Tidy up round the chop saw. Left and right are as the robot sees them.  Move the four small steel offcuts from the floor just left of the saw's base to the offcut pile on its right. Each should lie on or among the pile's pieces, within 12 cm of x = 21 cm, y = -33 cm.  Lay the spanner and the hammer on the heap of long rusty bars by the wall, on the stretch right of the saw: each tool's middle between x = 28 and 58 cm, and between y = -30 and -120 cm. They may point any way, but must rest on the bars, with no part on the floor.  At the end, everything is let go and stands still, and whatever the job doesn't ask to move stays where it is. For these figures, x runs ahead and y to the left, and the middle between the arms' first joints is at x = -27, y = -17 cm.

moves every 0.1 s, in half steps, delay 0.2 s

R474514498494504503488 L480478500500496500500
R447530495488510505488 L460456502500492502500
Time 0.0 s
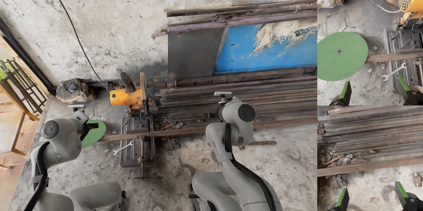C556 R575713376496587549600501507087e573671225 L392714360497588548599497511088e424670214

R431538494486510505489 L446444501498490502500
R437534496489510507487 L452448502498492502500
R439534493489512507488 L452450502498492500500
R437534494487512507488 L452448500498490500500
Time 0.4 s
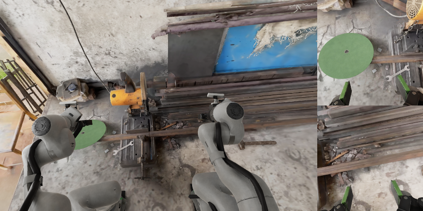C556 R564720375495590542600505501075e572669227 L384705361494587548599498517088e425668216

R437534494486510505485 L452448500498490502500
R439532493488510505490 L452448502498490502500
R437530492488512505492 L452450500498490500500
R435530492488512505492 L452448502498492500500
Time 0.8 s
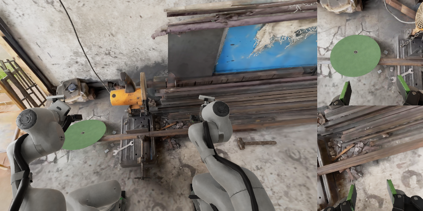C556 R551727373495594534599509492053e571665231 L374694361489587548597499524088e426663221

R437530492489512507492 L452448502498492502500
R437530490488512505492 L452448500498492502500
R437530488490512505493 L460458500498492500500
R435530488490512505494 L468466501498494500500
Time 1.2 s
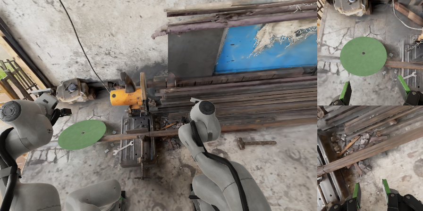C556 R538734371494596527598511482045e570661236 L364683361485587547595500530088e425659226

R435528490490512505495 L472470503498494500500
R435528488492512503496 L482482500
R435526488492512503495 L494494501
R436528484492512503500
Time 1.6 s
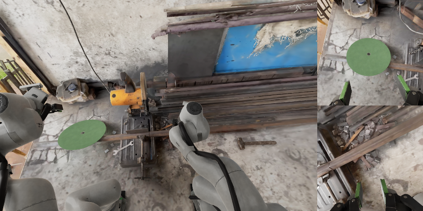C556 R525740368493598520595512473038e568657242 L358676361484588545594500534088e424656230

R436526486492512503500
R434526484492514503500
R434526482492514503500
R436524482492512503500
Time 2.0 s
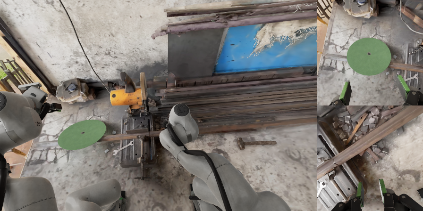C556 R512746364493599515592512463034e566653248 L358677361484588545594500534088e424656231

R434524482494512501500
R434524482494514501500
R434524482494514501500
R436522484494514501500
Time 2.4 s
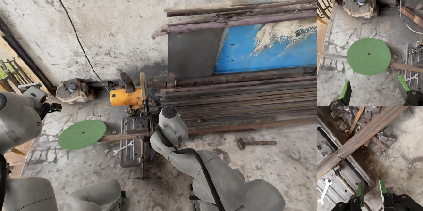C556 R498751359494599511588510454034e562651254 L358677361484588545594500534088e424656231

R436522484494514501500
R434524482494514501500
R434524484494514501500
R435524488494514501500
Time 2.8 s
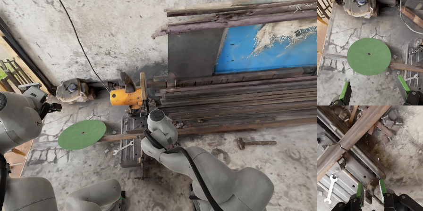C556 R485756355495600507583508445034e558648262 L358677361484588545594500534088e424656231

R437522492496514500500
R435524492496514498500
R435524492496514498500
R431524496496514498500
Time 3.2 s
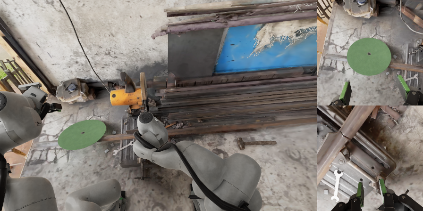C556 R472761352495600504577506436034e553647274 L358677361484588545594500534088e424656231

R434524502498516498500
R432526502498516498500
R432524506498514498500
R435524512498514498500
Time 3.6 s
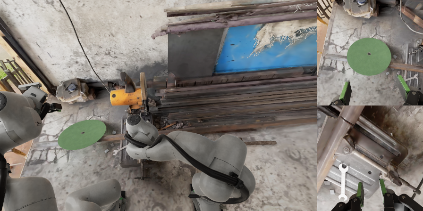C556 R456766351496600501568503427034e550648295 L358677361484588545594500534088e424656231

R435524516498516498500
R435524516500516496500
R433522518502514496500
R434522520502514496500
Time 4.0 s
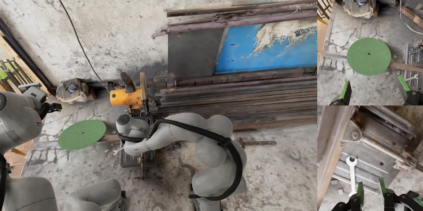C556 R444771353497600500560502420034e547653315 L358677361484588545594500534088e424656231

R446530521500512496500
R457534518500510496500
R467532513500508498500
R473524508502506498500
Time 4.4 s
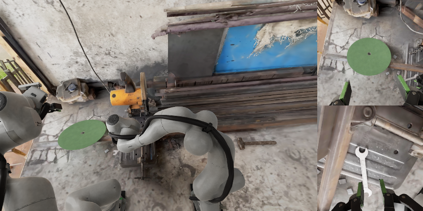C556 R433777356499600499553500415034e539662326 L358677361484588545594500534088e424656231

R480518506
R490518505
R498518504
R500518504
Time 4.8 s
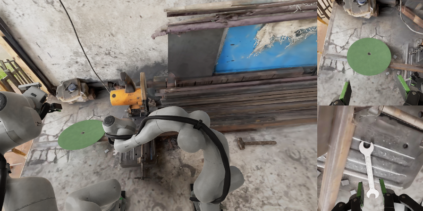C556 R429782357500600500551500414034e534666329 L358677361484588545594500534088e424656231

R498516500
R498516500
R498516500
R498514500
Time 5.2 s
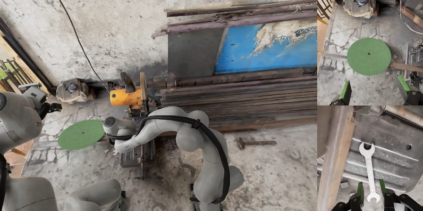C556 R429785358500600500551500414034e533667330 L358677361484588545594500534088e424656231

R498508500
hold
hold
hold
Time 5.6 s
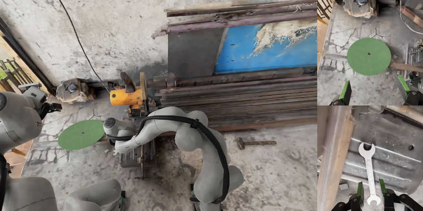C556 R429787358500600500551500414034e533668331 L358677361484588545594500534088e424656231

R500506502
R502512500
R502516500
R502516500
R500514500
R500512500
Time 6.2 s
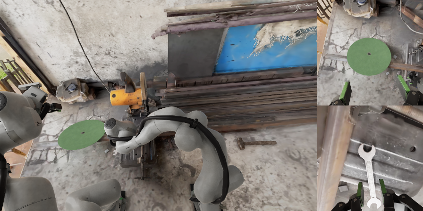C556 R429789358500600500551500414034e532669331 L358677361484588545594500534088e424656231

R500512500
R502510500
R500510498
R500508498
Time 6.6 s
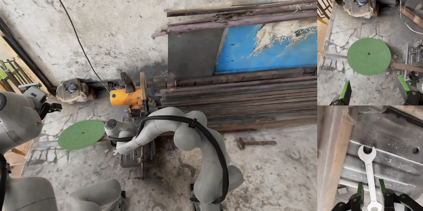C556 R429791358500600500551500414034e531670332 L358677361484588545594500534088e424656231

R500506500
R500506502
R500506500
R498506500
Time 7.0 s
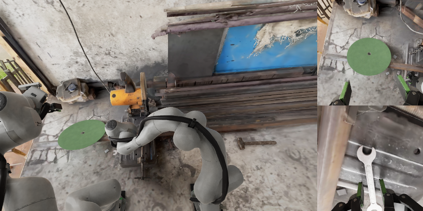C556 R429793358500600500551500414034e531670332 L358677361484588545594500534088e424656231

R498506500
R500506500
R500506500
R500506500
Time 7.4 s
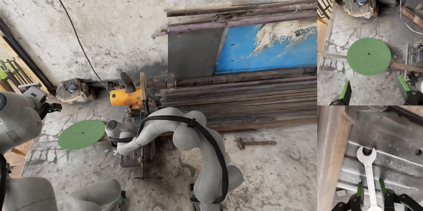C556 R429794358500600500551500414034e531671333 L358677361484588545594500534088e424656231

R500500500
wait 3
R500502500500500500466
R500502500500500500466
R502500500500500500469
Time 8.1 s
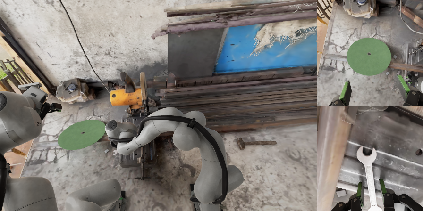C556 R429794358500600500551500414032e531671333 L358677361484588545594500534088e424656231

R502500498500500500478
R502498498500500500487
R502498498500500500488
R502500500500500500488
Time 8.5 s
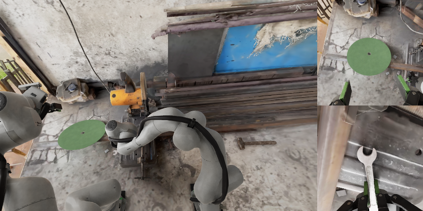C556 R430793357500600501551500414013e531669332 L358677361484588545594500534088e424656231

R500500500
hold
R500480500
R500462500
R522430500508498497490
R542414500516496495490
R562434500518496496490
R568464502514496499490
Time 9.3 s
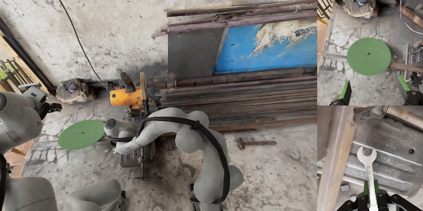C556 R433781359502600507552505415013e535664326 L358677361484588545594500534088e424656231

R569484508510496499490
R569484510508496501490
R569482506506496501490
R571488506506496501490
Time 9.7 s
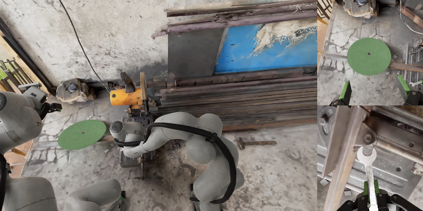C556 R447775360503599517555513417013e543654313 L358677361484588545594500534088e424656231

R569492508
R567492508502496502490
R569492510
R571494512502496502490
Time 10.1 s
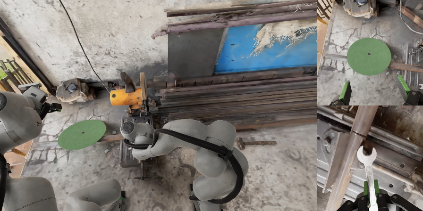C556 R461773362501598520557516419013e549648300 L358677361484588545594500534088e424656231

R570494514502496502490
R568496514502496504490
R568498520500494504490
R566500524498492504490
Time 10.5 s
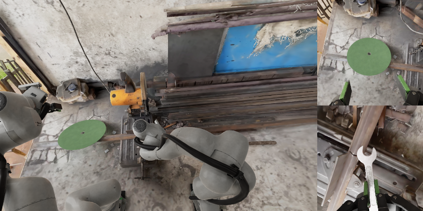C556 R476772366500598522558518421013e553646289 L358677361484588545594500534088e424656231

R565500526496494502490
R561502529496492502490
R557502531496490504490
R557502533496492504490
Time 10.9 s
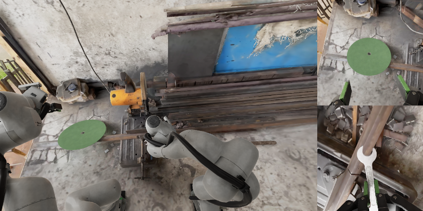C556 R490772372497598520562518424013e556645284 L358677361484588545594500534088e424656231

R556506537494490505490
R550506542494490505490
R548508546492490505490
R546510548492488505490
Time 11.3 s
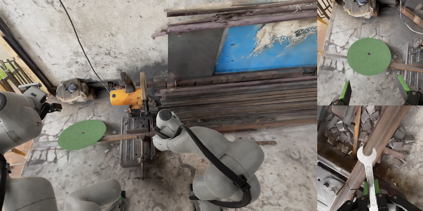C556 R502773380493598517567517428013e559645286 L358677361484588545594500534088e424656231

R543508550492488505490
R543510550490488505490
R541510551490488503490
R543510552492490503490
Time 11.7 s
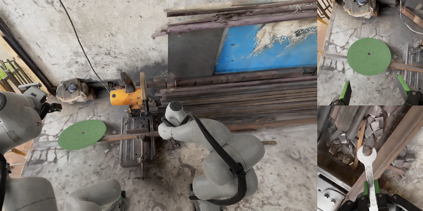C556 R512775390489599511572516433013e560645294 L358677361484588545594500534088e424656231

R541510553492490503490
R541512551492490503490
R541510553494490501490
R543510552494490501490
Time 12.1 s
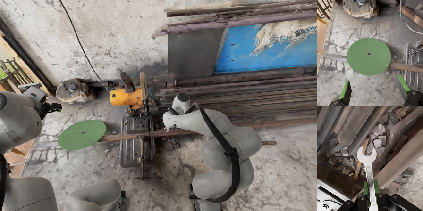C556 R521778401487599505577513437013e560647304 L358677361484588545594500534088e424656231

R543510552496492498490
R543510554496492496490
R543512552496492496490
R541512553495494494490
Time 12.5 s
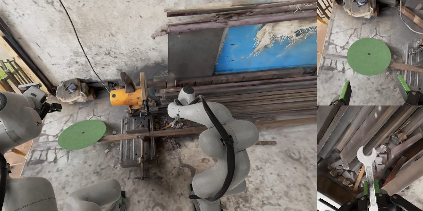C556 R531780412488599502581511442013e562650314 L358677361484588545594500534088e424656231

R543510556497494494490
R543512554499494494490
R543512552499494494490
R545512552499494492490
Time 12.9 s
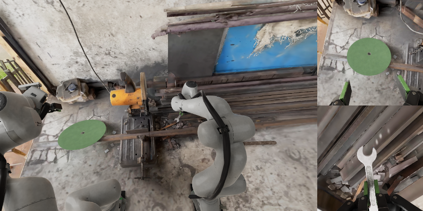C556 R540782423492600500583507445013e563654324 L358677361484588545594500534088e424656231

R543510554497496492490
R541518553497496494490
R538524545499496494490
R527524536499496494490
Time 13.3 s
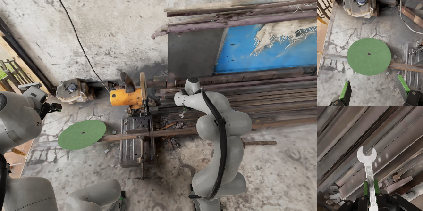C556 R550786435498600500585502448013e564660333 L358677361484588545594500534088e424656231

R521516528
R512506517
R505514506
R498520498
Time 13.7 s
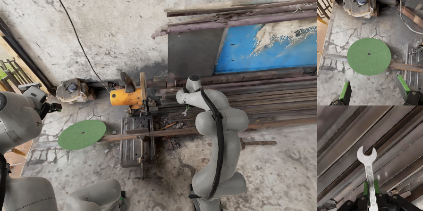C556 R554789441500600500586500449013e564664338 L358677361484588545594500534088e424656231

R498522500
R500518502
R500512502
R500514502
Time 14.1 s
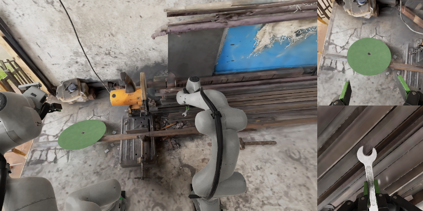C556 R554793440500600499586500449013e564665340 L358677361484588545594500534088e424656231

R500516502
R500514502
R500506502
hold
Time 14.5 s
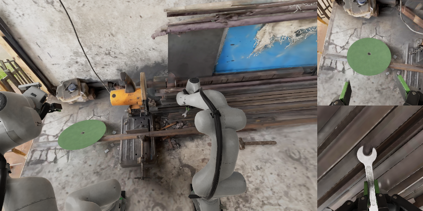C556 R554796440500600499586500449013e564666341 L358677361484588545594500534088e424656231

hold
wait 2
R500498498500498498520
R500498500500498498520
R500498500500500500520
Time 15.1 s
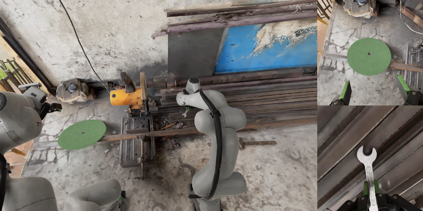C556 R554796441500600499587500450013e564667341 L358677361484588545594500534088e424656231

R500498500500502500518
R500500498500502500509
hold
hold
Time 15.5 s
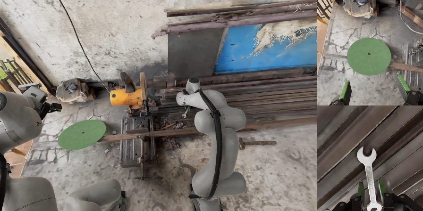C556 R554796441500600500586499450033e564667341 L358677361484588545594500534088e424656231

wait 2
R491462485500498500500
R481422472502496500500
R467428451504492500500
R461468441504490500500
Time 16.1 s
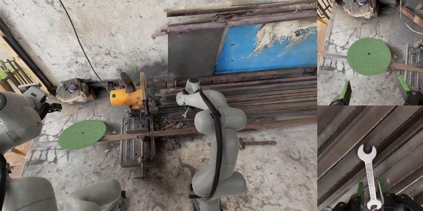C556 R552789439501600500587500451033e564664337 L358677361484588545594500534088e424656231

R461502441504490500500
R463494447506490499505
R463480445506490499505
R461486441506490499500
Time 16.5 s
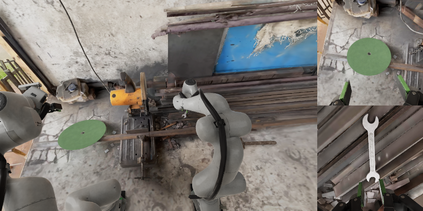C556 R544784427501600503591501458033e562656326 L358677361484588545594500534088e424656231

R461492443506490499500
R463492445506490499500
R463490445506490499500
R461490443506490499500
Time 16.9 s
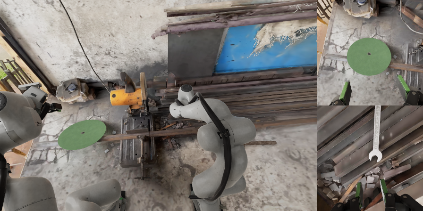C556 R535781415501600507594502465038e561651315 L358677361484588545594500534088e424656231

R461490443506490501500
R461492443506490501500
R461492443508492503500
R459494443508492503500
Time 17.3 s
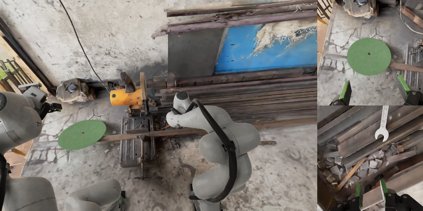C556 R526779402499599512596504473038e561647304 L358677361484588545594500534088e424656231

R461494441508490503500
R461494443506490503505
R459494443508490503505
R459494443508490503500
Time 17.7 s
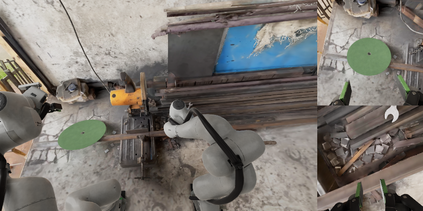C556 R519777391497599517598507480039e561645295 L358677361484588545594500534088e424656231

R459496441509490505500
R459496443507490505500
R457496446507490505500
R451496450507490505500
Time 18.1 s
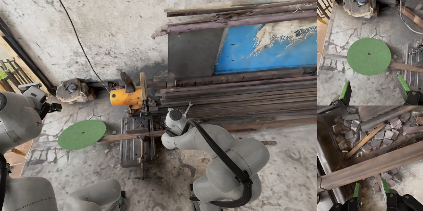C556 R510776379492597522599510488043e562645285 L358677361484588545594500534088e424656231

R448496453506488503500
R448498454506488503500
R444498461506488503500
R441498465504488502500
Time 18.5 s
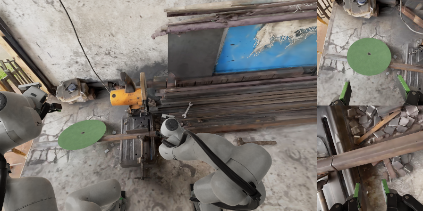C556 R499775369488596525599513498043e563645280 L358677361484588545594500534088e424656231

R437500468502488502500
R433500474502486500500
R434502480502486500500
R432502482502486500500
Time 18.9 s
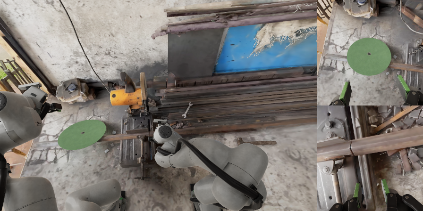C556 R486775362484595526599514508043e561645280 L358677361484588545594500534088e424656231

R430502486502486500500
R431502488500486498500
R429502492500486498500
R429502496500486496500
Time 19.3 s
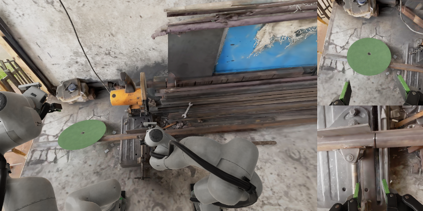C556 R472775358481595526597514519043e556645285 L358677361484588545594500534088e424656231

R429504496500486496500
R429504496498488496500
R428504498500488498500
R428504498500486498500
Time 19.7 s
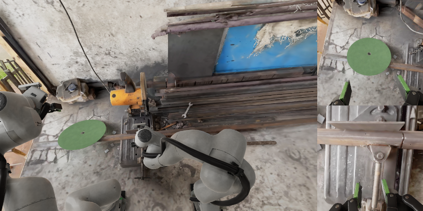C556 R457776356481595523595512529043e551647295 L358677361484588545594500534088e424656231

R427504496500486498500
R427504496500488496500
R428504498502488496500
R428506500502488496500
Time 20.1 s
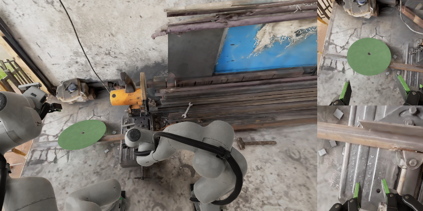C556 R442776355480596521592510539043e545650305 L358677361484588545594500534088e424656231

R428508502502488498500
R428508502504488498500
R428508500504488498500
R428510504506488497500
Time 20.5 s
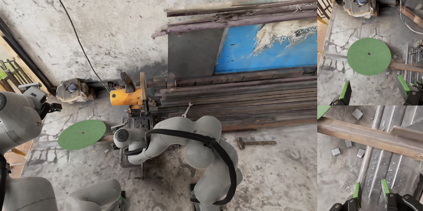C556 R428778354480596521588508548043e537656314 L358677361484588545594500534088e424656231

R426510507506488497500
R428512506506490497500
R428512506506490497500
R428514508508490499500
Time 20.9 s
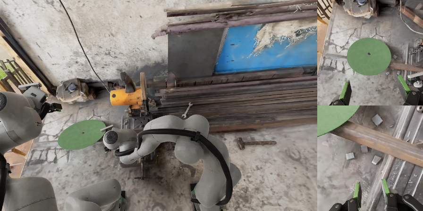C556 R411780355480595523583504556043e527664319 L358677361484588545594500534088e424656231

R428516508508490499500
R441536511506492497500
R453550514504496498500
R459558516504496500500
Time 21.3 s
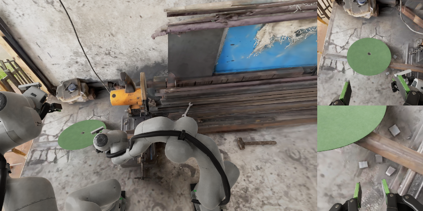C556 R399784355479594526579501561043e519672322 L358677361484588545594500534088e424656231

R473550514
R485542509
R493534509
R493528507
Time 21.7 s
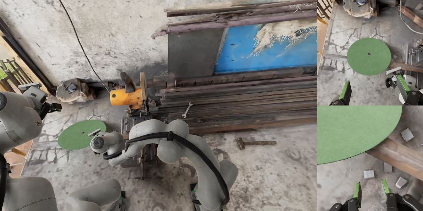C556 R394795358480594527578499563043e512681324 L358677361484588545594500534088e424656231

R492524505
R494518505
R495516507
R494512505
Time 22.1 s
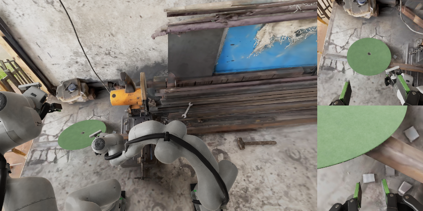C556 R394801359479594527578499563043e510684325 L358677361484588545594500534088e424656231

R494514505
R494514503
R494514505
R496508502
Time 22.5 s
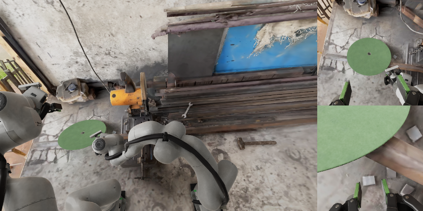C556 R393803359480594527578499563043e509686325 L358677361484588545594500534088e424656231

R496502502
hold
hold
hold
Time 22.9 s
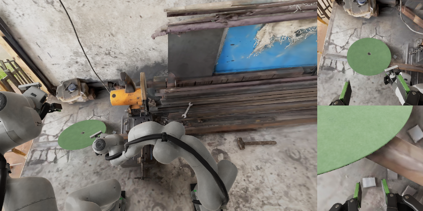C556 R393804359479594527578499563043e508688325 L358677361484588545594500534088e424656231

hold
R496506502
R494512501
R494514501500502500500
R494512501
R494510501
R494510501500502500500
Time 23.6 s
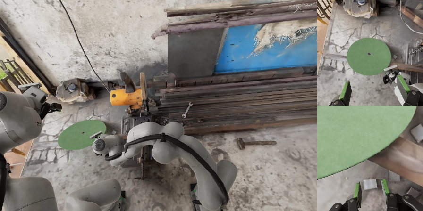C556 R392807360479594527578499562043e507689325 L358677361484588545594500534088e424656231

R496512502
R496512504
R498512504
R496508502
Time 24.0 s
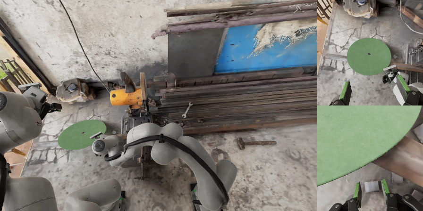C556 R391809360480594527579499561043e506691325 L358677361484588545594500534088e424656231

R498504500
R498504500
R500506500
R500506500
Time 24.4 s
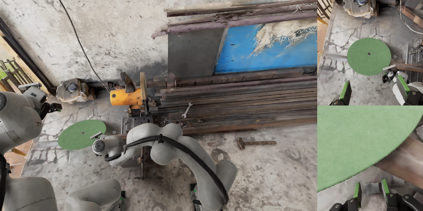C556 R391810360480594527579499561043e505692326 L358677361484588545594500534088e424656231

R498504500
R498504500
R498506500
R500506500
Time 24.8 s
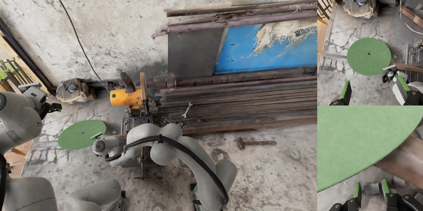C556 R391811360480594527579499561043e505693326 L358677361484588545594500534088e424656231

R500508500
R500510500
R500500500
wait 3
R500500500500500500460
R500502500500500500460
R502502500500500500460
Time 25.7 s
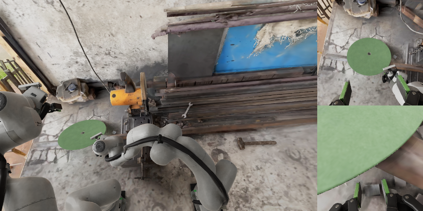C556 R391811360479594527579499561040e505693325 L358677361484588545594500534088e424656231

R502504498500500500469
R502504498500500500473
R502504498500500500473
R502504498500500500473
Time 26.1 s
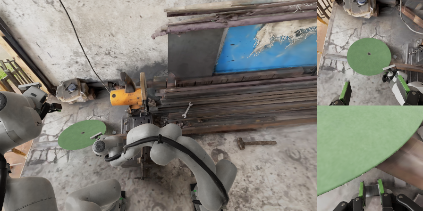C556 R391811360479594528579499561028e505692325 L358677361484588545594500534088e424656231

R502504498
R502504498
R502504498
R504486496
R507468491
R511426485
R516398482
R538398480498502496490
R555414481496502496490
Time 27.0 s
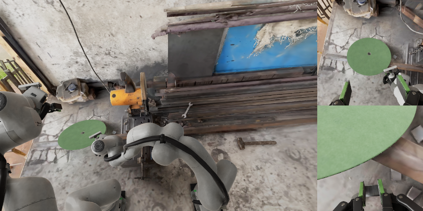C556 R392798358479594528579499561028e509684323 L358677361484588545594500534088e424656231

R569450486494504497490
R572472492494504497490
R572486492496504496490
R568484492496504498490
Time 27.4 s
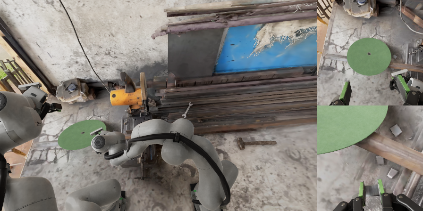C556 R406786355483595526581499558028e520669319 L358677361484588545594500534088e424656231

R572480492496504498490
R572482492496504496490
R572484496496506498490
R570484498496506500490
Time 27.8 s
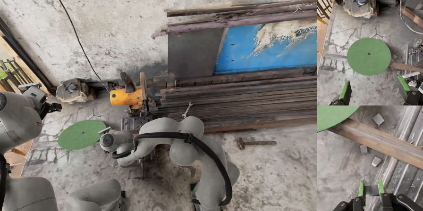C556 R419783355486596524583498556028e528662316 L358677361484588545594500534088e424656231

R572486498496504500490
R572488500498504500490
R570488500500506502490
R570488500500506502490
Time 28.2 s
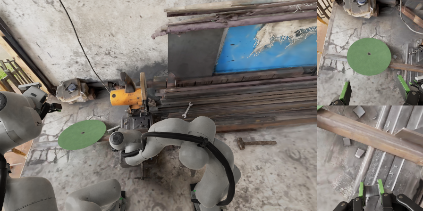C556 R433780355487596523585499552028e537655311 L358677361484588545594500534088e424656231

R570488502498506502490
R569488504498506504490
R569490506500504504490
R573492506502504504490
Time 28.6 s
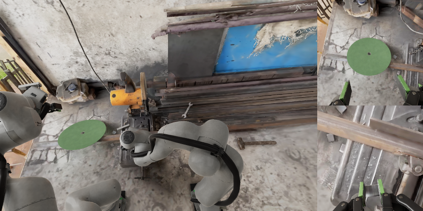C556 R450778356486596524588501547028e546649302 L358677361484588545594500534088e424656231

R571490506502506504490
R569488508500506504490
R569490508500506504490
R569492510501506506490
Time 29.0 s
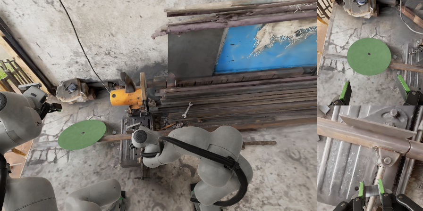C556 R463777357485596526590502543028e552646294 L358677361484588545594500534088e424656231

R571494510503506506490
R570494514502506504490
R566492516500506504490
R566492518500506504490
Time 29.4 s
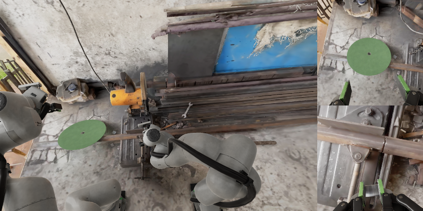C556 R477775360484595528592505539028e559645285 L358677361484588545594500534088e424656231

R566494522498506504490
R565496526498508502490
R559496531498508502490
R556498537496506500490
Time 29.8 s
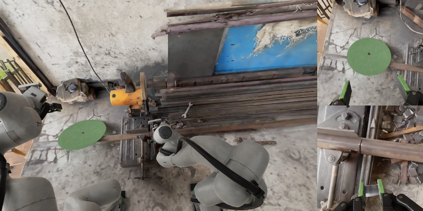C556 R491774366483595528594507533028e564645281 L358677361484588545594500534088e424656231

R552498544494506501490
R548500548494506501490
R535504555492504499490
R528508562490504497490
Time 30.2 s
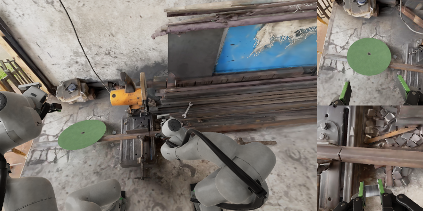C556 R503774374484595526596509527028e566645284 L358677361484588545594500534088e424656231

R522508568488506495490
R522512564488504495490
R524514562488502495490
R524516564488502495490
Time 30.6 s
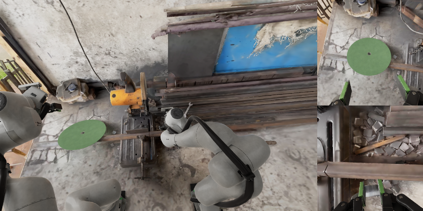C556 R509776387488597519597508523028e563645294 L358677361484588545594500534088e424656231

R525524560485500491490
R527534552485496489490
R528536548485496489490
R525546538487496491490
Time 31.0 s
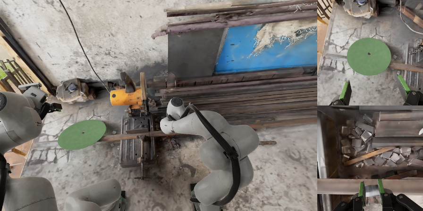C556 R514782399493599509597505522028e558648306 L358677361484588545594500534088e424656231

R520556526489494493490
R516562519491494493490
R509536513496496496490
R503524508
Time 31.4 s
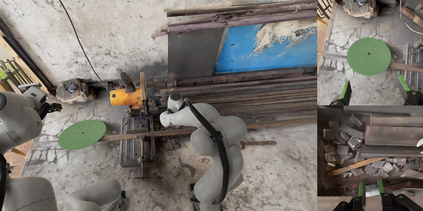C556 R520794405500600500597500525028e553653318 L358677361484588545594500534088e424656231

R500526500
R500538498
R498534502
R496518502
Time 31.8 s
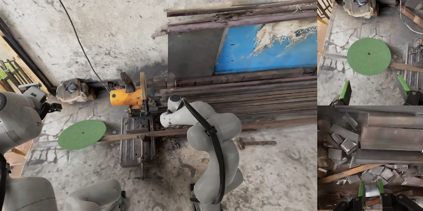C556 R520800406500600500597500526028e551656323 L358677361484588545594500534088e424656231

R496512502
R496514502
R498516502
R498514502
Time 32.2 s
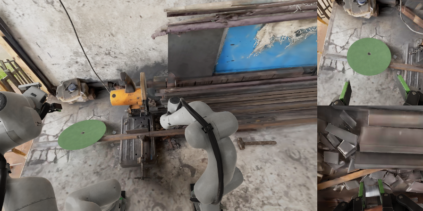C556 R520804406500600500597500526028e549658326 L358677361484588545594500534088e424656231

R498510500
R498510500
R496506500
R498502502
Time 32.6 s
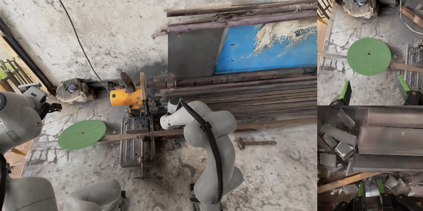C556 R520806406500600500597500526028e549659328 L358677361484588545594500534088e424656231

hold
hold
hold
hold
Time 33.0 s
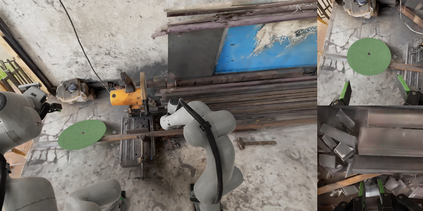C556 R520807406500600500597500526028e549659328 L358677361484588545594500534088e424656231

hold
hold
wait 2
R500498500498500498514
R500498500498500498513
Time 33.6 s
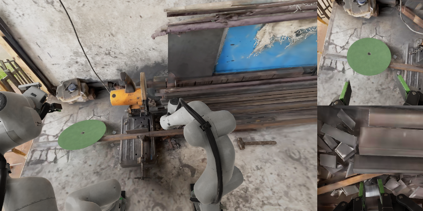C556 R520806406500600500597500526028e549659328 L358677361484588545594500534088e424656231

R498498500500500500513
R500500500502500500507
hold
hold
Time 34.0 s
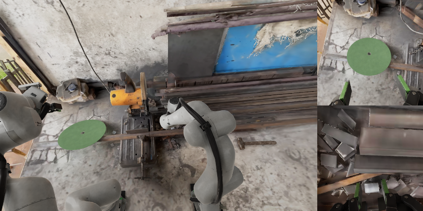C556 R520806406500600499597500526041e549659328 L358677361484588545594500534088e424656231

R502456500
R502412498
R493384485506504501500
R480396474512510503500
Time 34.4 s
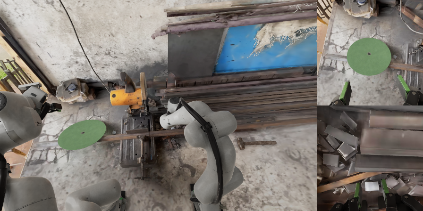C556 R520798407499600500597501526041e551656323 L358677361484588545594500534088e424656231

R461434449522514504509
R450450436529514505509
R457470428527508506508
R472482432521504506500
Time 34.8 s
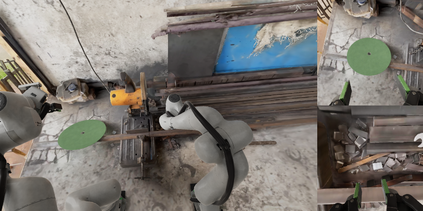C556 R512780398496599514598501517050e558648306 L358677361484588545594500534088e424656231

R481488443516504505500
R476490438516502505500
R476492434516500505500
R478494436514500505500
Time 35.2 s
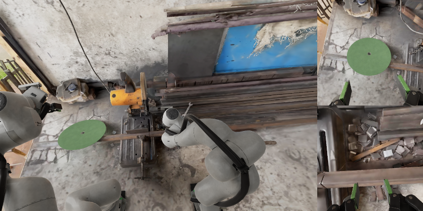C556 R505776385493596527599503515051e563645292 L358677361484588545594500534088e424656231

R467496445512502503500
R452494452510502503500
R448494456510500503500
R446498463508502501500
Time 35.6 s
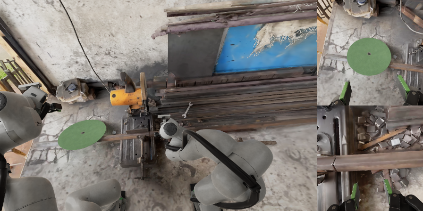C556 R498775372490593536599505515051e564645283 L358677361484588545594500534088e424656231

R443498469506502499500
R433498474
R432498482502502498500
R432500486
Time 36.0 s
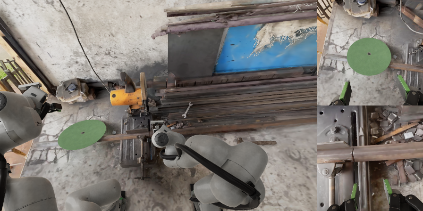C556 R486774365490591540599505515051e560645282 L358677361484588545594500534088e424656231

R431500488500502498500
R431502492500502498500
R429502494500504496500
R429502494
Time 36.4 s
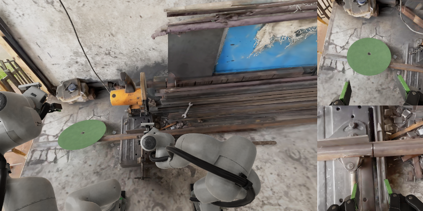C556 R471774362491591540599503514051e555646288 L358677361484588545594500534088e424656231

R429502496498502496500
R429502496
R429504496500502498500
R427504496500502498500
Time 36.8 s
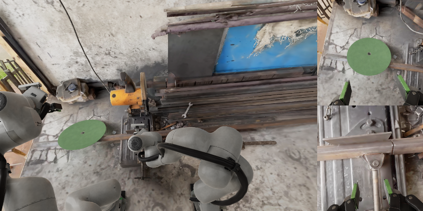C556 R457774360494592539599501513051e549648298 L358677361484588545594500534088e424656231

R430506498500502498500
R428504500502504498500
R428508500
R428508500
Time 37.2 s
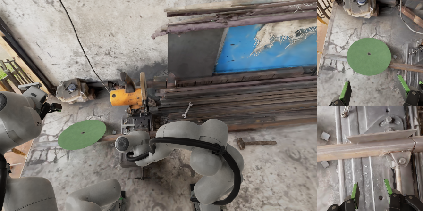C556 R442775359496592539599500511051e541652308 L358677361484588545594500534088e424656231

R428508504502502498500
R430512508506502497500
R426514507508502499500
R428516506506502501500
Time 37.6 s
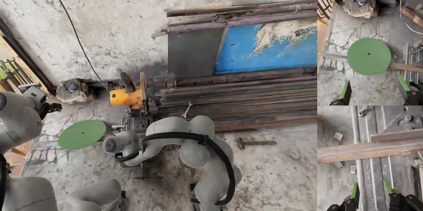C556 R428777359497591540600499510051e532659315 L358677361484588545594500534088e424656231

R431516512508504501500
R431518514510504501500
R429522512510502501500
R439536517506500501500
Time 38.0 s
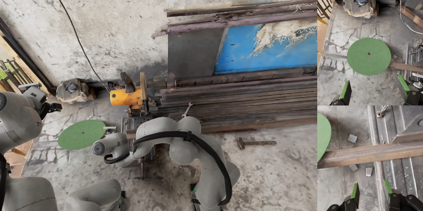C556 R413780361497589545600499508051e522668319 L358677361484588545594500534088e424656231

R452548524506502501500
R460554524506502501500
R472552521
R488546519
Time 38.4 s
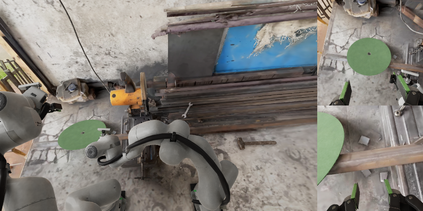C556 R403789365497587549600500507051e512678322 L358677361484588545594500534088e424656231

R500542518
R497534512
R495526509
R495518507
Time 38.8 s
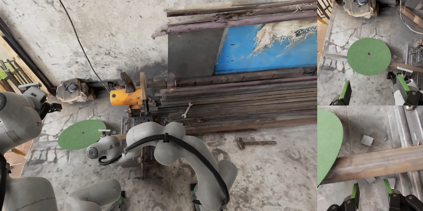C556 R402798368497587549600500506051e508685323 L358677361484588545594500534088e424656231

R495516507
R497516506
R497516506
R497516506
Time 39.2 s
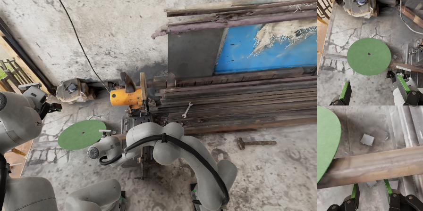C556 R402801369497587549600499506051e507687324 L358677361484588545594500534088e424656231

R497514506
R496514504
R496508502
R496502502
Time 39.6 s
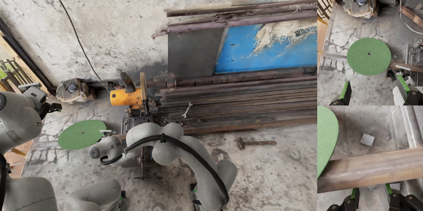C556 R402804370497587549600500506051e507689324 L358677361484588545594500534088e424656231

R498500500
hold
hold
hold
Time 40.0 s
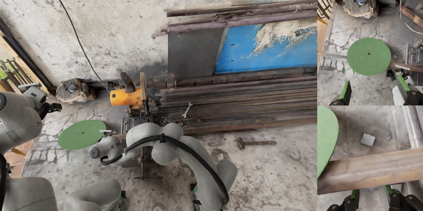C556 R402804370497587550600500507051e506689325 L358677361484588545594500534088e424656231

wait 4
R498506502
R496512504
R494514505500498500500
R492512505
R494510505
R494510505500498500500
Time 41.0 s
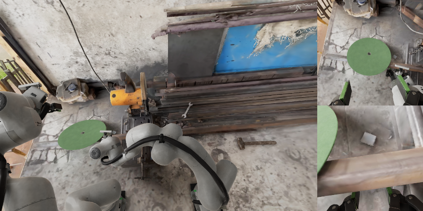C556 R401807371496587550600500507051e505691325 L358677361484588545594500534088e424656231

R497512506
R497512508
R497510506
R496508502
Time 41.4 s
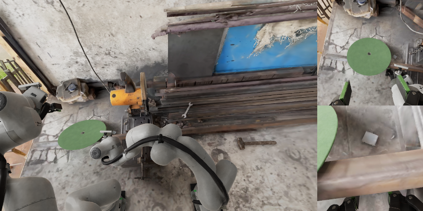C556 R401809372496587550600500508051e505693325 L358677361484588545594500534088e424656231

R498506500
R498504502
R498504502
R498504502
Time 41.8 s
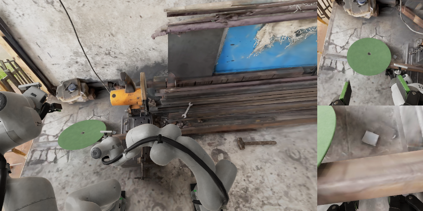C556 R400811372496587549600500508051e504694325 L358677361484588545594500534088e424656231

R498506500
R498506500
R498506500
R500508500
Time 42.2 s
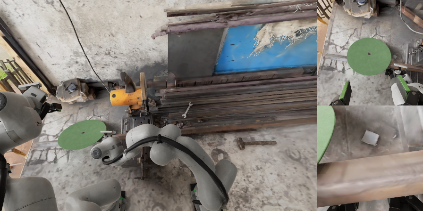C556 R400811372496587550600500508051e504694325 L358677361484588545594500534088e424656231

R500500500
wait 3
R500500500500500500460
R500498500500500500460
R500500500500500500460
R500502498500500500461
R502504498500500500470
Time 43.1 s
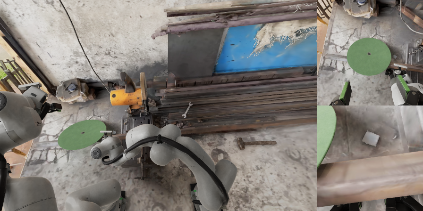C556 R400811372496587550600500508030e504694325 L358677361484588545594500534088e424656231

R502504498500500500473
R502504498500500500473
R502504498500500500473
R502504498
hold
R501486492
R503470486
R504430474
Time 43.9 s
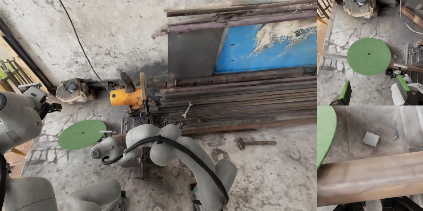C556 R400811372496586550600500508027e505692324 L358677361484588545594500534088e424656231

R505402467
R523398462496500498490
R541410462494500497490
R562446472492498497490
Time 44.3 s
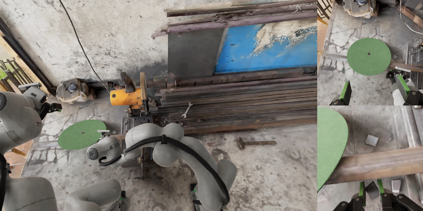C556 R401793366495586550600501508027e509682321 L358677361484588545594500534088e424656231

R568468476490498497490
R568484478488498499490
R567480482490498499490
R569476482492498499490
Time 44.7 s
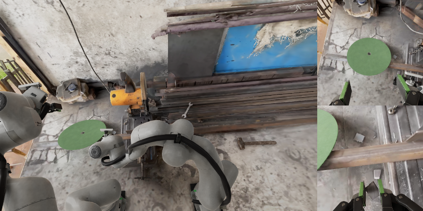C556 R414785361496590544600500509027e520669318 L358677361484588545594500534088e424656231

R568482480492498499490
R569484488492500501490
R572484494
R572484494496500502490
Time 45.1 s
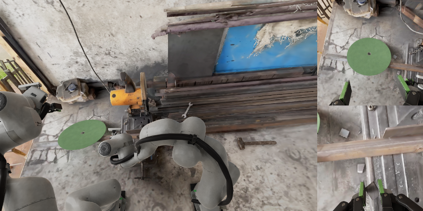C556 R428781358496592539600500510027e530660314 L358677361484588545594500534088e424656231

R570486494
R570488500498500502490
R570488502498500504490
R570488502
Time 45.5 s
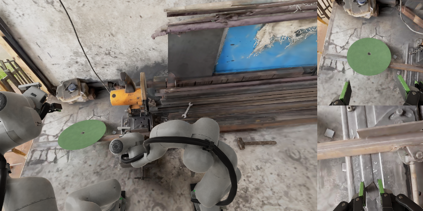C556 R444778358495592538600502509027e541652306 L358677361484588545594500534088e424656231

R573488506500500504490
R569490506
R569492508501500506490
R569492510
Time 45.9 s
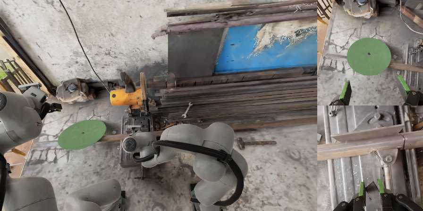C556 R459776359492592538600505508027e549648297 L358677361484588545594500534088e424656231

R569492512503500506490
R567492512
R568492514502502504490
R568492518
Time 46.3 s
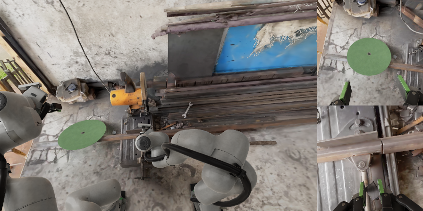C556 R471775361490591539599508508027e555646290 L358677361484588545594500534088e424656231

R566494520500500502490
R566496524
R565496528498502502490
R561498533498502500490
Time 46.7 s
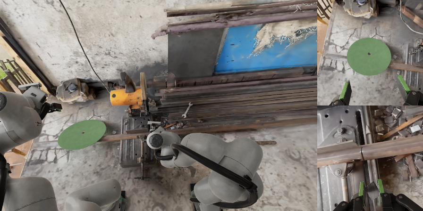C556 R485774366489591539599510506027e560645284 L358677361484588545594500534088e424656231

R558498537496500496490
R556498539
R550502546493500495490
R545504550491500493490
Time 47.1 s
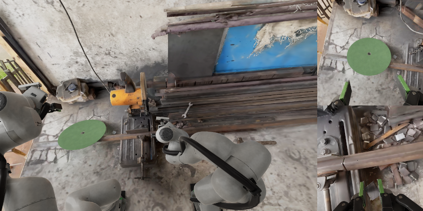C556 R498774374490592538600509504027e564645284 L358677361484588545594500534088e424656231

R539506555489500491490
R533506559489500491490
R535510557489500491490
R533512559489500491490
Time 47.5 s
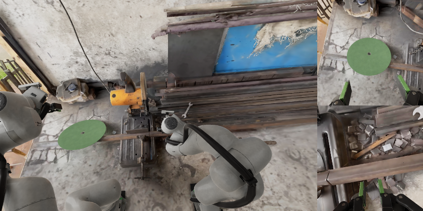C556 R508775385496595532600503503027e564645290 L358677361484588545594500534088e424656231

R535516555487498493490
R537520553485496493490
R541520553486496495490
R538530545484496497490
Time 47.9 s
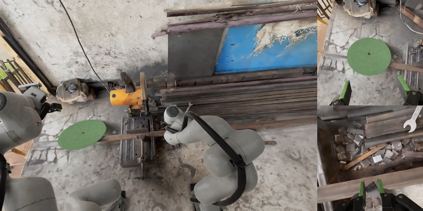C556 R516779396501597523600498504027e561646300 L358677361484588545594500534088e424656231

R539540535484494501490
R539546529484494503490
R526552524488496503490
R513556515492496501490
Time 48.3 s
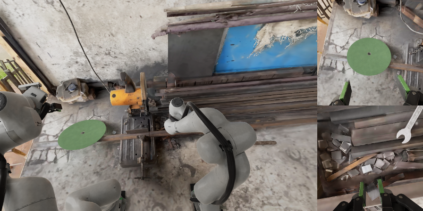C556 R525787404501599513600499507027e557649311 L358677361484588545594500534088e424656231

R503554510494498501490
R505540510
R501528508
R496524502
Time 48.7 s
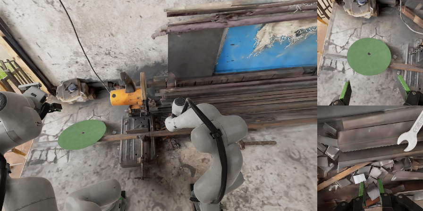C556 R528798406500600508600499507027e554653320 L358677361484588545594500534088e424656231

R494524501
R496518502
R496514502
R496514502
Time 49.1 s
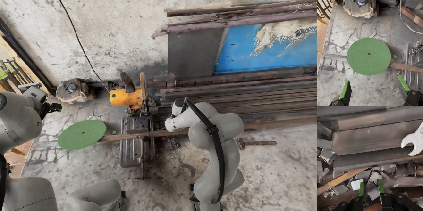C556 R528803407500600508600499508027e553656324 L358677361484588545594500534088e424656231

R496516502
R496516502
R496510502
R498504502
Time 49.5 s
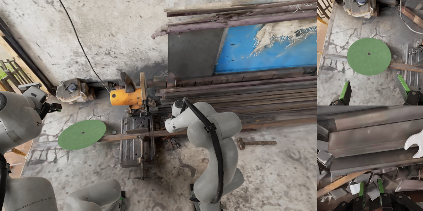C556 R528806407500600508600499508027e552657326 L358677361484588545594500534088e424656231

hold
hold
R496500500
R496500500
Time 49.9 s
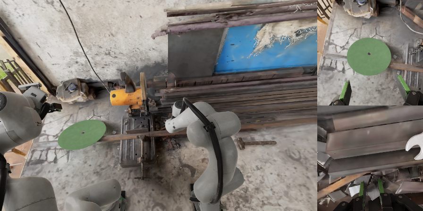C556 R528806407500600508600499508027e552657326 L358677361484588545594500534088e424656231

hold
hold
hold
hold
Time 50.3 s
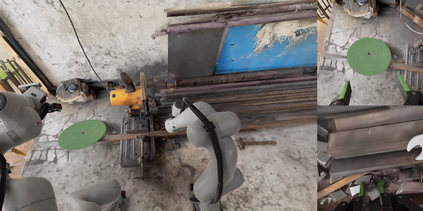C556 R528806407500600508600499508027e552657327 L358677361484588545594500534088e424656231

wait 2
R500498500500498500514
R500498500500498500513
R500498500500500500513
R500498498500500500507
hold
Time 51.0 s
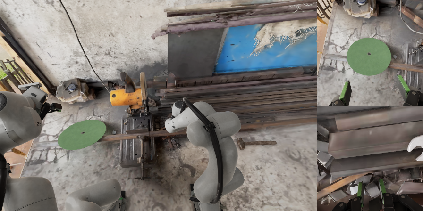C556 R528806407500600508600499509040e552657326 L358677361484588545594500534088e424656231

hold
R502454496
R501410492
R490384479502496504486
R481398468505492506486
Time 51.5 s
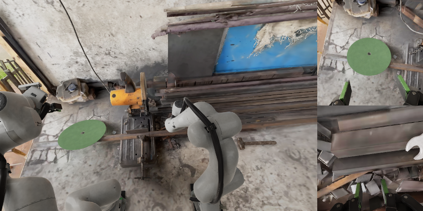C556 R527797407499600508600500509040e554654321 L358677361484588545594500534088e424656231

R459432449511484509469
R446444437515478511479
R450464430517480507475
R462482435514484503482
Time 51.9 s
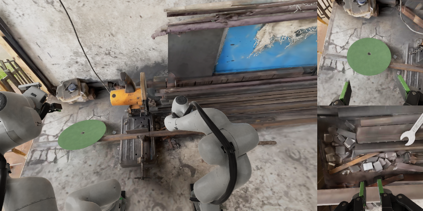C556 R520779398492599515598505520019e560647303 L358677361484588545594500534088e424656231

R469490445514486499491
R467492443514484497500
R466492439514484495500
R466494439514486497500
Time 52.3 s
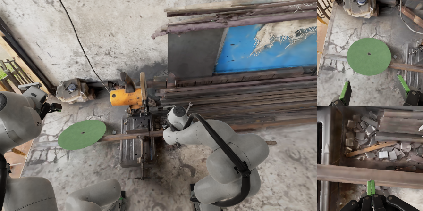C556 R511776385490597523594502533001e563645290 L358677361484588545594500534088e424656231

R459496445512486495500
R455496450509484493500
R452496454509486493500
R450498460507486493500
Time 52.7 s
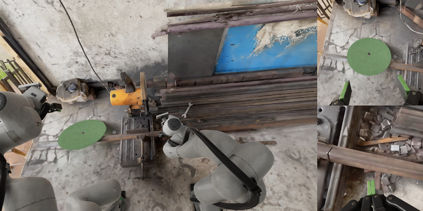C556 R502775373490595530589495545001e564645282 L358677361484588545594500534088e424656231

R444502463507484491500
R439502469505486491500
R436502478503486492500
R436502482501486490500
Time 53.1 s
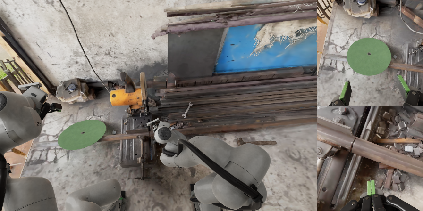C556 R491775365492594533583488554001e561645280 L358677361484588545594500534088e424656231

R434504484501486490500
R432504484501486490500
R431504488499486490500
R433504490499488490500
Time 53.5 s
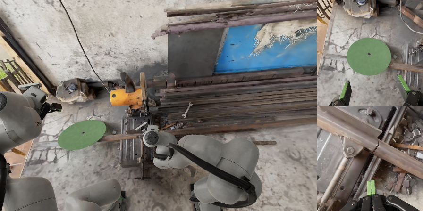C556 R477776361494594533575482563001e556645286 L358677361484588545594500534088e424656231

R429506492499488490500
R431506492499488490500
R429506494499488490500
R429504496499486490500
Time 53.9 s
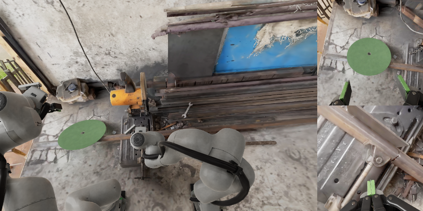C556 R463777358498595532567478571001e550647296 L358677361484588545594500534088e424656231

R429506496497486490500
R429506496497488490500
R430506498497486490500
R428508498497486490500
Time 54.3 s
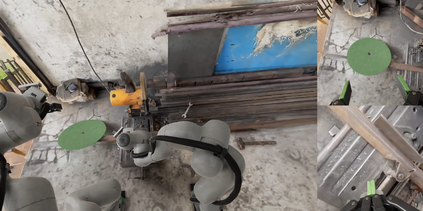C556 R448778357502596529558475578001e542652307 L358677361484588545594500534088e424656231

R430506500497486490500
R428508502497486492500
R428508502495484492500
R430510504495484492500
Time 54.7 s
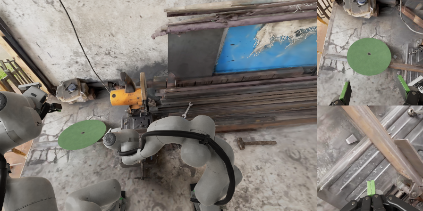C556 R433779356504596527547474584001e533659316 L358677361484588545594500534088e424656231

R431510510493484493500
R429512512493482495500
R429514516492484497500
R445534517497486494500
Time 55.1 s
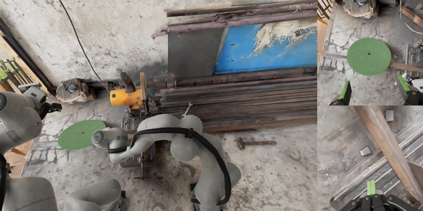C556 R419781357506597522535477591001e523669323 L358677361484588545594500534088e424656231

R459554516505488491500
R467556513509492493500
R485554513518496494500
R504550520524500494500
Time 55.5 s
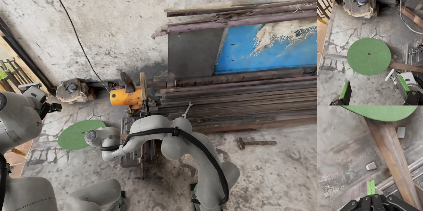C556 R409791359508597523525476594001e515679326 L358677361484588545594500534088e424656231

R509542509520500496500
R505534510518500496500
R510522517520500496500
R509526513522500496500
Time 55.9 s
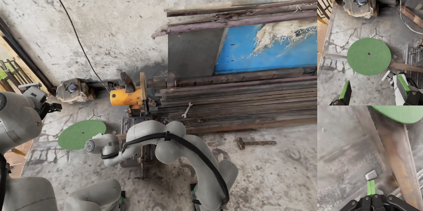C556 R411799362512593536524463590001e509684324 L358677361484588545594500534088e424656231

R507524507518500496500
R505514510512500497500
R503510510510500497500
R503510508510498499500
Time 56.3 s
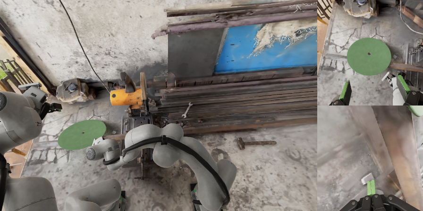C556 R413804364515588546523452585001e506686321 L358677361484588545594500534088e424656231

R503512506512498499500
R505512508512500499500
R505512510512500497500
R503508506508500497500
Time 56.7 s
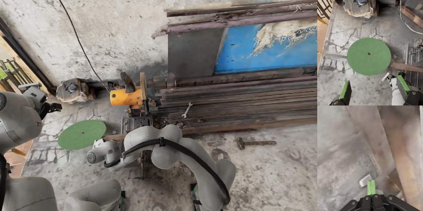C556 R414806365516584552522446581001e505687320 L358677361484588545594500534088e424656231

hold
R496496502
hold
hold
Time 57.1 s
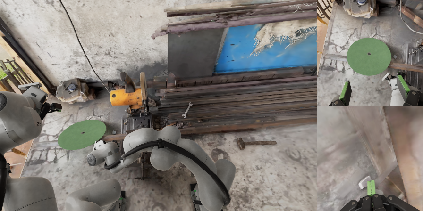C556 R414807366517582554521443580001e504688319 L358677361484588545594500534088e424656231

hold
R499502506508500503500
R497504512516500505500
R497506512516500505500
R497506510514502503500
R497504516512504503500
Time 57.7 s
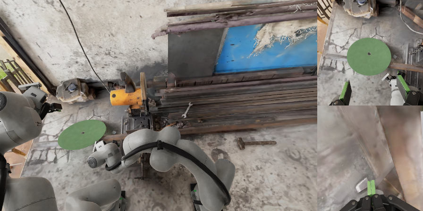C556 R414807367516578561522437575001e503688317 L358677361484588545594500534088e424656231

R497504514512504501500
R497506512510504499500
R499504514508506499500
R499504514508506499500
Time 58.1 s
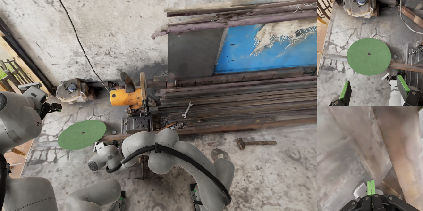C556 R414808370518573566525431568001e500691316 L358677361484588545594500534088e424656231

R499508510
R498512504
R498510502
R498506504
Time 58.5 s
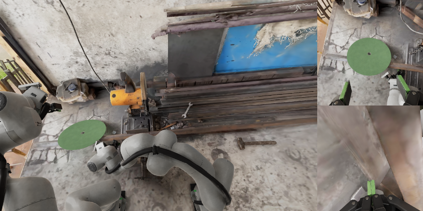C556 R415809372520571568526429566001e499693315 L358677361484588545594500534088e424656231

R496504502
R498506502
R498508502
R498508500
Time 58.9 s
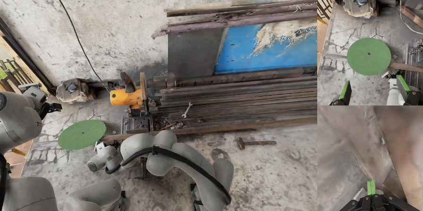C556 R415810372520571568526429566001e499694315 L358677361484588545594500534088e424656231

R498508500
R498510498
R498512498
R498514498
R500500500
hold
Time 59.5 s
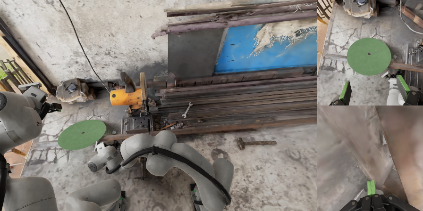C556 R414810373520570568526429565001e499694315 L358677361484588545594500534088e424656231

hold
hold
R499506490492494501500
R498508480482486502500
R502508474470486499500
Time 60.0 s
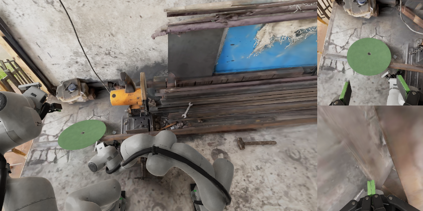C556 R414810372518571568525430567001e500693316 L358677361484588545594500534088e424656231

R508508473465490491500
R506506473471496493500
R499506472480502498500
R497506472476500504500
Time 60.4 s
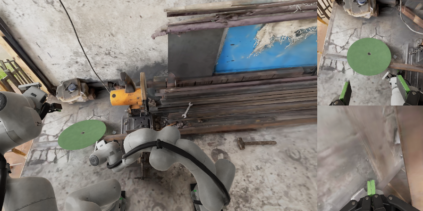C556 R415811367516584552518445582001e503690320 L358677361484588545594500534088e424656231

R497506472467500511500
R500500500500500500500
R500500500500500500500
R491510485508500497500
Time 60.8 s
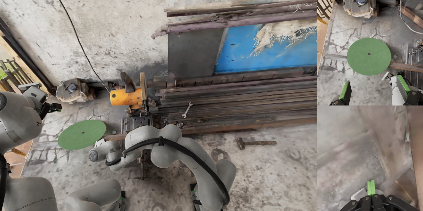C556 R415810366514589542520455587001e505689322 L358677361484588545594500534088e424656231

R488502481492500503500
R505502514
hold
R497500494
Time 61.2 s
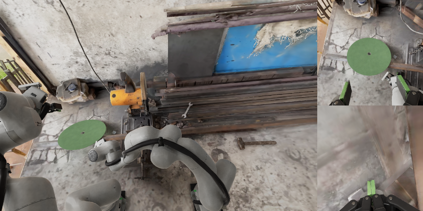C556 R414811365515588545519453586001e505689321 L358677361484588545594500534088e424656231

hold
R500500504
hold
hold
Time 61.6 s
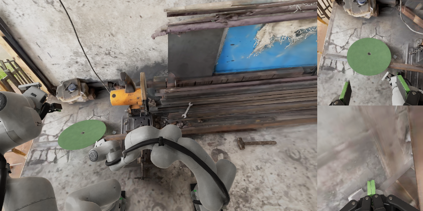C556 R414811364515588545519453586001e505689322 L358677361484588545594500534088e424656231

hold
R498492500
R498484500
R501478490486492503514
R504478480470484505513
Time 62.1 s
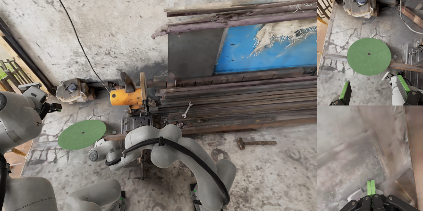C556 R413810364514588545519452586001e506688323 L358677361484588545594500534088e424656231

R508486481462482505525
R509494485464482505516
R503504484478488502513
R503500484480490504520
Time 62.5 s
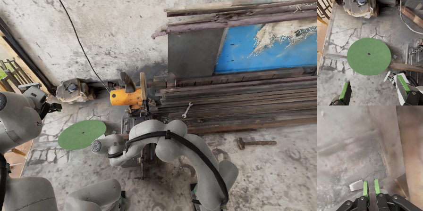C556 R414806361507596526509474596021e512684327 L358677361484588545594500534088e424656231

R500498480476488504513
R503498486476488504512
R505500491476488504515
R500502478472486504512
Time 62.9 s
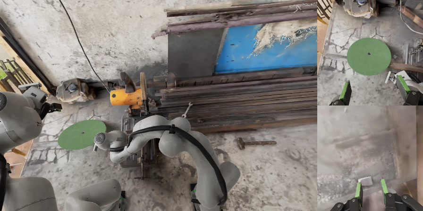C556 R414806358503599512502488599041e516684332 L358677361484588545594500534088e424656231

R501498486480490502512
R502498500492498501500
R497500494
R497500492
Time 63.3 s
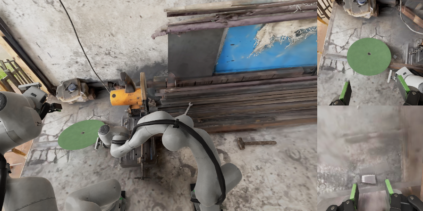C556 R415806357500600500495500600053e519685337 L358677361484588545594500534088e424656231

hold
hold
hold
hold
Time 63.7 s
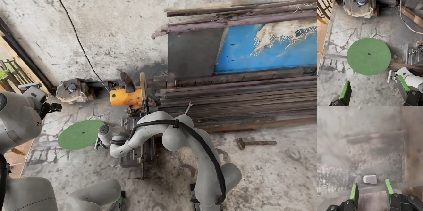C556 R414806356500600499496501600053e519686337 L358677361484588545594500534088e424656231

hold
R500506496
R499510494
R497512494
R497512494
R497512494
R497512494502502500500
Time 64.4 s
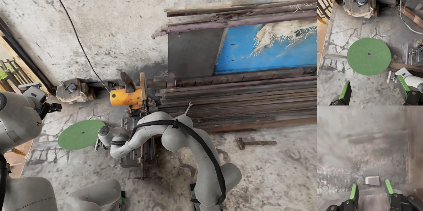C556 R414808354500600499495501600053e518686337 L358677361484588545594500534088e424656231

R498514496
R498514498
R498514500
R498510502
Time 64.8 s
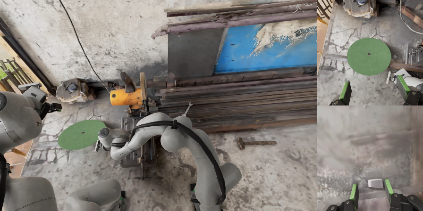C556 R414810353500600499496501600053e517687336 L358677361484588545594500534088e424656231

R498506502
R498506502
R498506502
R498508502
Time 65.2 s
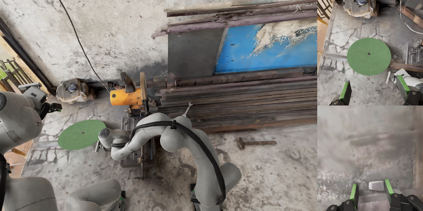C556 R414812353500600499496501600053e517688337 L358677361484588545594500534088e424656231

R496506502
R496506502
R498508502
R500510502
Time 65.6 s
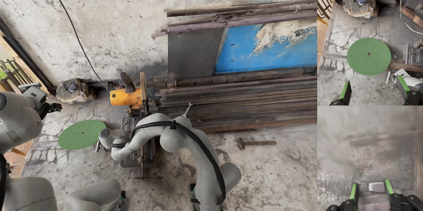C556 R414812353500600499496501600053e517688337 L358677361484588545594500534088e424656231

R500500500
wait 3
R500500500500500500460
R500498500500500500460
R500498500500500500460
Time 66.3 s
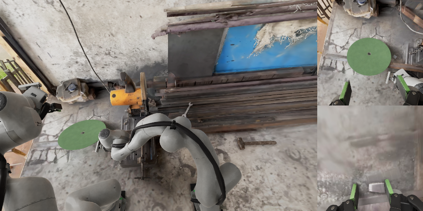C556 R414812353500600499496501600051e517688337 L358677361484588545594500534088e424656231

R502502498500500500460
R502504498498500500468
R502504498498500500470
R502504498498500500470
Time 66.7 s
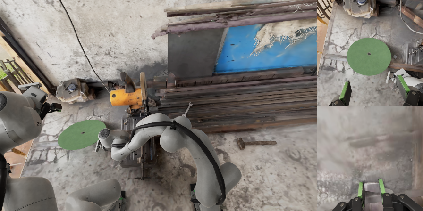C556 R414812353500600500496500600031e517688336 L358677361484588545594500534088e424656231

R502504498500500498470
R502504498
R502504498
R502504498
hold
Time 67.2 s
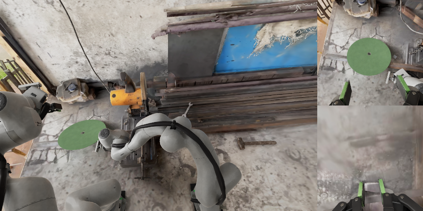C556 R414812353500600500496500600031e517687336 L358677361484588545594500534088e424656231

R502486498
R502468498
R500424500
R502394502
R524390500502506500490
R544406496506510499490
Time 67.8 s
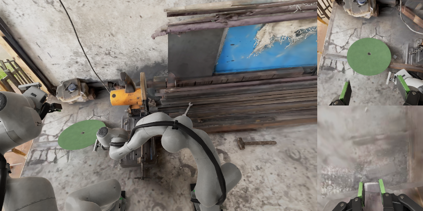C556 R414796353500600500497500600031e521679333 L358677361484588545594500534088e424656231

R562442496508514499490
R566464496510518501490
R566480496510518501490
R568480498510518503490
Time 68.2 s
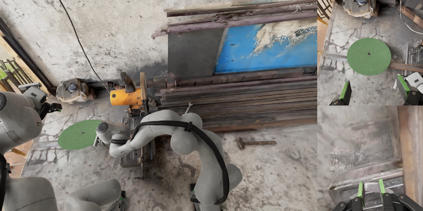C556 R424785353501600505507495600031e529667326 L358677361484588545594500534088e424656231

R568478502509518505490
R571482504507518507490
R571484504505518510490
R568484502505518512490
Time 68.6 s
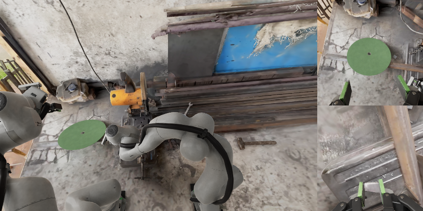C556 R439781353500599511521489597031e538657317 L358677361484588545594500534088e424656231

R568484502505516512490
R569486504505516512490
R569484504505516512490
R569484506505516512490
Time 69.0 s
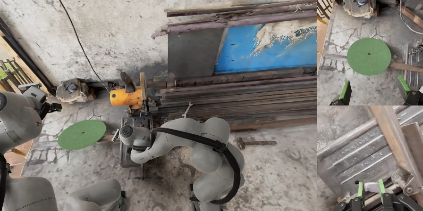C556 R453779354494599515534488593031e547650304 L358677361484588545594500534088e424656231

R569486504505518514490
R567488506503518514490
R569488508503516514490
R567488510503516514490
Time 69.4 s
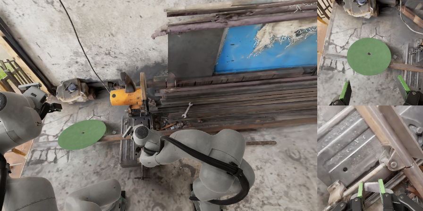C556 R467776356487597520548489587031e553646289 L358677361484588545594500534088e424656231

R568488514503516514490
R566490516501516512490
R562492523497516512490
R559492527497516512490
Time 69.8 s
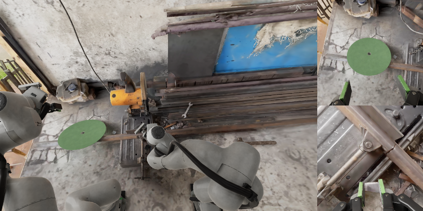C556 R482774359481596523560492580031e559645278 L358677361484588545594500534088e424656231

R561494531497516512490
R556496537493516511490
R548498544489516511490
R543498550489516511490
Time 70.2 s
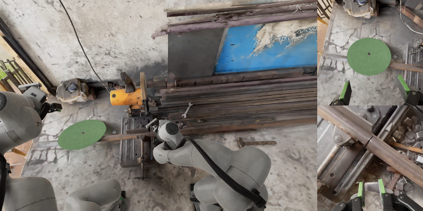C556 R496774367476595522572502570031e564645278 L358677361484588545594500534088e424656231

R533504555487514509490
R525506558483512510490
R520506566481510508490
R522508568482510506490
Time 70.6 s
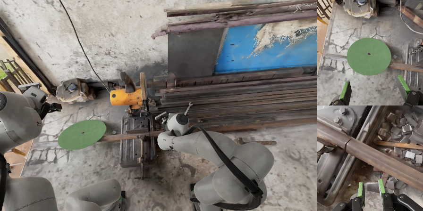C556 R503775377473595516578512561031e564645285 L358677361484588545594500534088e424656231

R520512564482510504490
R518512565482510504490
R518518567482510500490
R518524563483510493490
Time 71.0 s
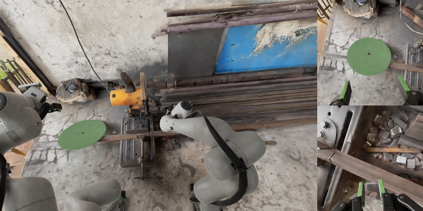C556 R508777390470595505582523552031e561646299 L358677361484588545594500534088e424656231

R517530559485510489490
R512542547489506485490
R511554535490504483490
R506562526492504481490
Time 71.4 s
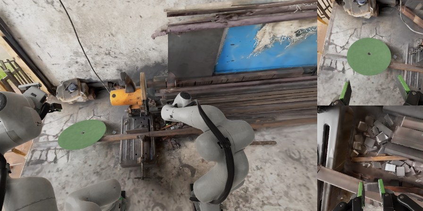C556 R513786403478597496588522543031e556651315 L358677361484588545594500534088e424656231

R502532518497502488490
R499524510
R498526500
R498540500
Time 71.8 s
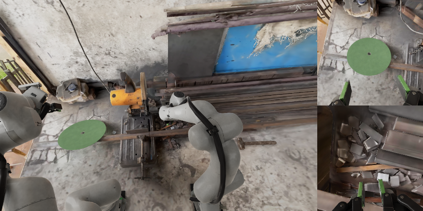C556 R513794405485599493590516541031e552656323 L358677361484588545594500534088e424656231

R494536505
R492520505
R494514503
R496514502
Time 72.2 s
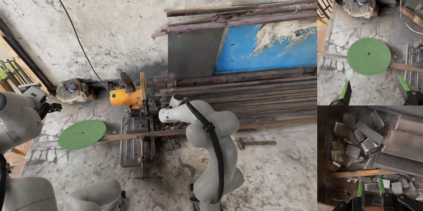C556 R513801405485599493590516541031e551658327 L358677361484588545594500534088e424656231

R498510502
R496508502
R494508503
R496514502
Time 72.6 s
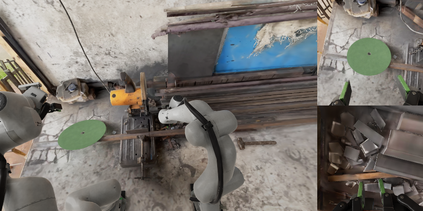C556 R513804405485599493590516541031e550659329 L358677361484588545594500534088e424656231

R496510504
R496502504
R496496504
R498496502
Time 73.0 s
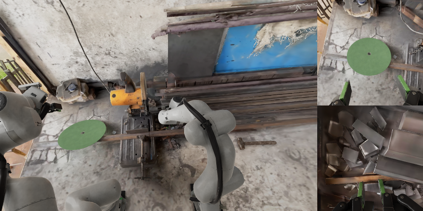C556 R513806405485599494590516541031e549660330 L358677361484588545594500534088e424656231

hold
hold
hold
hold
hold
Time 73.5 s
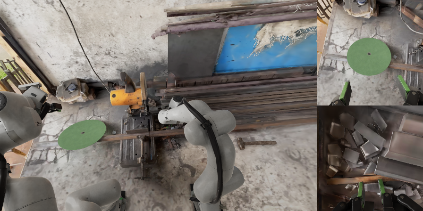C556 R513806405485599494590516541031e550660330 L358677361484588545594500534088e424656231

hold
R500498500498500498514
R500498500498500498513
R500498502500500498513
R502502500502500500507
hold
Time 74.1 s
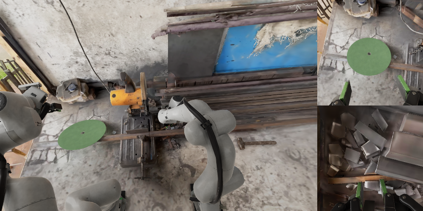C556 R512805405485599493590517541044e550660330 L358677361484588545594500534088e424656231

hold
hold
hold
R506456501
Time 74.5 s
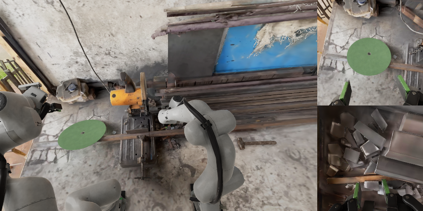C556 R512805405485599493590516541044e551658327 L358677361484588545594500534088e424656231

R510412503
R540394498500494500500
R564414496500488500500
R578460497502486498504
R570478498502486498500
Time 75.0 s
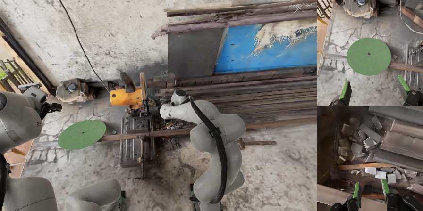C556 R519787406484599494587517545044e555653319 L358677361484588545594500534088e424656231

R564486494502486500500
R570484492502486500500
R572482492502484500500
R567484490502484498500
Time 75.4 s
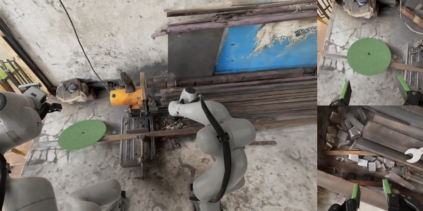C556 R534783405485599494582516555048e561650313 L358677361484588545594500534088e424656231

R567490488502486498500
R571492484502486498500
R571492482502484498500
R569492482502484498500
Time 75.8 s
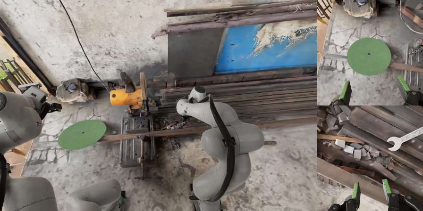C556 R548780403486599494576514564048e565648309 L358677361484588545594500534088e424656231

R569494482502486498500
R570496480502486498500
R570498478504484498504
R568498476504484498500
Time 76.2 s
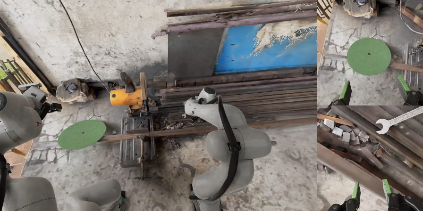C556 R562779399488599494568512572048e568647304 L358677361484588545594500534088e424656231

R566498476502486498500
R568498476502486498500
R568500476502484498500
R568500474504484498500
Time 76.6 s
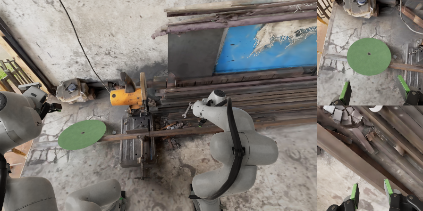C556 R576779395489599495559510580052e571646300 L358677361484588545594500534088e424656231

R566500476504486498500
R566502476502486498500
R568502476502484498500
R568502476502484498500
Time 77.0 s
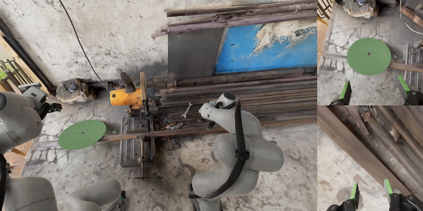C556 R590779389490599496550508586052e573645297 L358677361484588545594500534088e424656231

R568502474504486498500
R566504474504486498500
R568506476502486496500
R568504476502484496500
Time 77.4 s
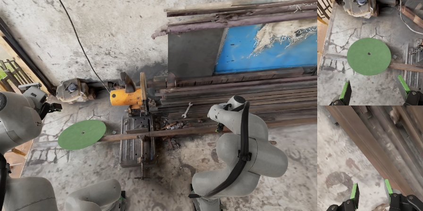C556 R604779384492600498540505591052e575645295 L358677361484588545594500534088e424656231

R568506478502484498500
R568508478502486498500
R568510480502486498500
R568510480502484496500
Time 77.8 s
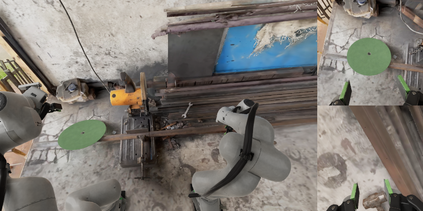C556 R618780379493600499530503595052e577646295 L358677361484588545594500534088e424656231

R568512478500484496500
R568514480500486496500
R569516482500486496500
R569518484502484498500
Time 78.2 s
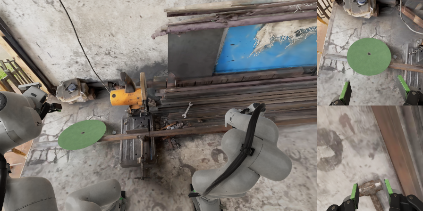C556 R632782374496600499519502598052e579646298 L358677361484588545594500534088e424656231

R567520484500484498500
R567522484500486498500
R563528484500486496500
R555530487502488496500
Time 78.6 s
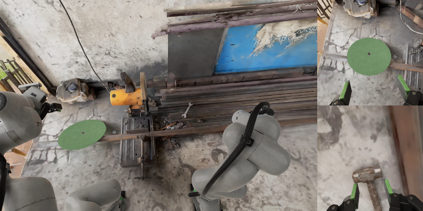C556 R646786370498600499507501600052e582648304 L358677361484588545594500534088e424656231

R545528490500490498500
R537522493500492500500
R522510498
R508514499
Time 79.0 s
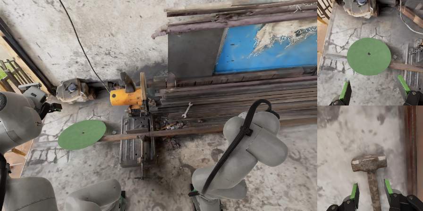C556 R656792368499600499499501600052e585651311 L358677361484588545594500534088e424656231

R500520504
R502526502
R504522500
R504514502
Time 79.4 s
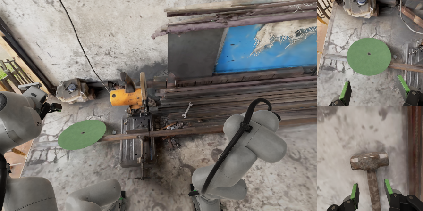C556 R656796367499600499499501600052e586652315 L358677361484588545594500534088e424656231

R504512502
R504516502
R504516502
R504510500
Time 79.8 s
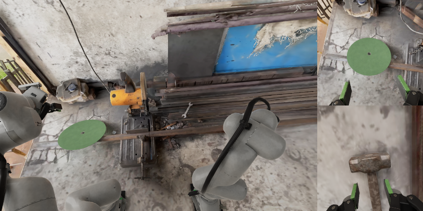C556 R656799367499600499499501600052e587654317 L358677361484588545594500534088e424656231

R504504500
hold
hold
hold
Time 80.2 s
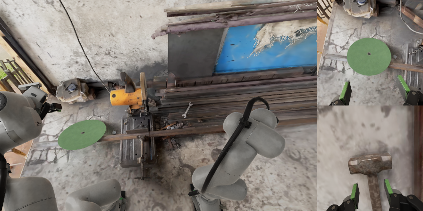C556 R657800367499600499499501600052e588655320 L358677361484588545594500534088e424656231

R504518502500498498500
R506532503
R506540503500496500500
R506528503
R504516502
R502514500
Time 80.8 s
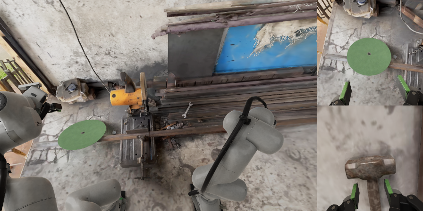C556 R658806368499600499497501600052e590657323 L358677361484588545594500534088e424656231

R500516502e518506498
R502516502e520506496
R504514498
R502514500
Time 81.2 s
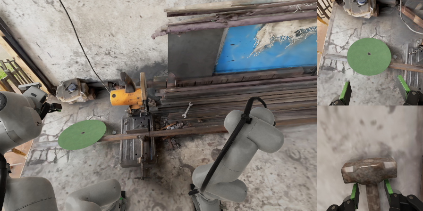C556 R658809368499600500497500600052e592659324 L358677361484588545594500534088e424656231

R498510504
R502504502
hold
R500500500500500500460e509498489
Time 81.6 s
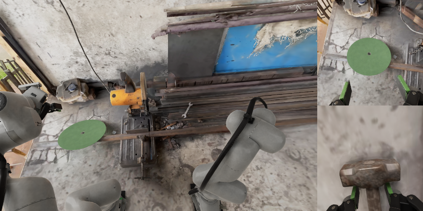C556 R658811368499600499497500600052e594660325 L358677361484588545594500534088e424656231

R500500500500500500460e509498489
R502498498500500498460
R500498498500500498460
R496500500498500500469
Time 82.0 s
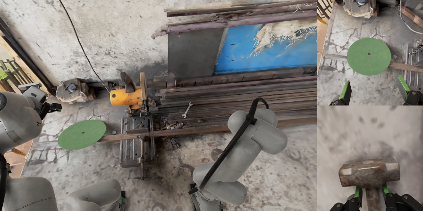C556 R658811368499600500497500600031e595660324 L358677361484588545594500534088e424656231

R498500496498500500476
R498500498498500500476
R500500498498498500476
hold
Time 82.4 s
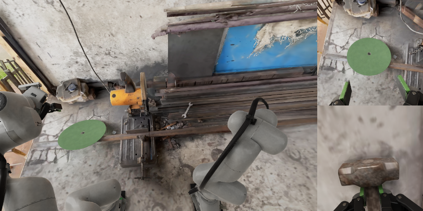C556 R658811368500600500497500600025e595660324 L358677361484588545594500534088e424656231

hold
hold
hold
hold
hold
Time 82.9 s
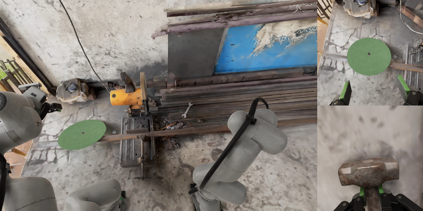C556 R658811368500600500496500600025e595660324 L358677361484588545594500534088e424656231

hold
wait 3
R500478498
R502456500
R502412504
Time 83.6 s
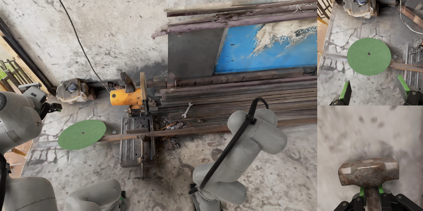C556 R658811367499600498496502600025e594658322 L358677361484588545594500534088e424656231

R503384510502502500490
R498382518
R499392532502502500490
R497428556
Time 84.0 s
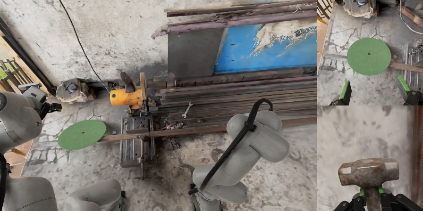C556 R658791367499600498497502600025e589653313 L358677361484588545594500534088e424656231

R494452569
R492470573502502500490
R495476577
R495476577
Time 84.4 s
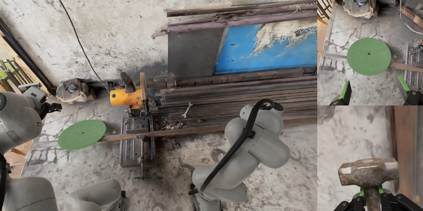C556 R656782379499600498498502600025e586651310 L358677361484588545594500534088e424656231

R493482579
R489488581504502502490
R489490581
R493492581
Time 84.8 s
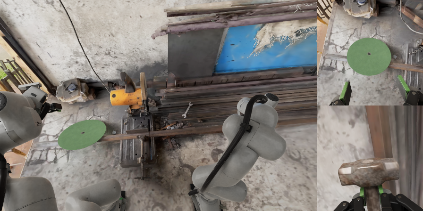C556 R654780393499600498498502600025e586654317 L358677361484588545594500534088e424656231

R491494581502502500490
R489494583
R489496581
R491496579502502500490
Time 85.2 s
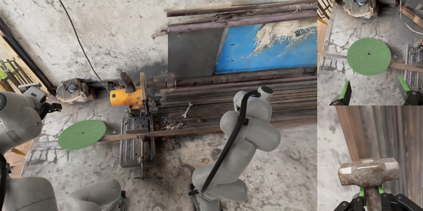C556 R651781408499600498499502600025e587658326 L358677361484588545594500534088e424656231

R491498579
R489498581
R489500581
R491504579
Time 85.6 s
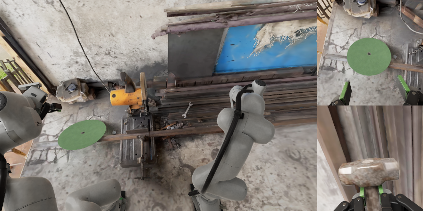C556 R649783424500600497500503600025e588666336 L358677361484588545594500534088e424656231

R489504579502502500490
R487510579
R487512575e517544535
R490514567e519542528
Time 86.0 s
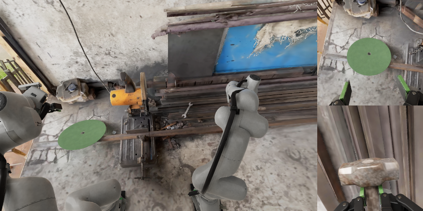C556 R647786436500600497501503600025e589673343 L358677361484588545594500534088e424656231

R498504546504502502490
R501506528
R496512518
R495518516
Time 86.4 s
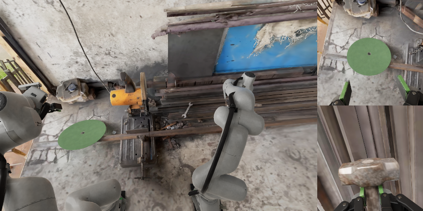C556 R646791444500600497501503600025e591681349 L358677361484588545594500534088e424656231

R498514520
R498504518
R498500518
R497502516
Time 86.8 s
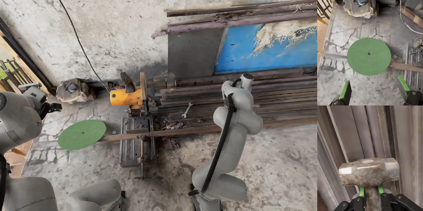C556 R646796445500600497501503600025e592683350 L358677361484588545594500534088e424656231

R497504516
R497502516
R497504516
R497504516
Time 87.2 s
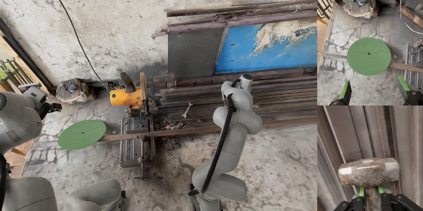C556 R645798446500600497501503600025e592685351 L358677361484588545594500534088e424656231

R497504516
R497504516
R497504516
R497504514
R497502514
R497502514
R497502514
R497502514504500502520
R497500514504500502520
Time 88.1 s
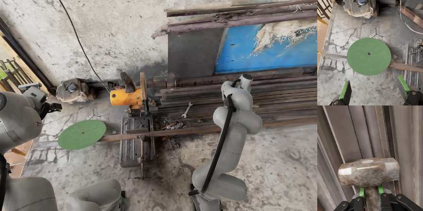C556 R645798446500600497501503600025e592685351 L358677361484588545594500534088e424656231

R497456510504500502520
R498410504502500500513
R498378496
R497386490
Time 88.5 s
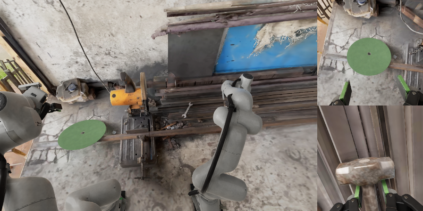C556 R646790448500600499501501600045e592682350 L358677361484588545594500534088e424656231

R499406484
R500406476
R498442482
R497484492
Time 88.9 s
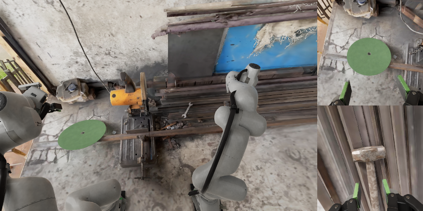C556 R646768445500600499502501600045e590674344 L358677361484588545594500534088e424656231

R498514502
R500504504
R498490502
R498494500
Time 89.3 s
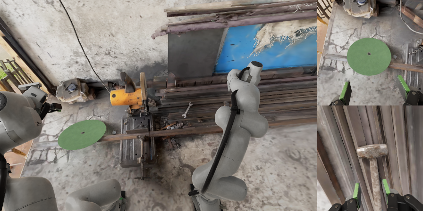C556 R646766444500600499502501600045e589672342 L358677361484588545594500534088e424656231

hold
L511528509496490496481
L522554518491480491481
L524562524489478491484
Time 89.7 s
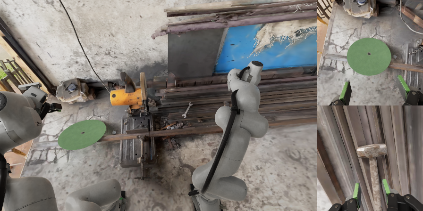C556 R646766444500600499502501600045e589672342 L359678361484588544593499536085e424655232

L520554526489478491476
L522554522489478489482
L522554520489480489485
L520554522489478491478
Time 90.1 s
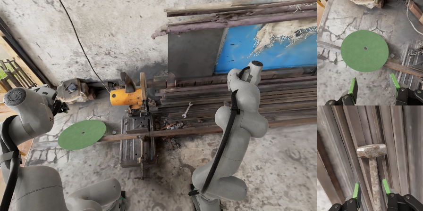C556 R646766444500600499501501600045e589672342 L364691366485593533586496552056e426653238

L520556522489476491484
L522556522489480491487
L520554522491480491482
L520556520489476489486
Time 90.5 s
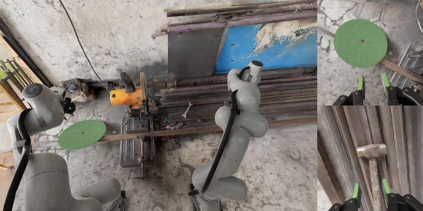C556 R646765444500600499501501600045e589672342 L369703370487597523576495565034e426650245

L522556520489478491489
L522556524489480491487
L522554522489478493489
L522554520489478493492
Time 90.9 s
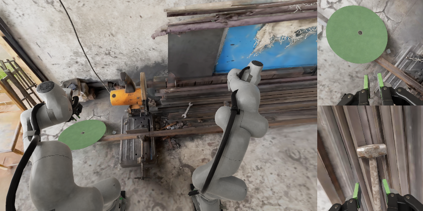C556 R646765444500600499501501600045e589672342 L374715374491599513564496577017e424647254

L520556524487478493493
L520556522489476491493
L520558520487478493494
L520558522488478495500
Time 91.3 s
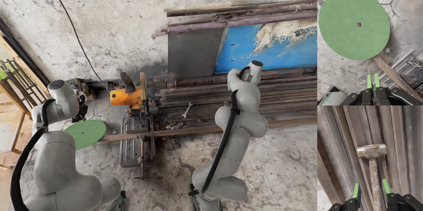C556 R646765444500600499501501600045e589672342 L379727378495600503550500587001e422645263

L520556522488476495500
L520556520488480495500
L520556520488480495498
L522556522488476495498
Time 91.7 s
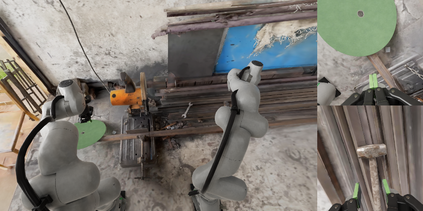C556 R646765444500600499501501600045e589672342 L383740382500600493536507593002e418645275

L522556520488478495498
L520558522488478497498
L522556522486476499498
L524556524486478497498
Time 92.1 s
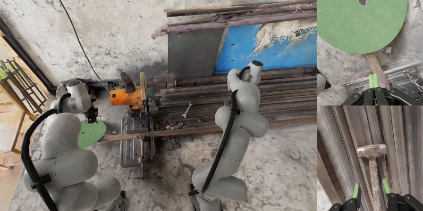C556 R646765444500600499501501600045e589672342 L387751385504599484519515597002e413646287

L522558526486478499498
L522556524486478499498
L526556522486480501498
L524556526486478501498
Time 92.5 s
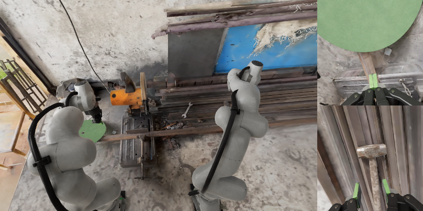C556 R645765444500600499501501600045e589672342 L393764390509596475503525597002e408650299

L524556526486476503498
L524554526486478501498
L524558520486484501498
L519562514486486501498
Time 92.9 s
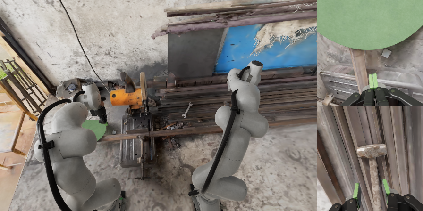C556 R645765444500600499501501600045e589672342 L398776394513594467487535593002e405656312

L517566511486486501498
L512566503488492499498
L505560493492496497498
L503554490494498497498
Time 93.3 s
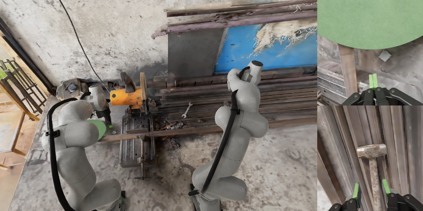C556 R645765444500600499501501600045e589672342 L402789396516590459479544588002e402663322

L503542494
L504534498496500498498
L502528498
L500526498
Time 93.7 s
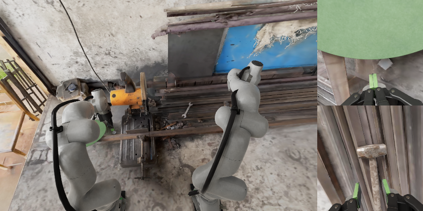C556 R645765444500600499501501600045e589672342 L403799394518588455479548585002e401668328

L502522498
L502516498498500500498
L500516498
L498516500
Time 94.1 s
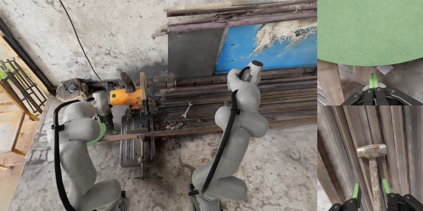C556 R645765444500600499501501600045e589672342 L403803393518587455479548585002e401670330

L500516498
L500514500
L500510500
L498504500
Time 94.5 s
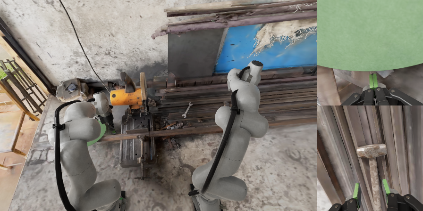C556 R645765444500600499501501600045e589672342 L404806393518587454479549585002e400671331

hold
hold
L497504494496504498498
L495506488492508499498
L495506490490506499498
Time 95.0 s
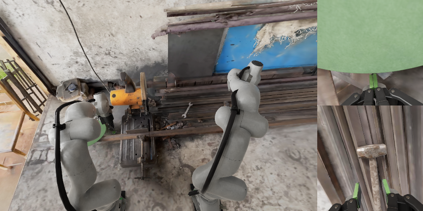C556 R645765444500600499501501600045e589672342 L403806392518587453480550584002e400672332

L495506492490506499498
L495504490490508497498
L495506490492508499498
L497508492494504499498
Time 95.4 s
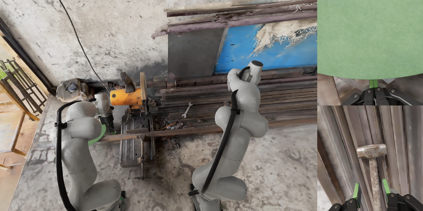C556 R645765444500600499501501600045e589672342 L402807390516582446486556581002e400674334

L497510492496504500498
L498510496
L500508500
L500506502
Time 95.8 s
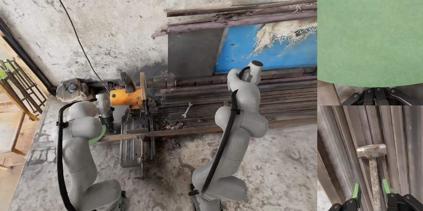C556 R645765444500600499501501600045e589672342 L402809388515581443488559580002e400676335

L498508502
L500508502
L500508502
L500506502
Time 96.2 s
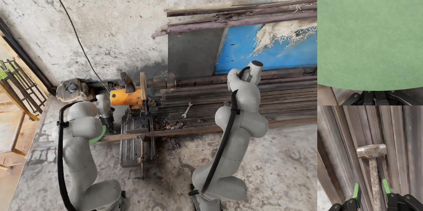C556 R645765444500600499501501600045e589672342 L402810388515581443488559580002e400677335

L500508502
L500508502
L500510502
L500512502
L500514502
L500516502
L500500500
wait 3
L499504510514500501498
L500506520526498502498
L502506524536502501499
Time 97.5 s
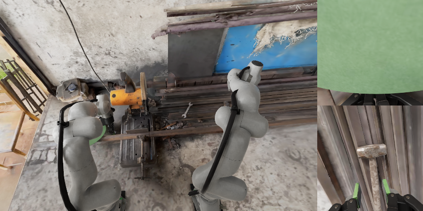C556 R645765444500600499501501600045e589672342 L402810389515582445488557581002e400675334

L504506518536510497498
L504506522534512497498
L504506518528510497498
L501506514522508498498
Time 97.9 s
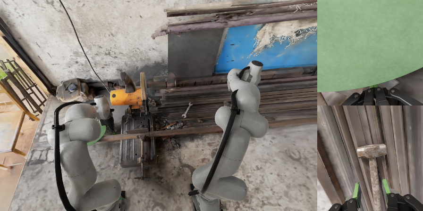C556 R645765444500600499501501600045e589672342 L402810394513593467493534594002e401668328

L501506516520506498498
L501504514520506498499
L501506516520508498498
L503506512516506499498
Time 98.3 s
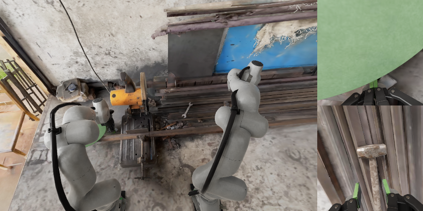C556 R645765444500600499501501600045e589672342 L401811397512597481499520598002e401665324

L503504508508502499498
L502504504
L504504502
L504504502
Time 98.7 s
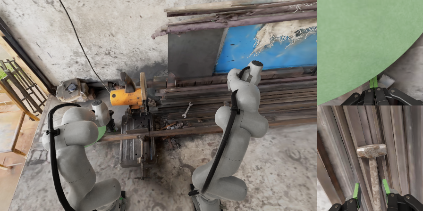C556 R645765444500600499501501600045e589672342 L401811398511599487502513599002e401663323

L504504502
L504504502
L504504502
L502504502
L502504500
L502504500
L502496500
L500488502
L495476512508500501520
L488466525514500503520
L490476519514500503535
L495490510510500501526
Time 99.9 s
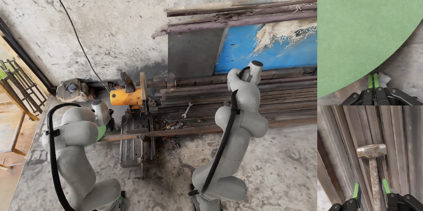C556 R645765444500600499501501600045e589672342 L401807402510599493502507600014e402662321

L495498510508500499517
L493494511506502501508
L495494507
L498496502
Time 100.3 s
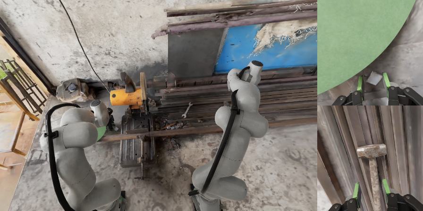C556 R645765444500600499501501600045e589672342 L400806404509600499502501600040e402661320

L498496498
L498496498
L498496498
L498496498
L498496498
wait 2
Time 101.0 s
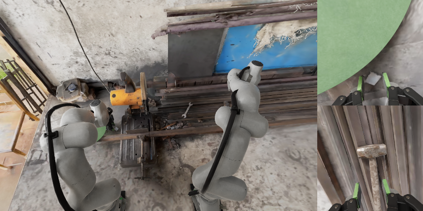C556 R645765444500600499501501600045e589672342 L400806405509600499503500600040e402661320

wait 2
L510500499500512496500
L518500496499522492500
L522500498499522490500
L510500501499512494500
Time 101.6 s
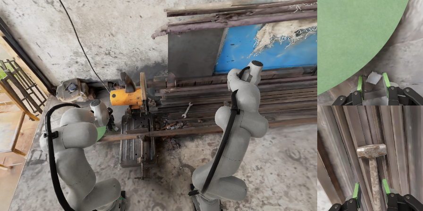C556 R645765444500600499501501600045e589672342 L401805404511599498511501599040e402661319

L510502501499510494508
L514502501499516494508
L516502501499518492506
L516502501499518492500
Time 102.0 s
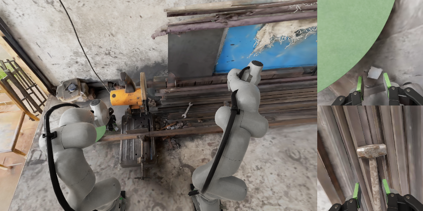C556 R645765444500600499501501600045e589672342 L404805403514599496522501598049e401661319

L510502501499510494500
L504502502
hold
L502502504
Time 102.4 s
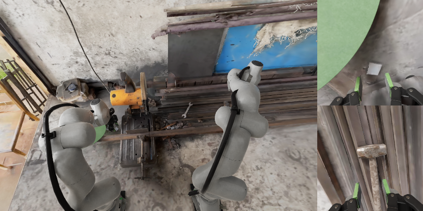C556 R645765444500600499501501600045e589672342 L405805403516598494530501596048e400661320

L502502504
hold
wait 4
L502506500
L502512500
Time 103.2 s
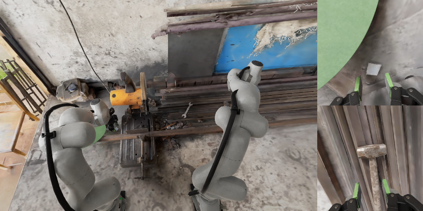C556 R645765444500600499501501600045e589672342 L406806403517598494530500596048e400662320

L502514500
L500514500
L500512500
L500512500
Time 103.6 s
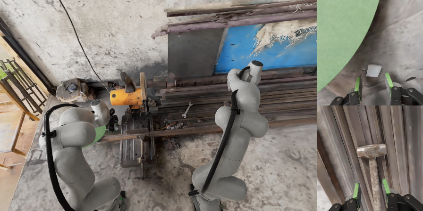C556 R645765444500600499501501600045e589672342 L406808403518598494529500596048e399663321

L500512500
L500512500
L498510500
L498508502
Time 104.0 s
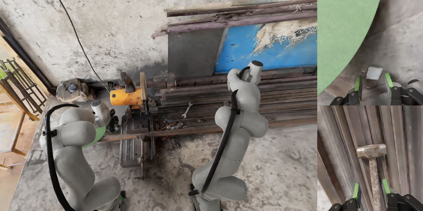C556 R645765444500600499501501600045e589672342 L407810403518598494530500596048e399664322

L498506502
L498506502
L498506500
L498506500
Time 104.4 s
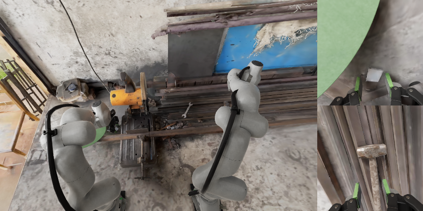C556 R645765444500600499501501600045e589672342 L407811403518598494530500595048e399664323

L498508500
L498510500
L500500500
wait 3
L498500500500500500460
L498500498500500500460
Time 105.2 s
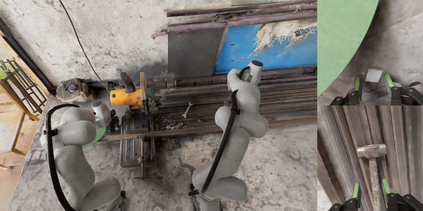C556 R645765444500600499501501600045e589672342 L407812403518598494530500596048e399665323

L498500498500500500460
L500502496500500500464
L500504496500500500468
L500504496500500500468
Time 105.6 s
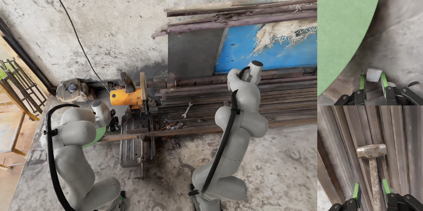C556 R645765444500600499501501600045e589672342 L407811403518598495530500596032e399664323

L500504496500500500469
L500504496
L500504496
L500504496
L498486496
L496468498
L492424499
L490396499
L490390483500492500490
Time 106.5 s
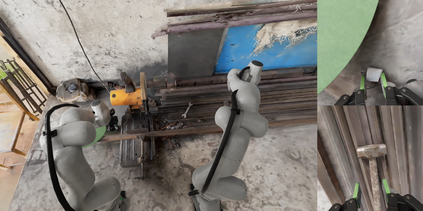C556 R645765444500600499501501600045e589672342 L406805404517598495529500596031e401661318

L493402466500486500490
L502426436503476506490
L511438417505470510490
L527460417507482515490
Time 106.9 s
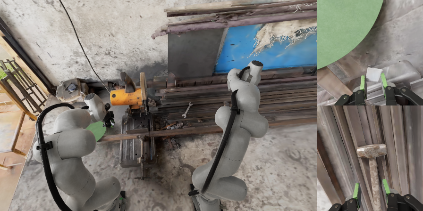C556 R645765444500600499501501600045e589672342 L404784398517599497519500598031e408652303

L536476434508496519490
L540484448506500522490
L540486448504504524490
L544484448506510526490
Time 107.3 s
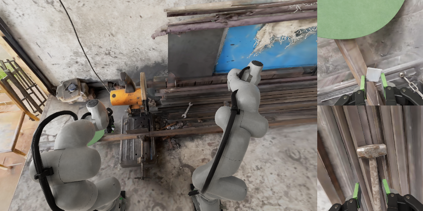C556 R645765444500600499501501600045e589672342 L411777384504600503512497599031e418646284

L546486456506510526490
L546490458506512522490
L547492460504516520490
L555492459504516518490
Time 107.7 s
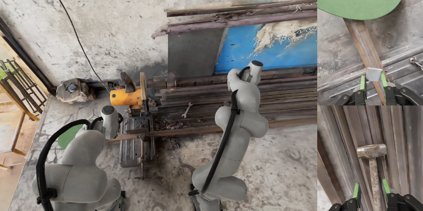C556 R645765444500600499501501600045e589672342 L420774374487599507521496598031e426645270

L557492461503518516490
L557490465501522512490
L557492467499522510490
L559494469499524508490
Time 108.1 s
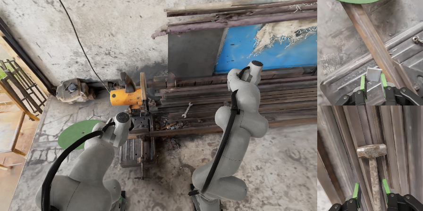C556 R645765444500600499501501600045e589672342 L433773366478597512536497593031e431647260

L562496470499526506490
L558496471498524502490
L558496475496524500490
L562496476496528500490
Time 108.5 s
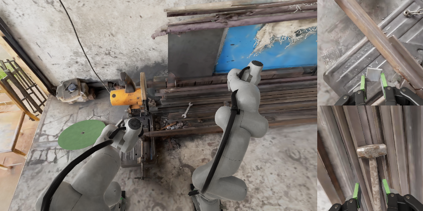C556 R645765444500600499501501600045e589672342 L446772360476596515553500585031e431648254

L566496476496528500490
L566496476494528499490
L567498482492528499490
L569500488492528499490
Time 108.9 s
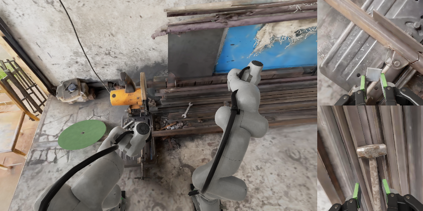C556 R645765444500600499501501600045e589672342 L459771356480596517570503571031e429648253

L572500496494528501490
L568500500496526502490
L565500504496524502490
L565502512496522504490
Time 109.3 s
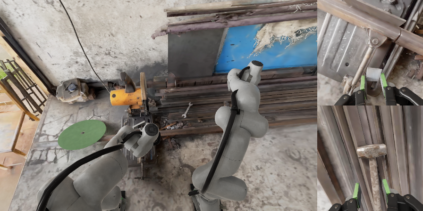C556 R645765444500600499501501600045e589672342 L474771354483597517584505555031e429647258

L564500520497522506490
L566502524497520506490
L561502533499516506490
L558502539499514508490
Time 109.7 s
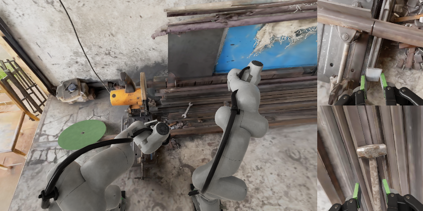C556 R645765444500600499501501600045e589672342 L488771357483597517591509539031e430646271

L558502541499514510490
L554502545501510510490
L551502550503508510490
L549502552503508512490
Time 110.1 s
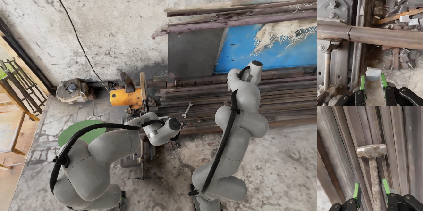C556 R645765444500600499501501600045e589672342 L500772365479596518594515530031e431649291

L547504554503508512490
L545504556503506512490
L545504556503506510490
L547504556503506510490
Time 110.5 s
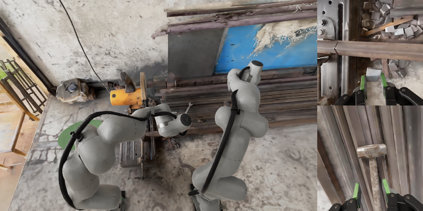C556 R645765444500600499501501600045e589672342 L511773378473594522595522524031e435657311

L547508554501506510490
L545508554501506512490
L545510556499506510490
L547512554499504508490
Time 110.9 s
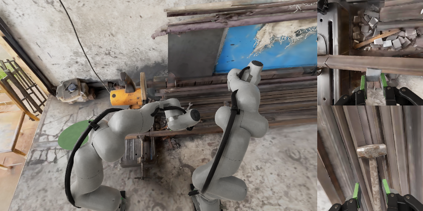C556 R645765444500600499501501600045e589672342 L519774387468592523594527520031e442666321

L547514554497504508490
L545520552495504507490
L546528548490502503490
L542530548490500501490
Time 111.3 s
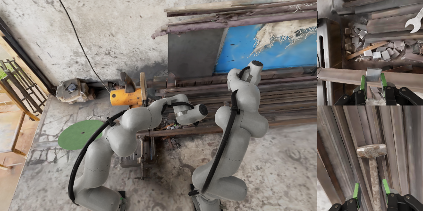C556 R645765444500600499501501600045e589672342 L529778398464591522593533516030e452680328

L536542541488498501490
L531550531488500501490
L527554528490500501490
L510550523
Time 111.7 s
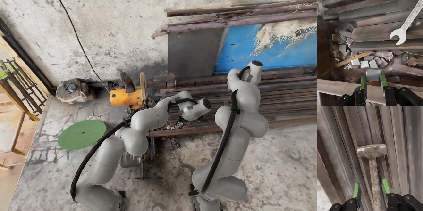C556 R645765444500600499501501600045e589672342 L536788406464592514593534513030e461696333

L499542510
L492534503
L494528505500500498490
L496524504
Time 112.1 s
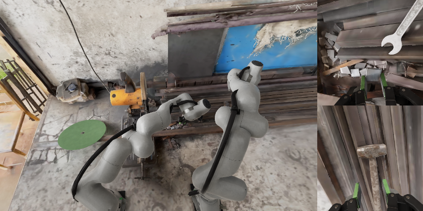C556 R645765444500600499501501600045e589672342 L536797409464592512593535513030e466706334

L498520504
L498514502
L500508502
L500508502
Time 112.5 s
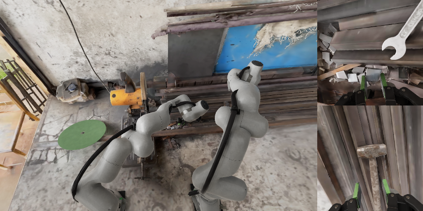C556 R645765444500600499501501600045e589672342 L536802409464593512593534513030e465708334

L498510502
L498514502
L498514502
L498508502
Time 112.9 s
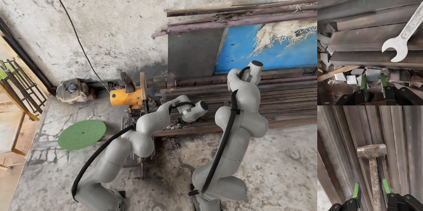C556 R645765444500600499501501600045e589672342 L535804409464593511593534513030e465708335

L498506504
L498504504
L498502504
L498502504
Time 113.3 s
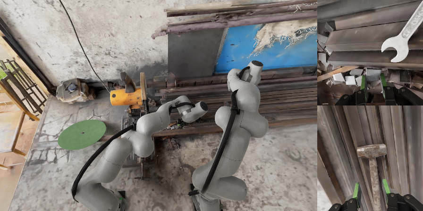C556 R645765444500600499501501600045e589672342 L535804409464593511593534513030e465709335

L498502504
L498502504
L498502504
L498502504500500500514
L498500504500500500513
L508458503500500500513
L520412498500500500507
L523380490
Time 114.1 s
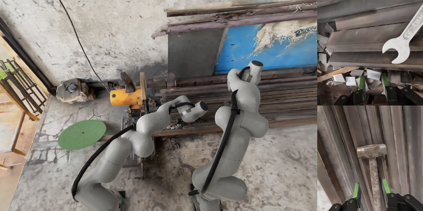C556 R645765444500600499501501600045e589672342 L535803410465593511593534513043e466707334

L521386486
L512406481
L506406473
L502438478
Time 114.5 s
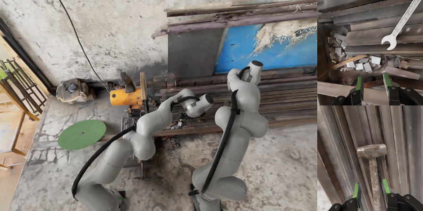C556 R645765444500600499501501600045e589672342 L540777407465593512593534513043e468701330

L499480490
L498516500
L500508502
L502492498
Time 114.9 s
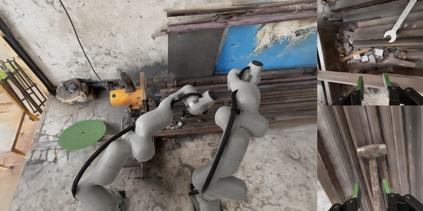C556 R645765444500600499501501600045e589672342 L540773406464593511593534513043e468698328

L502494496
L500500496
hold
hold
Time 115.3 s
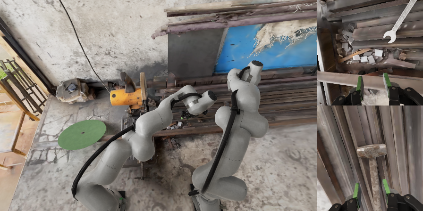C556 R645765444500600499501501600045e589672342 L540772406464593512593534513043e468698329

hold
hold
hold
hold
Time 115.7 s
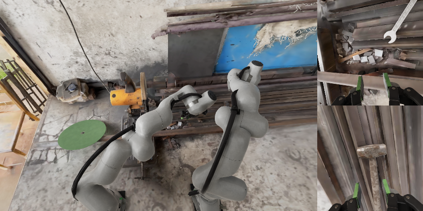C556 R645765444500600499501501600045e589672342 L540772406464593511593534513043e468698329

hold
hold
hold
hold
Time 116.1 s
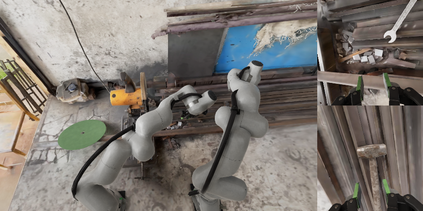C556 R645765444500600499501501600045e589672342 L540772405464593511593534513043e468698329

hold
hold
hold
hold
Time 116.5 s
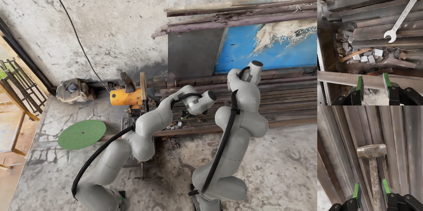C556 R645765444500600499501501600045e589672342 L540772405464593511593534513043e468698329

done
